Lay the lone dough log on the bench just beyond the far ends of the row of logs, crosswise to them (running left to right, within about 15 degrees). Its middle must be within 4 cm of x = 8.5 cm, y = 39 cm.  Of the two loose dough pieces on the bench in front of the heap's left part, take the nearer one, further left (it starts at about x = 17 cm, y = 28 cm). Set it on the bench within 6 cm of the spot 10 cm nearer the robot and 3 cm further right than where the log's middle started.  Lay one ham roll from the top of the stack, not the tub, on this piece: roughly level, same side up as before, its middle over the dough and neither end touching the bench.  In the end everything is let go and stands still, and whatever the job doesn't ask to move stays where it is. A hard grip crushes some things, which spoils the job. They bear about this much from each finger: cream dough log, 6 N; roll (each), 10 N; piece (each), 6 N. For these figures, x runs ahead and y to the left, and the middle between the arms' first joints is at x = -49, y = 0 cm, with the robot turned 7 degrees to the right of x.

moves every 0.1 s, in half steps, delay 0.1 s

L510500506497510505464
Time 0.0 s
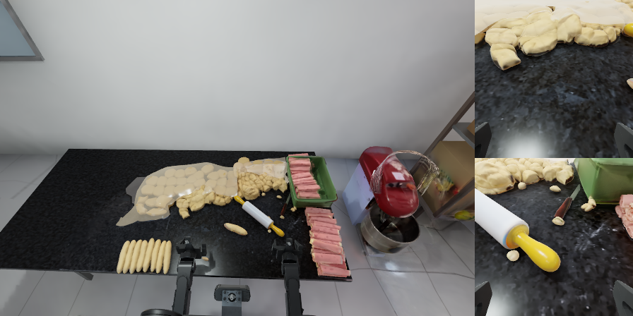C545 R552782383506537593600498495099e556779263 L435781386503537593600498497099e420779267

R497504498 L521494512496520511464
R497504498 L536492525494536519477
R497504498 L544490536492546526500
L547490543491552532500
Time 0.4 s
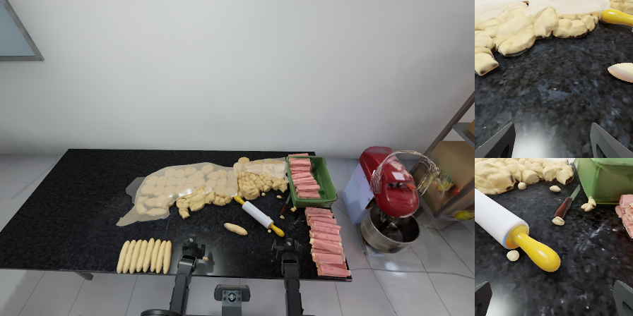C545 R552782383506537593600498495099e556779263 L441782388517542589597506478061e414778272

L548494541489554531500
L550496542489552531500
L545496542490552534500
L551498540489554531500
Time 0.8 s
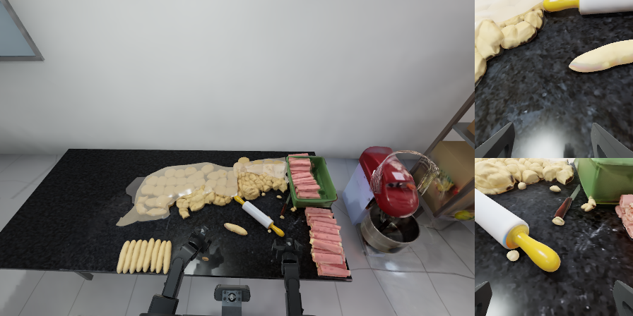C545 R552782383506537593600498495099e556779263 L453781394540555573578522441061e401771291

L544500544488552533500
L542502544488550533500
L542500544488550533500
L540502543488550533500
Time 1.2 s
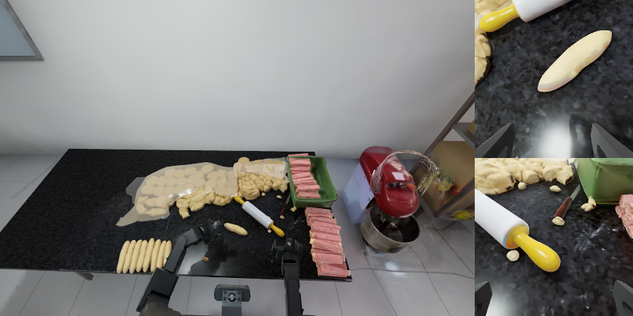C545 R552782383506537593600498495099e556779263 L466780399553569549542529414061e397760315

L541502546488548533500
L544502544487548532500
L560498541486552529500
L552500541488546530500
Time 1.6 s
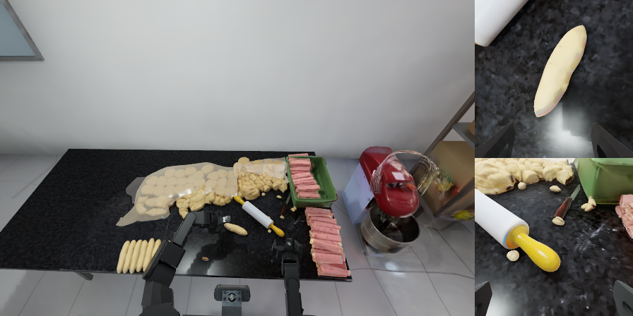C545 R552782383506537593600498495099e556779263 L475781406550583523499527404061e403744338

L539500541489538528500
L525502528492526523500
L514502520495516518500
L501504510499508511500e522450526
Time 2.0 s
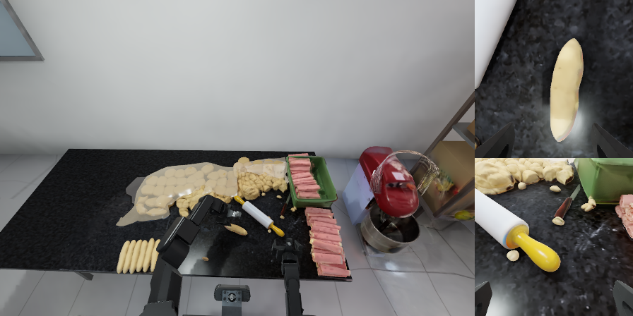C545 R552782383506537593600498495099e556779263 L484780411542591505470519406061e418726355

L494502506499502506500e505470512
L486498508501500507500
L488496509
L495490509
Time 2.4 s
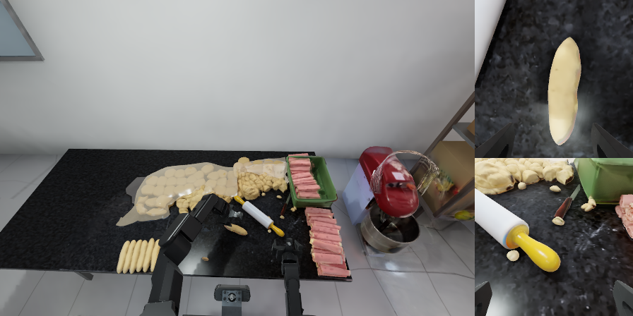C545 R552782383506537593600498495099e556779263 L484782411538592502467516407061e420722358

L496490507
L499490506
L500494504
L501496503
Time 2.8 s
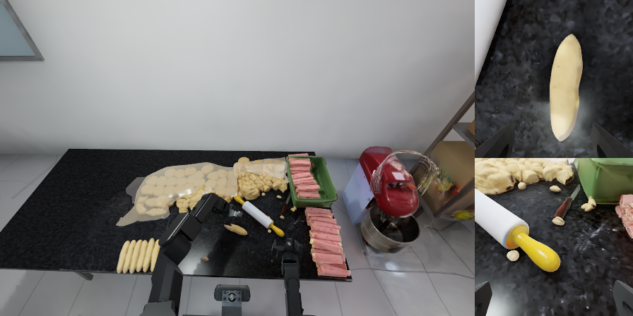C545 R552782383506537593600498495099e556779263 L484781412538593503467516407061e420721358

hold
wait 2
L509520496503504506500
L517540491508506514500
L526568483509510524500
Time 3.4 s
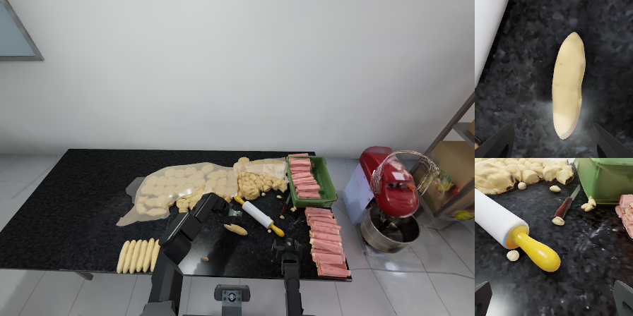C545 R552782383506537593600498495099e556779263 L483782413536593505468518407061e421721358

L537584471507512527500
L534588464500510516500
L516580472496506507500e533512498
L495566485496502507500e519504499
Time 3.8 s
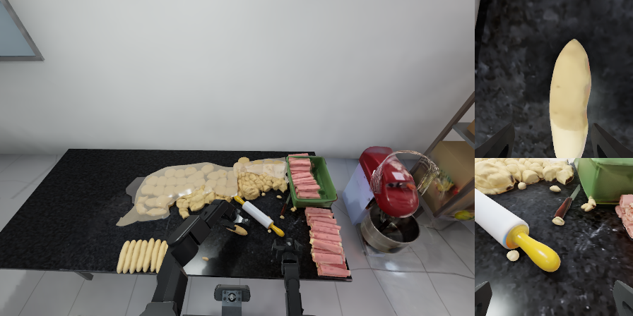C545 R552782383506537593600498495099e556779263 L490793411526596509461519410061e429724358

L487556490498500508500
L495540493
L504534484
L505530482
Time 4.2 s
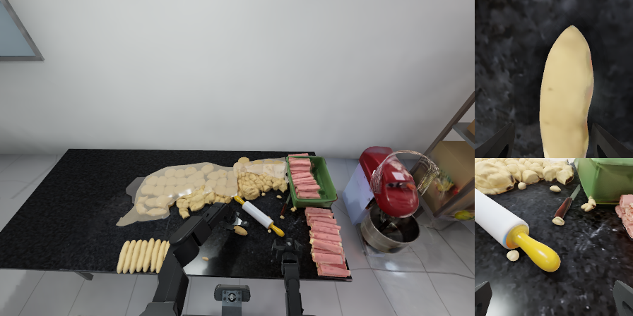C545 R552782383506537593600498495099e556779263 L488799412525596509462519410061e431723359

L500526484
L502522485
L502520485
L502520485
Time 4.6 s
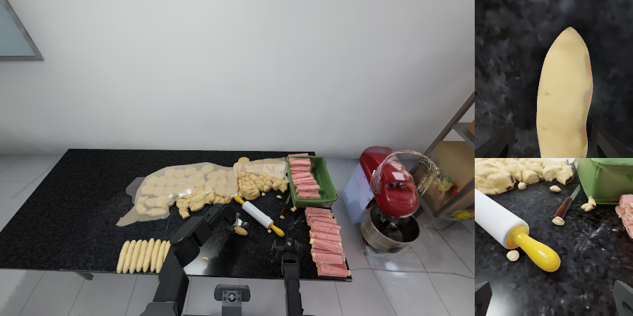C545 R552782383506537593600498495099e556779263 L488800411524597509462518409061e432724358

L503520486
L504514489
L504506493
hold
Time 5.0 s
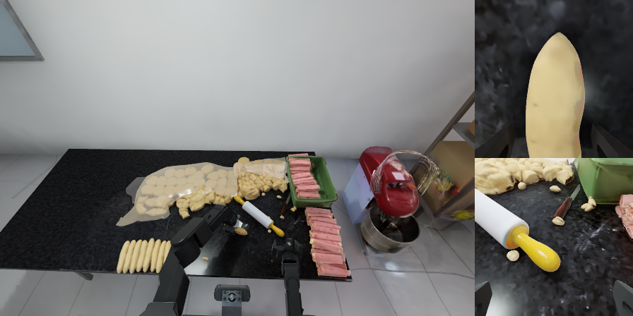C545 R552782383506537593600498495099e556779263 L489802410523597508460517410061e432725358

hold
hold
L498502499500500500483
L498500499500500500483
L498500499500500500485
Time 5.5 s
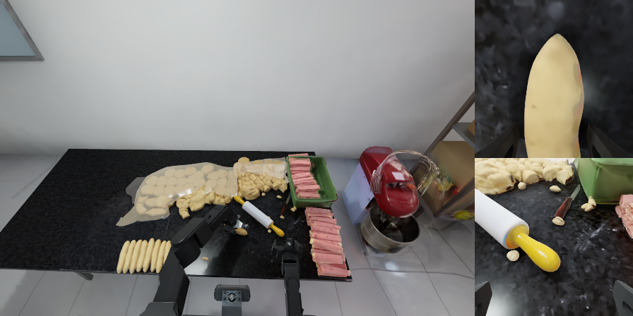C545 R552782383506537593600498495099e556779263 L489803409523597508460517410049e432725358

hold
L499500502500500500492
L500500500500500500494
hold
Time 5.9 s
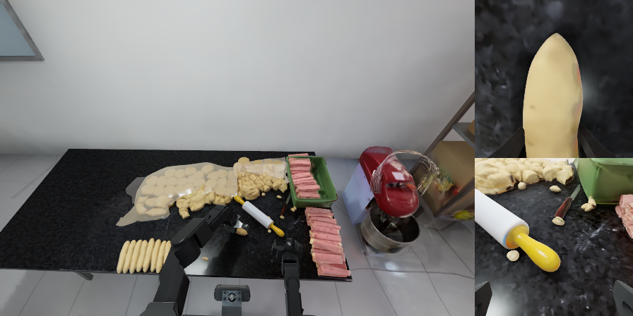C545 R552782383506537593600498495099e556779263 L488803409523597508460517410037e432725358

hold
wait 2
L499480502
L497462501
L489438503
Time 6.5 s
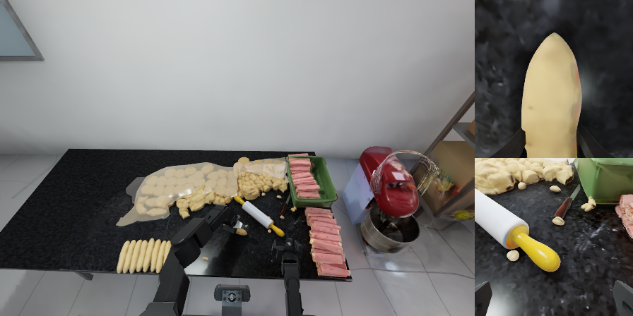C545 R552782383506537593600498495099e556779263 L488802409520598507460515410036e431725358

L474424508502500492500
L469440510504500493500
L473454510505500496500
L494468506
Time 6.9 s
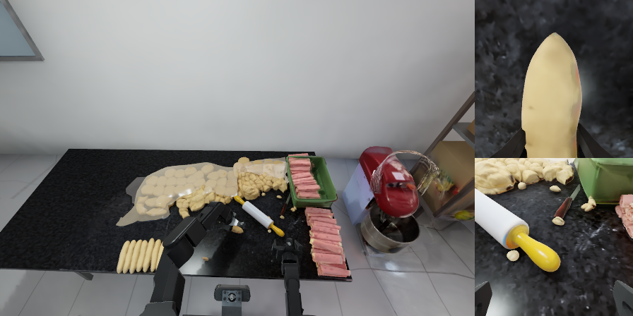C545 R552782383506537593600498495099e556779263 L481794408520598507460515410036e424725357

L508476507502502492500e491484504
L508482507501500494500e495484504
L497482510
L498480512
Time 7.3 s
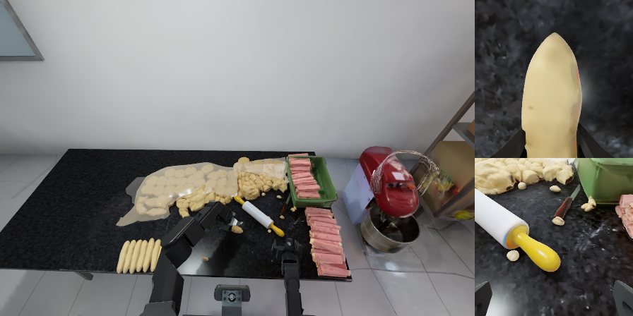C545 R552782383506537593600498495099e556779263 L482793407523597506460515410036e422724357

L498480512
L499484511
L502490504
L503496499
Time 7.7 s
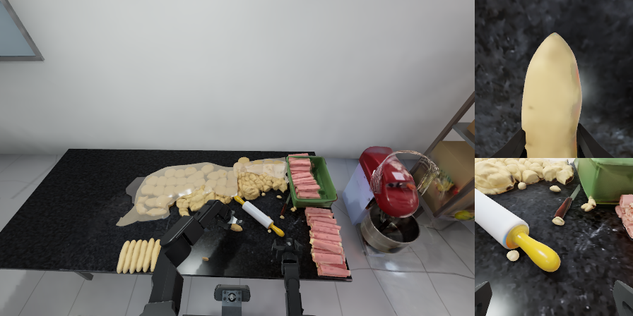C545 R552782383506537593600498495099e556779263 L481791409523597507460516410036e422723358

hold
hold
hold
L477500501500498500500
L454500499500494500500
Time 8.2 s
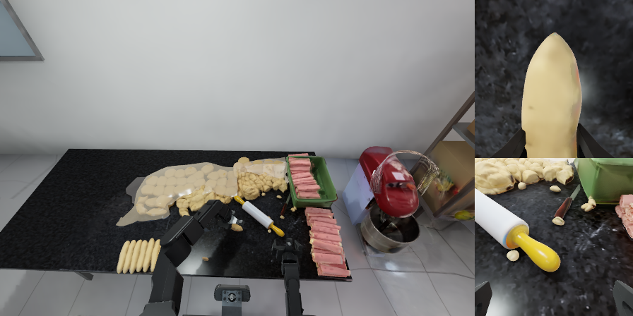C545 R552782383506537593600498495099e556779263 L481790409524597507460517410036e420723357

L412502501500486500500
L389506497500482500500
L377510490498482499500
L378512488497482498500e409494462
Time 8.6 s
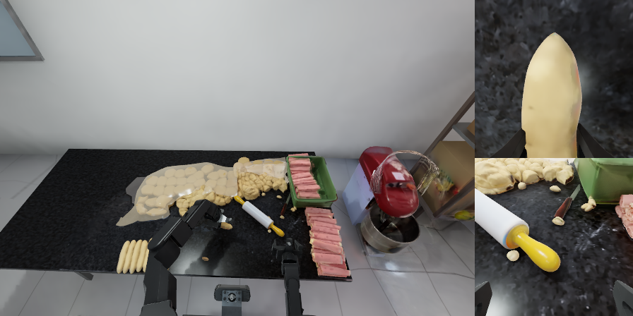C545 R552782383506537593600498495099e556779263 L464789410521597511468517407036e408723353

L380506492499482497500e415484463
L371508491500484504500
L372504494499482502500
L375506493500482500500
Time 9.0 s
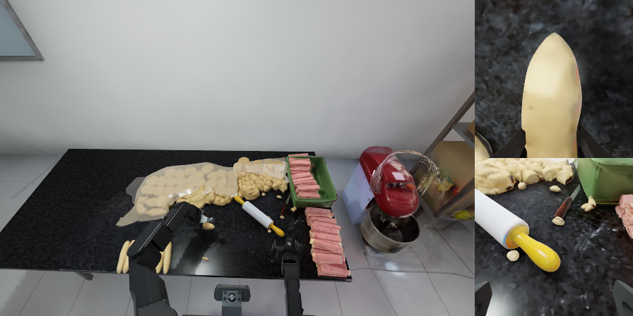C545 R552782383506537593600498495099e556779263 L439789409521597513481517403036e391720346

L370510493499482502500
L368512489498480503500
L366514493498478503500
L361514494496478502500
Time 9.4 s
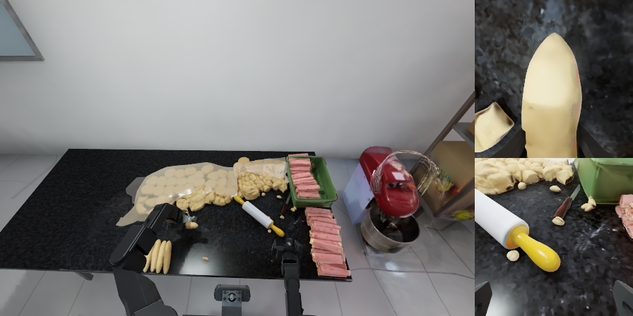C545 R552782383506537593600498495099e556779263 L416788409521596517492519402036e380716340

L355516491495478504500
L354508498497476505500
L383516500499478506500
L407532498497480505500
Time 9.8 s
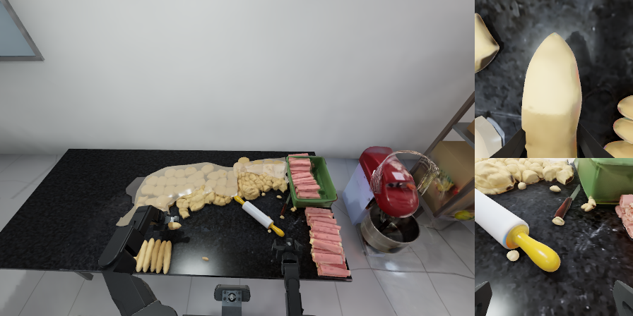C545 R552782383506537593600498495099e556779263 L392789408519596518503518402036e374711336

L442548492496490502500
L457554494497494505500
L484552496
L501554494
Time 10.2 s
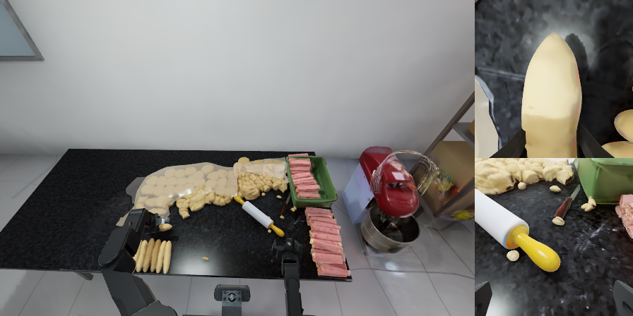C545 R552782383506537593600498495099e556779263 L380795409517596520509519402036e375711337

L500546491
L495542485494498503500
L490532485494498503500
L495524488
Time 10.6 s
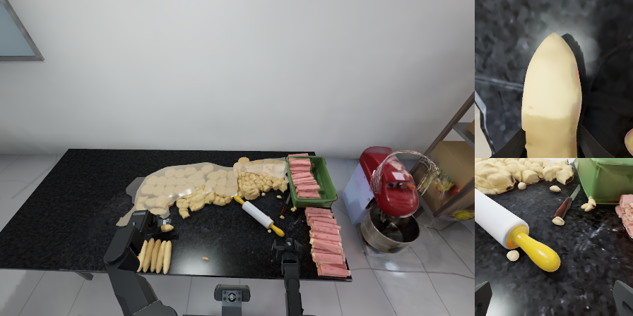C545 R552782383506537593600498495099e556779263 L381800409517596520509519402036e378713339

L496520491
L498518492
L498518492
L498516492
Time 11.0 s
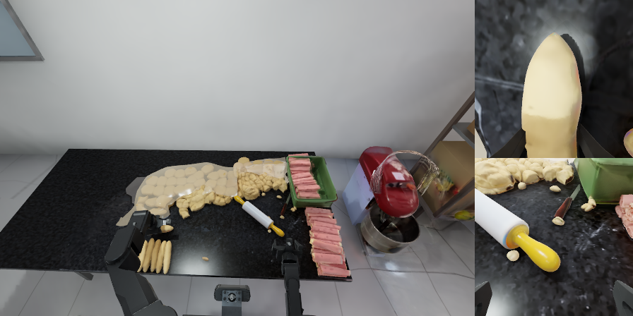C545 R552782383506537593600498495099e556779263 L381801409517597520509518402036e378713339

L499514493
L499510495
L498506496
hold
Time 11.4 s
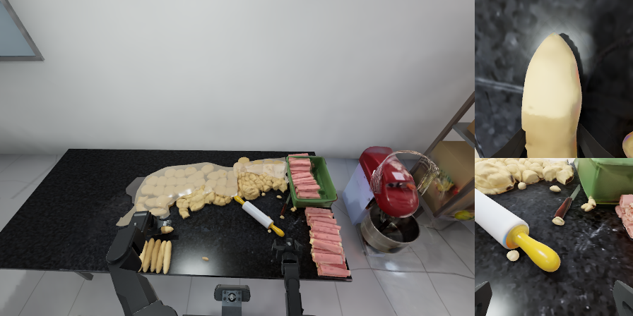C545 R552782383506537593600498495099e556779263 L380802408516597518510517402036e379714340

hold
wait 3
L500500500500500500525
L500500500500500500525
L500500500500500500515
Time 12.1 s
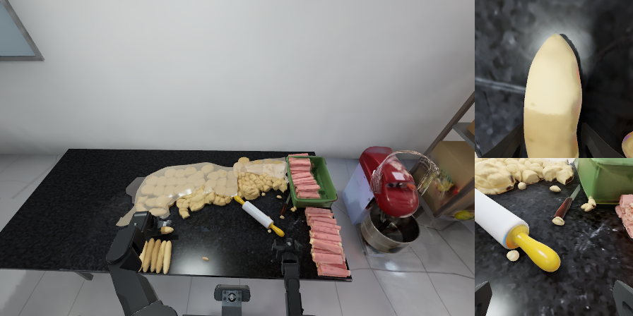C545 R552782383506537593600498495099e556779263 L380802408516597518509517402052e379714340

hold
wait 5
L500476500
L500452500
L508434509508478491500
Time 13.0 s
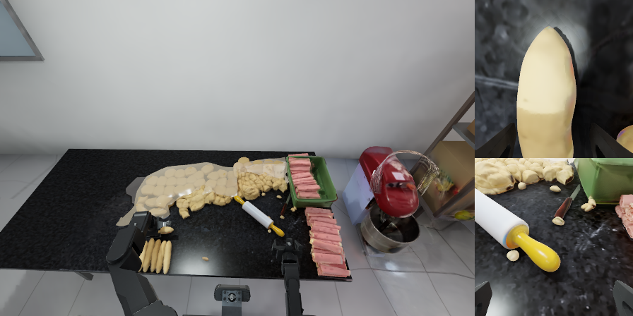C545 R552782383506537593600498495099e556779263 L380802406514598515509514401059e378714339

L507422520514454487500
L516438521516446484510
L527464513512446484510
L545472526512446484506
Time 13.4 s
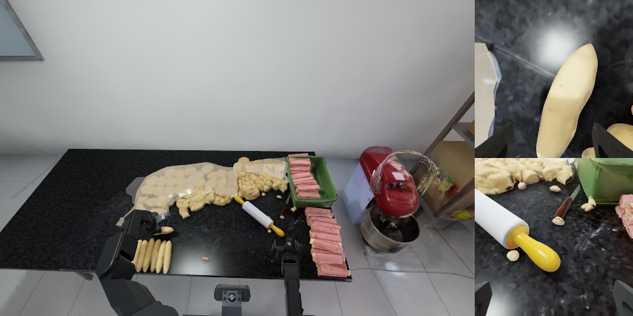C545 R552782383506537593600498495099e556779263 L381792409512596525544518412065e371718330

L559468538513446485500
L570470540514448483500
L586478540514450483500
L583478540513450482500
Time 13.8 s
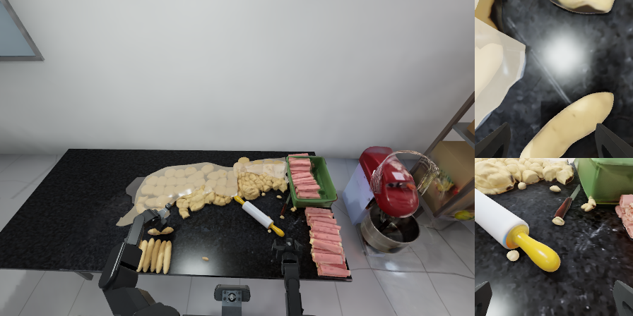C545 R552782383506537593600498495099e556779263 L386789415504594535580518442068e372729324

L581474539514450480500
L574470540514446483500e560562511
L573474537513448485500e568558518
L577476539514446480500
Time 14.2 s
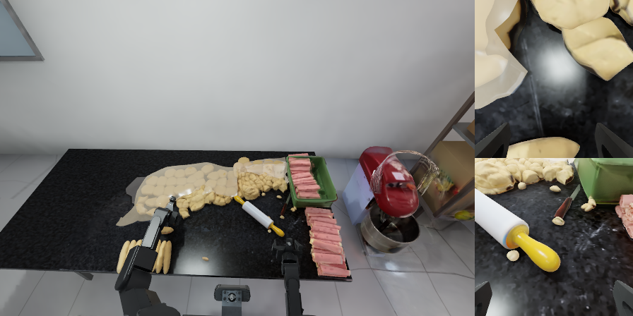C545 R552782383506537593600498495099e556779263 L397788422494591541598514483068e382740326

L569476537512446484500
L560472536512450484500
L553470540513454485500
L535468536510466490500
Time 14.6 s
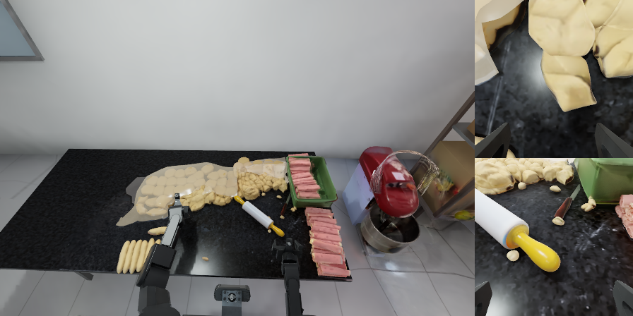C545 R552782383506537593600498495099e556779263 L409787427485589543597506523068e397748331

L520478525505478491500
L501486514503488495500
L494486510
L495484509
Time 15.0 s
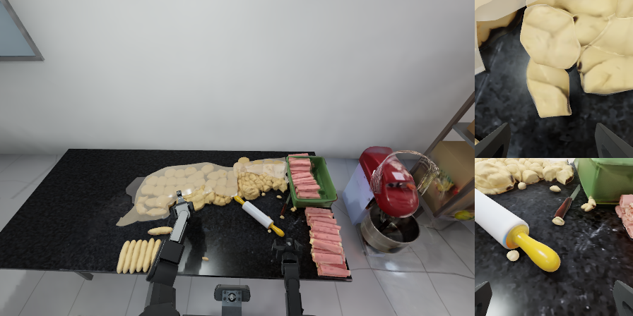C545 R552782383506537593600498495099e556779263 L413785430483589543594502535068e404748335

L495484509
L495484509
L498486508
L499490506
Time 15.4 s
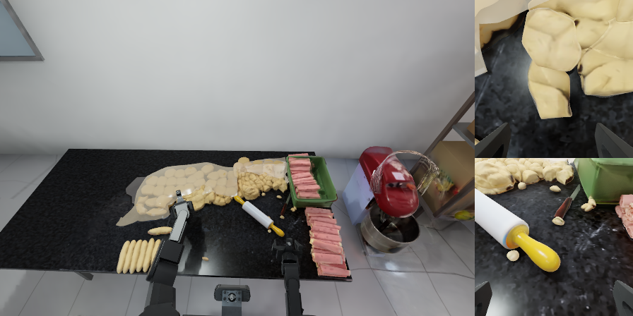C545 R552782383506537593600498495099e556779263 L413784431483589543593501536068e404748336

hold
hold
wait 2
L493520508
L487540515500498500500
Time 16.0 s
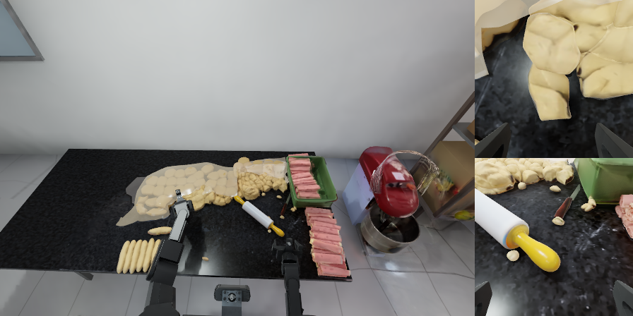C545 R552782383506537593600498495099e556779263 L412784432482588544593500536068e404747336

L483562513497494498500
L487574515495494497500
L491570511493496496500
L493562508493498496500
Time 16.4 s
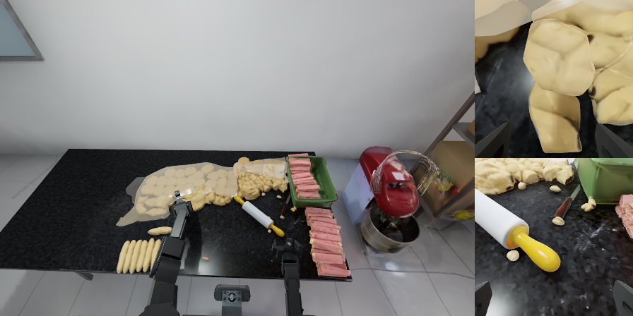C545 R552782383506537593600498495099e556779263 L409794436481587545592501538068e407746339

L494548506
L496542502
L499532502
L503524499
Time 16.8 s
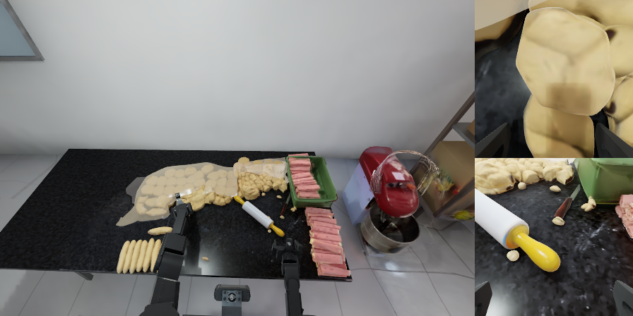C545 R552782383506537593600498495099e556779263 L407802438481588544592501539068e410744342

L503514499
L505506499
L507502499
L506500501
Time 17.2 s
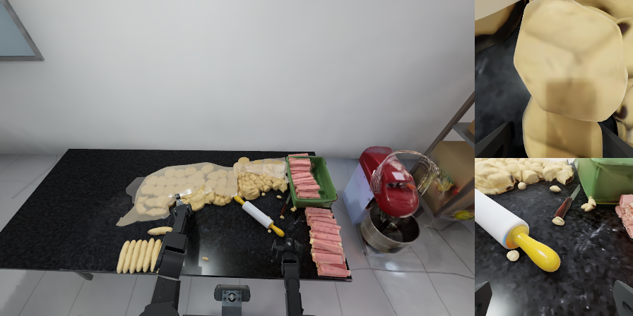C545 R552782383506537593600498495099e556779263 L407804438481588543592501539068e411743343

L506500501
L506500501
L504500500
L504500500
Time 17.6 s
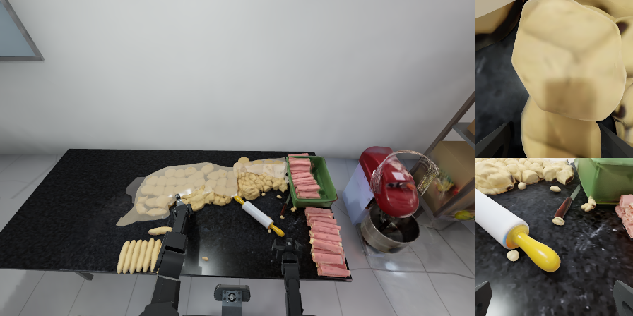C545 R552782383506537593600498495099e556779263 L407804438481588543592501539068e411743343

hold
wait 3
L502500501502500501491
L500500500500500500491
L501502498500500500489
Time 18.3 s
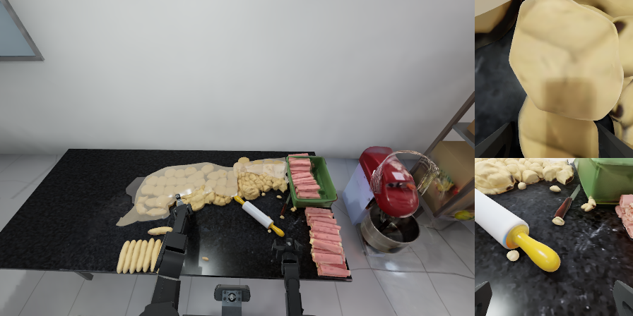C545 R552782383506537593600498495099e556779263 L408804438481588543592500539062e411743343

L498500499500500500495
L498502499500500500492
L497502498499500502494
hold
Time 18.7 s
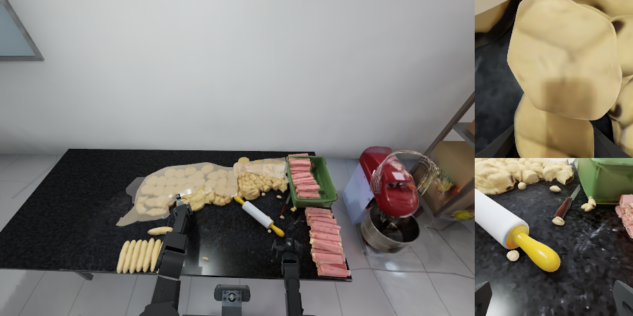C545 R552782383506537593600498495099e556779263 L408804438482588543592500539051e411743343

hold
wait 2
L502500485
L505500471
L506500465
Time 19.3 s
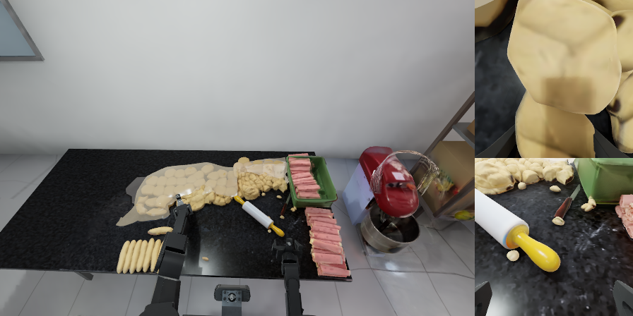C545 R552782383506537593600498495099e556779263 L409804437482589542592500540050e411744342

L496498463
L496488463
L504480465
L514458471505502503500
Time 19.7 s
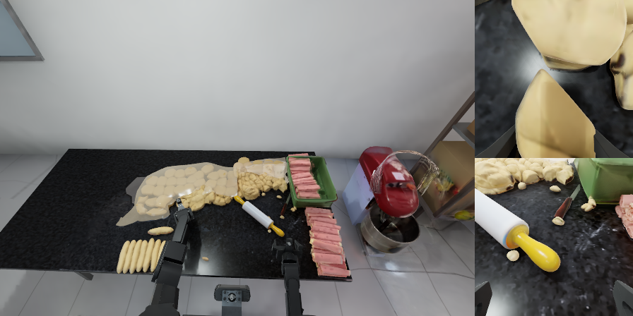C545 R552782383506537593600498495099e556779263 L411804429483590541592499540050e408751335

L524440474505502503500
L522440485507504504500
L517452491507506504500
L502476492504504505500
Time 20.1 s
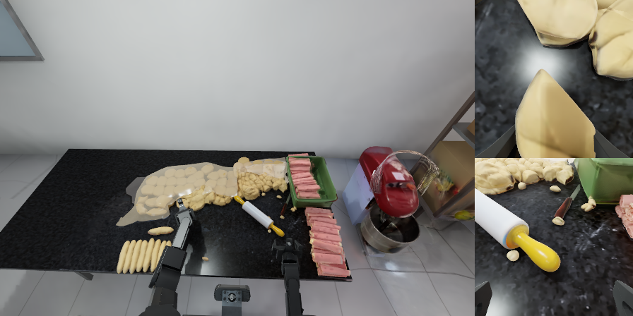C545 R552782383506537593600498495099e556779263 L416795424483589542592498540050e406754331

L492494493
L490502494
L491502495
L493500496
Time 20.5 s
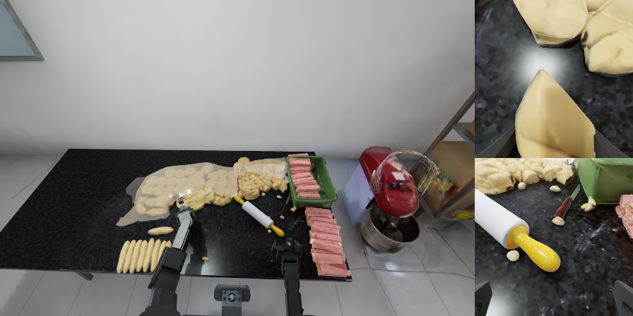C545 R552782383506537593600498495099e556779263 L416793424483589543592499539050e406754330

L495500497
hold
hold
hold
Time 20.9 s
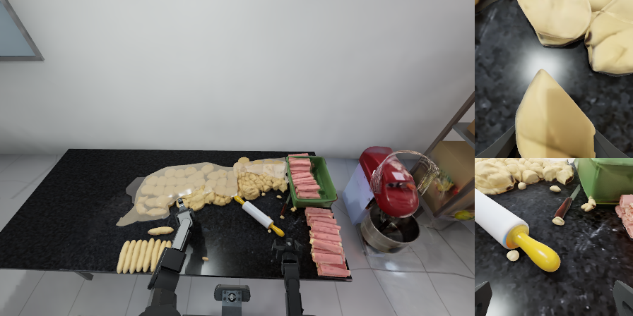C545 R552782383506537593600498495099e556779263 L416793424482588543592500539050e405755329

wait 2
L523500488500502500500
L547500478500506500500
L591504462499512497500
L617502452499516497500
L650500447501522494500
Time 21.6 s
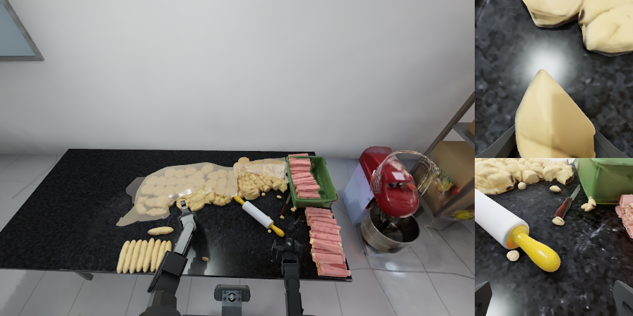C545 R552782383506537593600498495099e556779263 L422794418481588543593503536050e406758326

L652496446503522495500
L645496444503520495500
L643496443500520496500
L644498441500520496500
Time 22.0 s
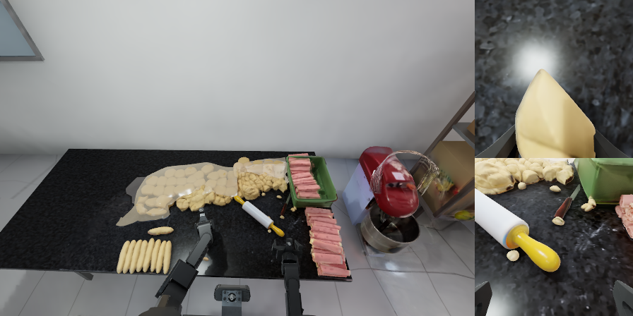C545 R552782383506537593600498495099e556779263 L448794406487588545597502524050e415764322

L646496442501520494500
L642498440499520495500
L640500439500520496500
L634500443500518496500
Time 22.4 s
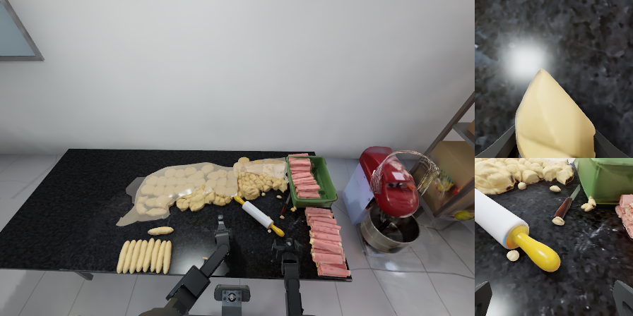C545 R552782383506537593600498495099e556779263 L473794395492588547599502512050e427768320

L630504441498518496500
L600520458498512496500
L570536471497508498500
L531552481493502501500e517500498
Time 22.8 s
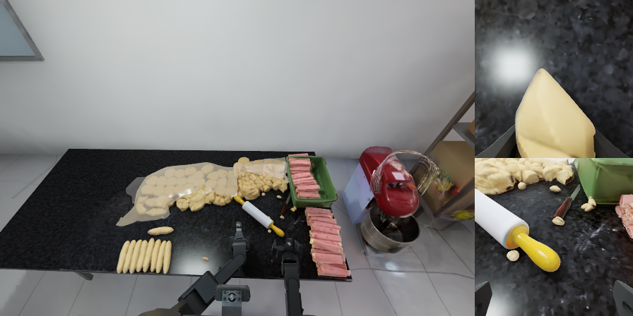C545 R552782383506537593600498495099e556779263 L494794386499587550600500502050e438770317

L518556485493502501500e506498501
L507540495
L501530498
L500524496495498501500
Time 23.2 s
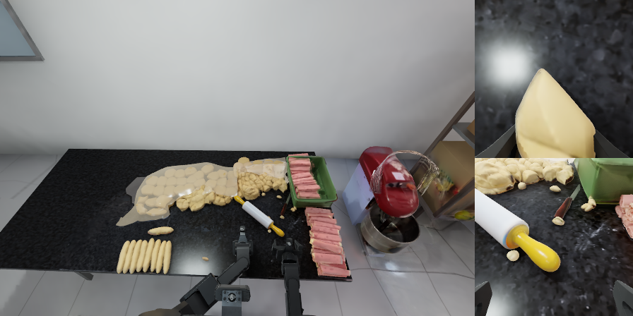C545 R552782383506537593600498495099e556779263 L498800385501587549600499500050e440770317

L500518496495498501500
L501512498
L501510498
L501510498
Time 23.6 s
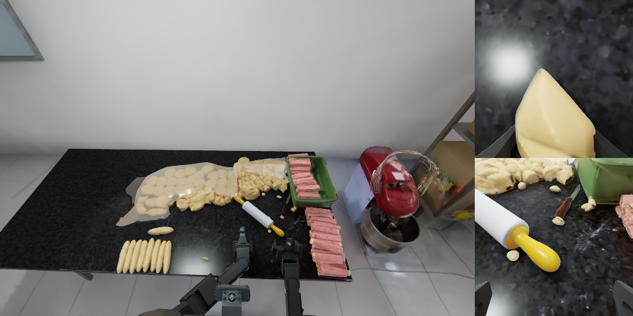C545 R552782383506537593600498495099e556779263 L497802384500587549600500500050e440771316

L501508498
L503504499
L504502500
L504500500
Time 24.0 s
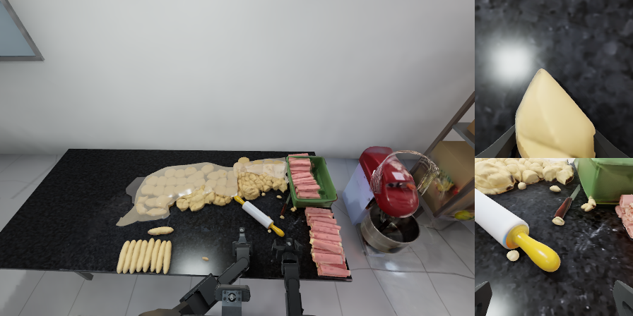C545 R552782383506537593600498495099e556779263 L497803384499588548600501501050e440771316

L505498499
L504498500
hold
hold
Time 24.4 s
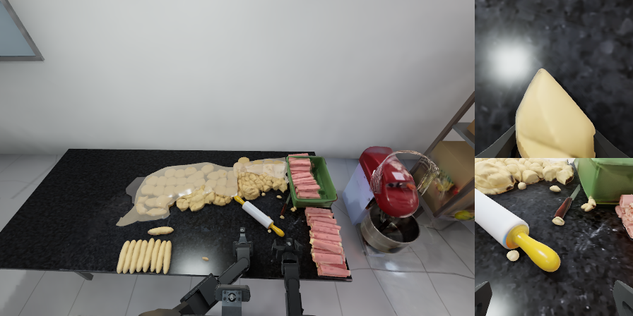C545 R552782383506537593600498495099e556779263 L497803384499588547600501501050e440771316

hold
hold
R512496500495494497464 L499500502500500500534
R523492499490486494464 L500500500500500500534
R550480501487476486477 L500500500500500500522
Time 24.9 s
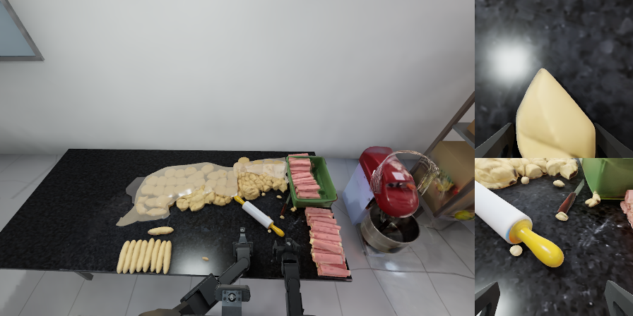C545 R552784383502541591600498499076e559778263 L498804384499588547600501501071e440771316

R569466505486472480500
R584460506482468476500 L499474502e486486524
R584460506478464478500 L500450500e481480537
R590466508477464475500 L482410511515504502500
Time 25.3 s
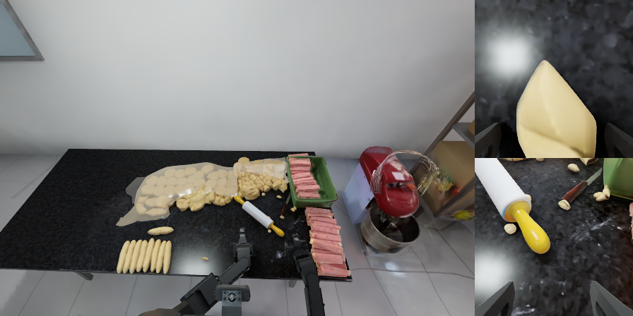C545 R561780381485555582596489525062e580770267 L498803382499590543600500502082e439770318

R595474508475466474500 L458386517528502500500
R591480506473466478500 L417416513529504498500
R589482505473464478500 L383448512529504498500
R592484504472466477500 L357472504523502499500
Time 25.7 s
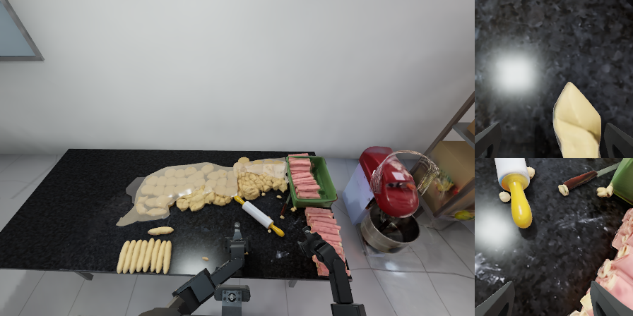C545 R575774381473571564582483554062e603752276 L488787385500583556600500500082e429767321

R593484502472468477500 L355480496521500500500
R592482504471468479500 L361474497523500499500
R592484504471468479500 L362468500524500498500
R594484505471468479500 L359472498523500499500
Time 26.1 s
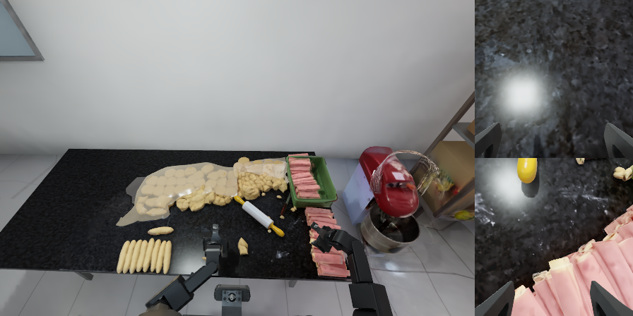C545 R589770380469587540559485579062e615733288 L461784387501573568600500499082e404766311

R590482503470470480500 L356472499522498501500e394472415
R583484504475478483500 L366472497521498500500e410470416
R574486503478482485500 L376474499521498500500
R555494497483488490500e502434545 L407476498516498504500
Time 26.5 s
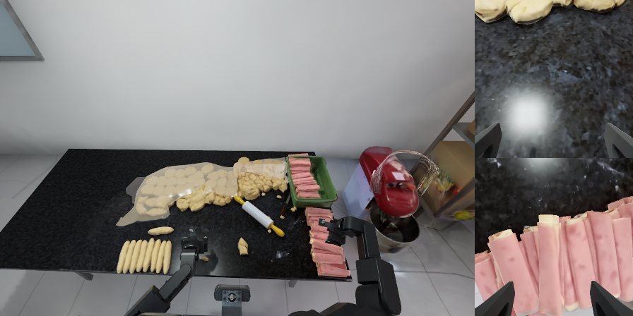C545 R603767380475595516535493594062e618718303 L436781388502563578600498499082e385761297

R538494501488496493500e505432532 L433480496510498503500
R531496494492498493500 L474486497
R524494495 L490490494
R514500496 L496490495
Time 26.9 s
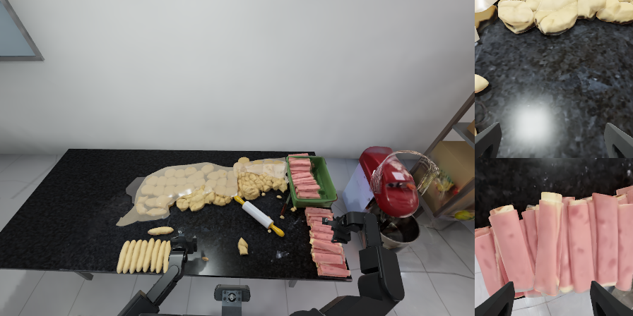C545 R608766380478597508529499596062e618709309 L425780388501559581600499500082e378757291

R511498497 L496488495
R511498497 L496488495
R511498497 L497492498
R511498497 L498496499
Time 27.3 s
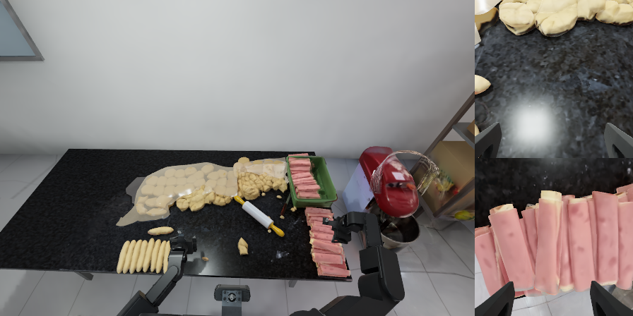C545 R608766380478597508529499596062e618709309 L425779387501558581600499499082e377756290

R508498498
hold
hold
hold
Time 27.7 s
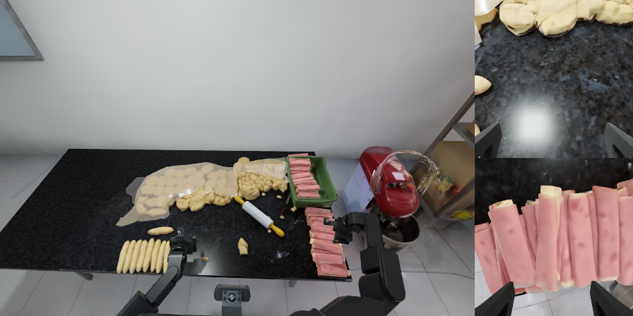C545 R610766380478597508530499595062e618709308 L425779387501558582600499499082e377756290

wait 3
R494526499502502501492
R490552497501504503492
R472590493500506509495
R457612499499504511500
R455598502501502514500
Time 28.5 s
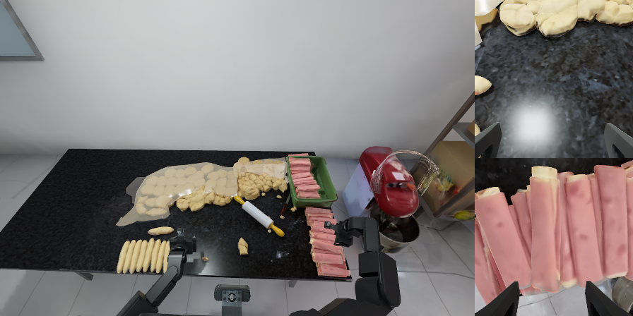C545 R612776379481598510535497594054e617716306 L425778387501558582600500499082e377756290

R470574499501502507500
R478552502
R480552498e499492511
R478544499e502482513
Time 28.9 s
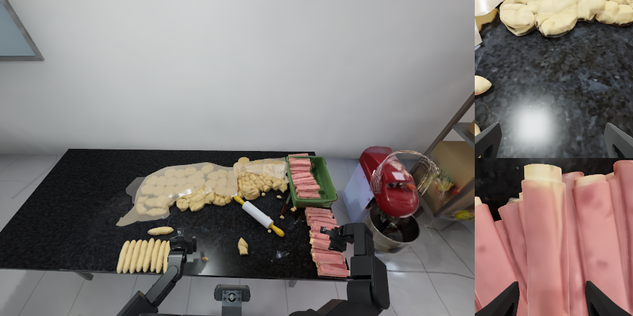C545 R609789380476596513537497593054e613724307 L425778387501558582600500499082e377756290

R494530490495494497500
R506506497
R504504498
R499506497
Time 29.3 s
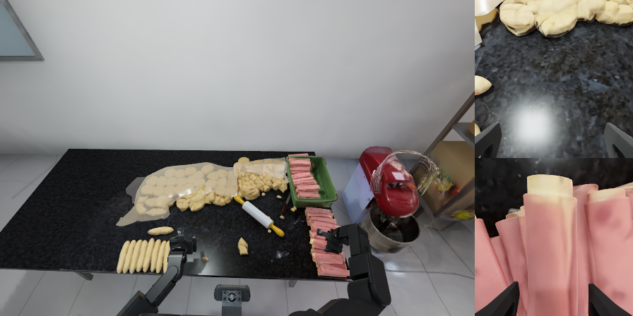C545 R607793379475596511535498594054e613722308 L425778387501558582600500499082e377756290

R499506497
R499504497
R499504497
R498504499
R497504498
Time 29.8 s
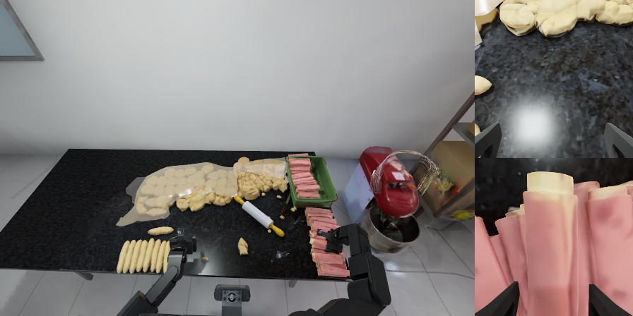C545 R607794379476596511535498594054e613722308 L425778387501558582600500499082e377756290

R499504497
hold
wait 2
R498502499499500502493
R498500499499500502493
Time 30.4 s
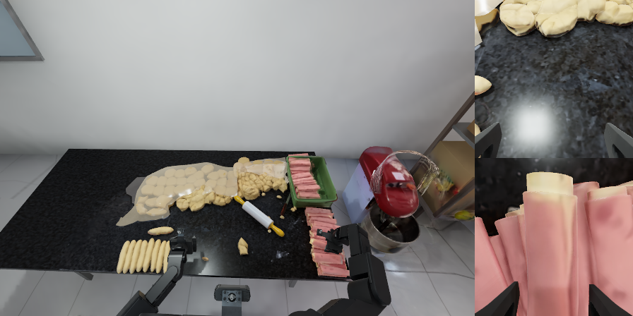C545 R607794379476596511535498594053e613722308 L425778387501558582600500499082e377756290

R501502498498500499490
R498502499500500500494
R497502501500500500492e506478506
R497500501500500500495e508472507
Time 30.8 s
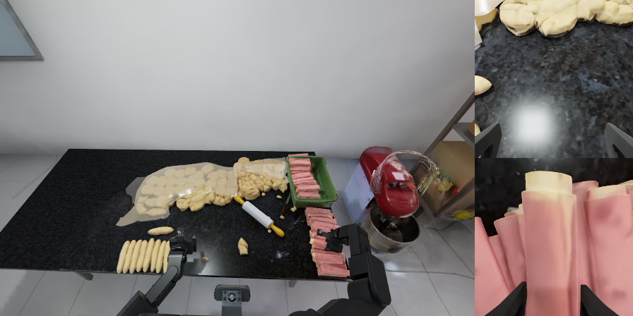C545 R607794380475596512536498593041e613722309 L425778387501558582600500499082e377756290

R504500493
hold
hold
hold
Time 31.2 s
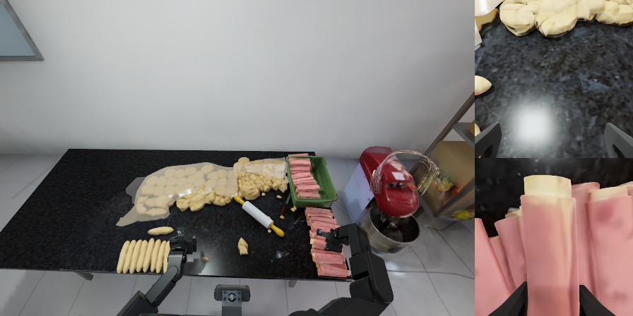C545 R607794379476597510535499594038e614719309 L425778387501558582600500499082e377756290

hold
R501484498
R501468498
R491452504
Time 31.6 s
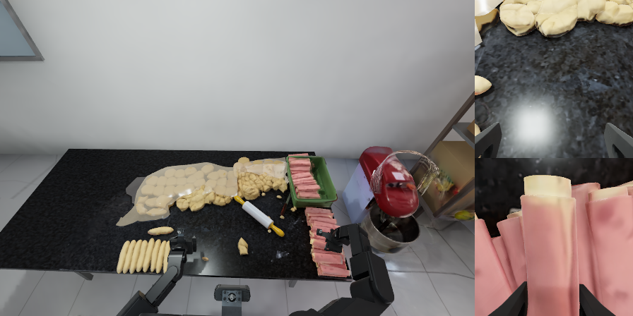C545 R607793379476597510536500593038e615719309 L425778387501558582600500499082e377756290

R480440511e515470490
R473456510e514468496
R484472504502496497500
R486480508
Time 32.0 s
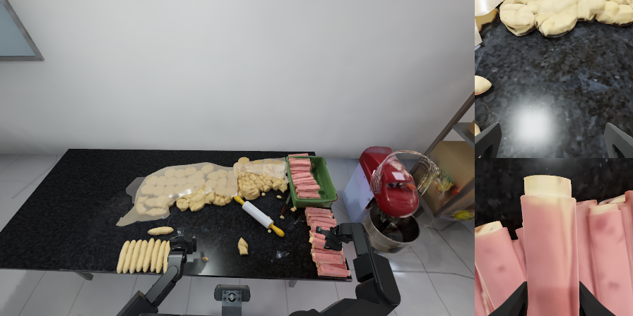C545 R603786378476597509537500593038e617715307 L425778387501558582600500499082e377756290

R491486511
R497486510
R497486510
R497486510
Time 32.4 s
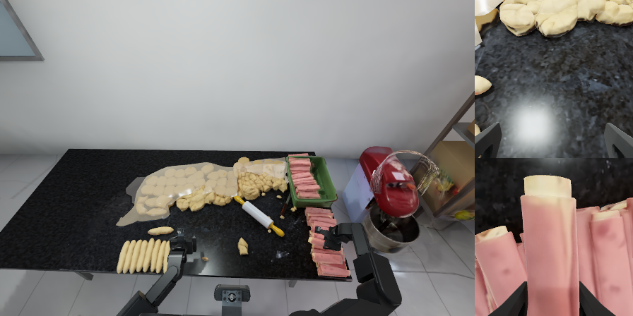C545 R602785378475596509536501593038e617715307 L425778387501558582600500499082e377756290

R499488511
R500488509
R500494504
hold
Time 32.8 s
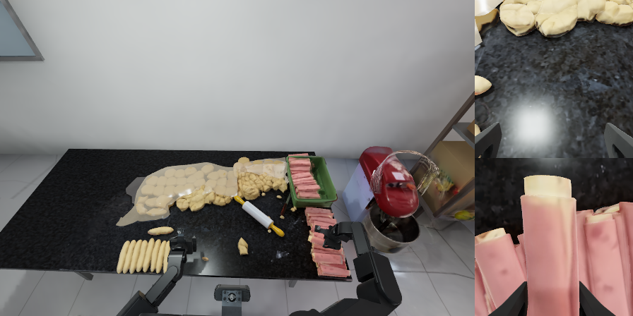C545 R602784379475596510536499593038e617714307 L425778387501558582600500499082e377756290

hold
hold
R474500501500506500500
R448500503500512500500
R407510493498514499500
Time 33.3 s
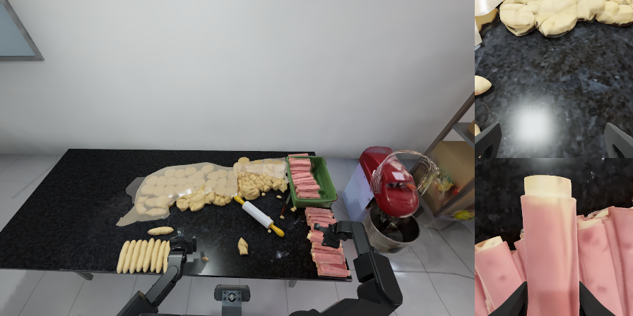C545 R599782381476596513541498591038e617714306 L425778387501558582600500499082e377756290

R380520485497520501500
R356518482499518502500
R346510488500518504500
R334508493502518508500
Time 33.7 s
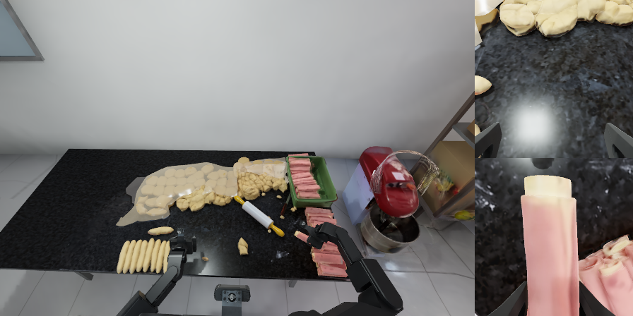C545 R581783381482597518560497580038e617719304 L425778387501558582600500499082e377756290

R321508495503518511500
R328506492502518508500
R335506496503520506500
R335504496504520509500
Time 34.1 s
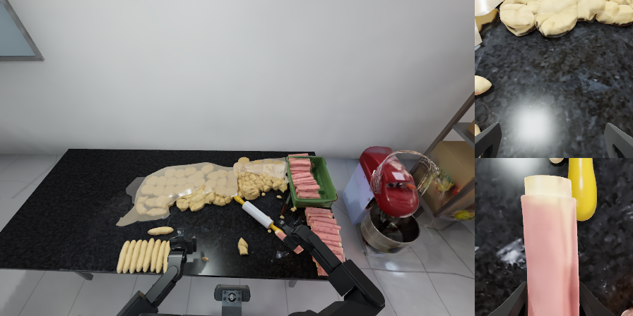C545 R553785382485596523576496565038e608731309 L425778387501558582600500499082e377756290

R334506493502520508500
R337508490501522507500e399562560
R333510490500522509500e389550566
R349506495502520504500
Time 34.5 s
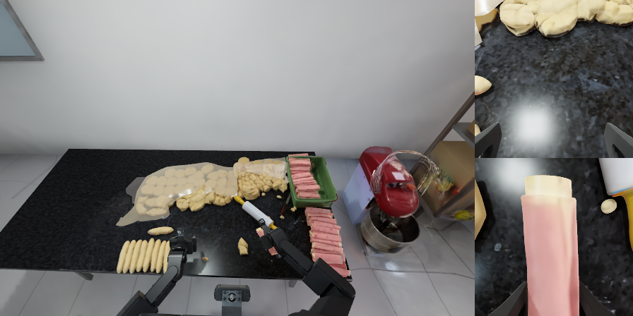C545 R526786382488596527589498546038e591745319 L425778387501558582600500499082e377756290

R353498504504520505500
R393520501500514504500
R430546502498508503500e440508528
R478554502497508498500e477496517
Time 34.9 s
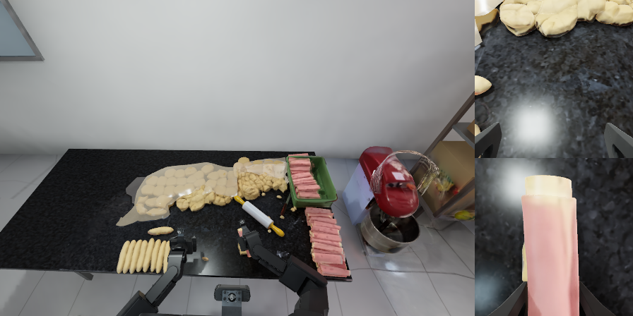C545 R501787382488594531594501535038e572752328 L425778387501558582600500499082e377756290

R495550501497500494500
R497532505
R496528500
R493518496e494496506
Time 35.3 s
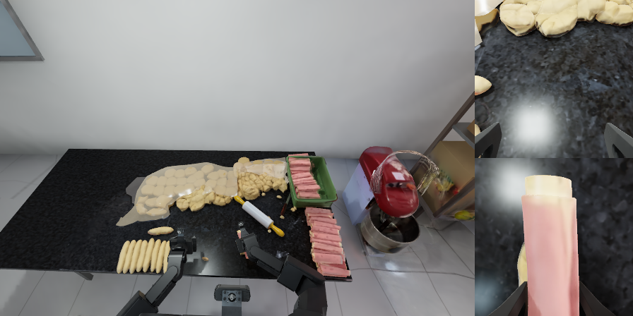C545 R501794383491594532594498533038e570751329 L425778387501558582600500499082e377756290

R491516492e496496507
R495508497
R497500505
R497500505
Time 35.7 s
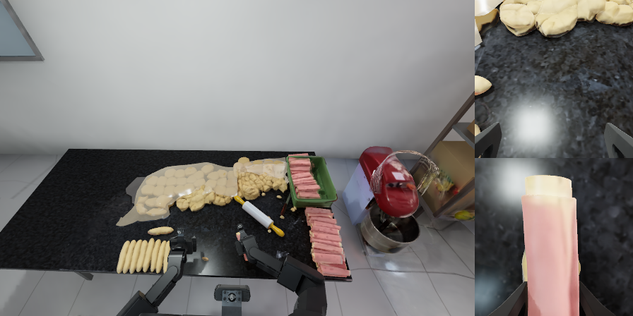C545 R499797381490595530594499534038e570751329 L425778387501558582600500499082e377756290

R498500503
hold
hold
hold
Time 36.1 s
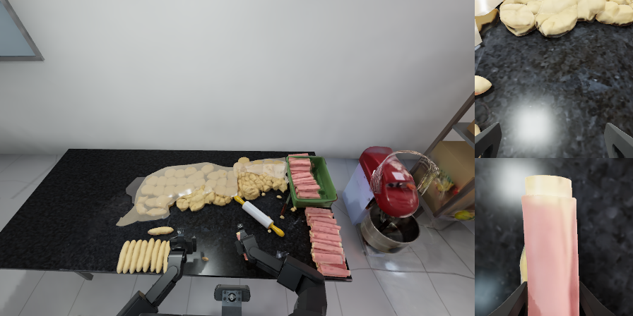C545 R500797382490595530594499534038e570751330 L425778387501558582600500499082e377756290

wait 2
R495504501
R493510501
R492508498
R493506496
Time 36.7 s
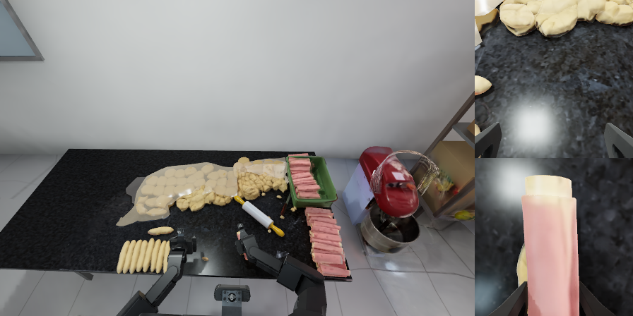C545 R500797383491595530594499533038e569751330 L425778387501558582600500499082e377756290

R494504494
R496504495
R494504494
R495504493
R495504493
R498502496
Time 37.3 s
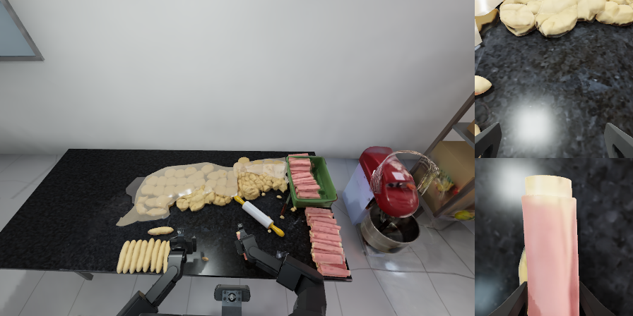C545 R499798383491595530594499533038e569751330 L425778387501558582600500499082e377756290

hold
hold
R498502496
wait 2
R499502497500500500534
R501500498500500500534
R500500500500500500522
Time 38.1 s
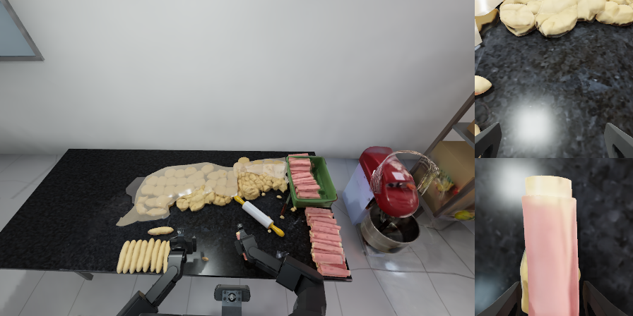C545 R499798382490595530594499533058e569751330 L425778387501558582600500499082e377756290

R500500500500500500505
hold
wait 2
R501476498
R501450498
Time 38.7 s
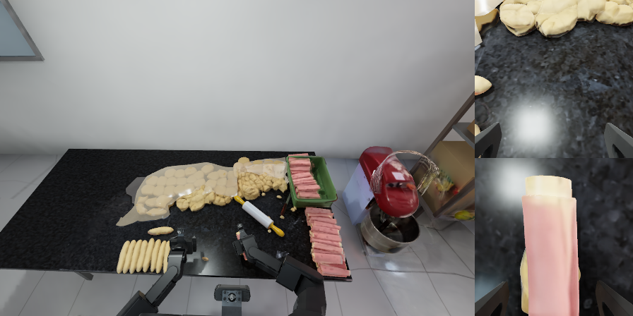C545 R499798382491595529595499533071e569751330 L425778387501558582600500499083e377756290

R504414498508500502500
R510386499512500502500e533438539
R511402497512498502500e536432541
R516428500512494500500
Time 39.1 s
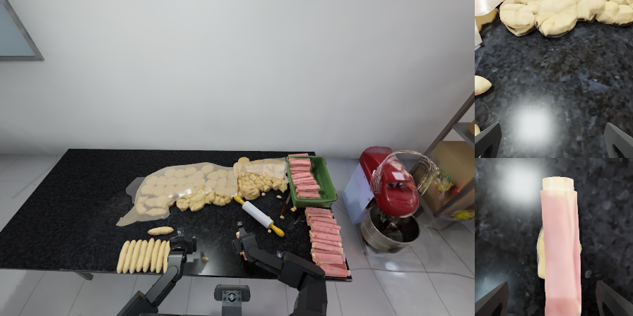C545 R498784379489595530595501531071e570746333 L425778387501558582600500499083e377756290

R512468495
R511490497e512482507
R512496502e510484506
R514492508
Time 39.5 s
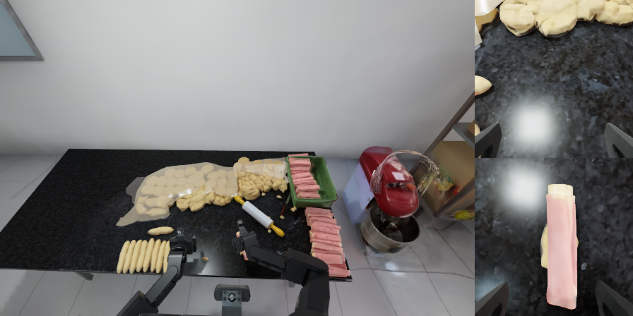C545 R498779377487594532594501533071e573741336 L425778387501558582600500499083e377756290

R515488511
R516490509
R511492509
R505496503
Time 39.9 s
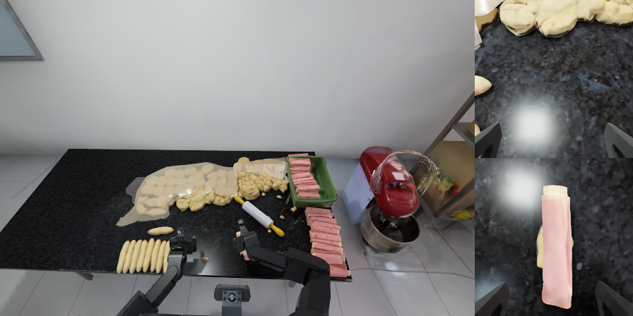C545 R500778378488594533594500533071e574740337 L425778387501558582600500499083e377756290

hold
hold
hold
hold
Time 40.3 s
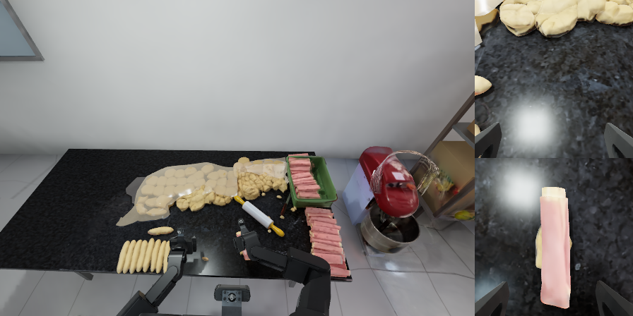C545 R500777378488594533594500533071e574740337 L425778387501558582600500499083e377756290

hold
hold
hold
hold
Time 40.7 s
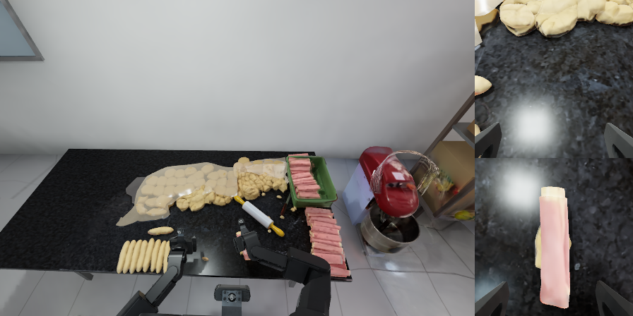C545 R500777378488594533594500533071e574740337 L425778387501558582600500499083e377756290

hold
hold
hold
hold
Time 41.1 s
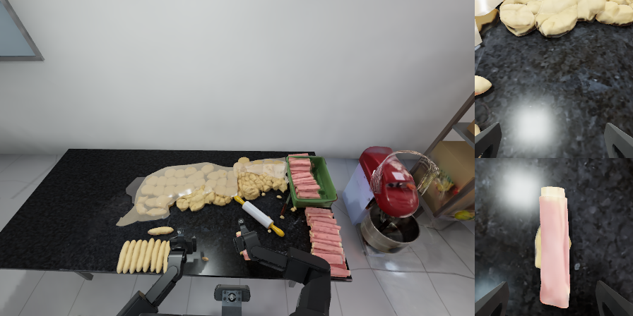C545 R500777378488594533594500533071e574740337 L425778387501558582600500499083e377756290

done
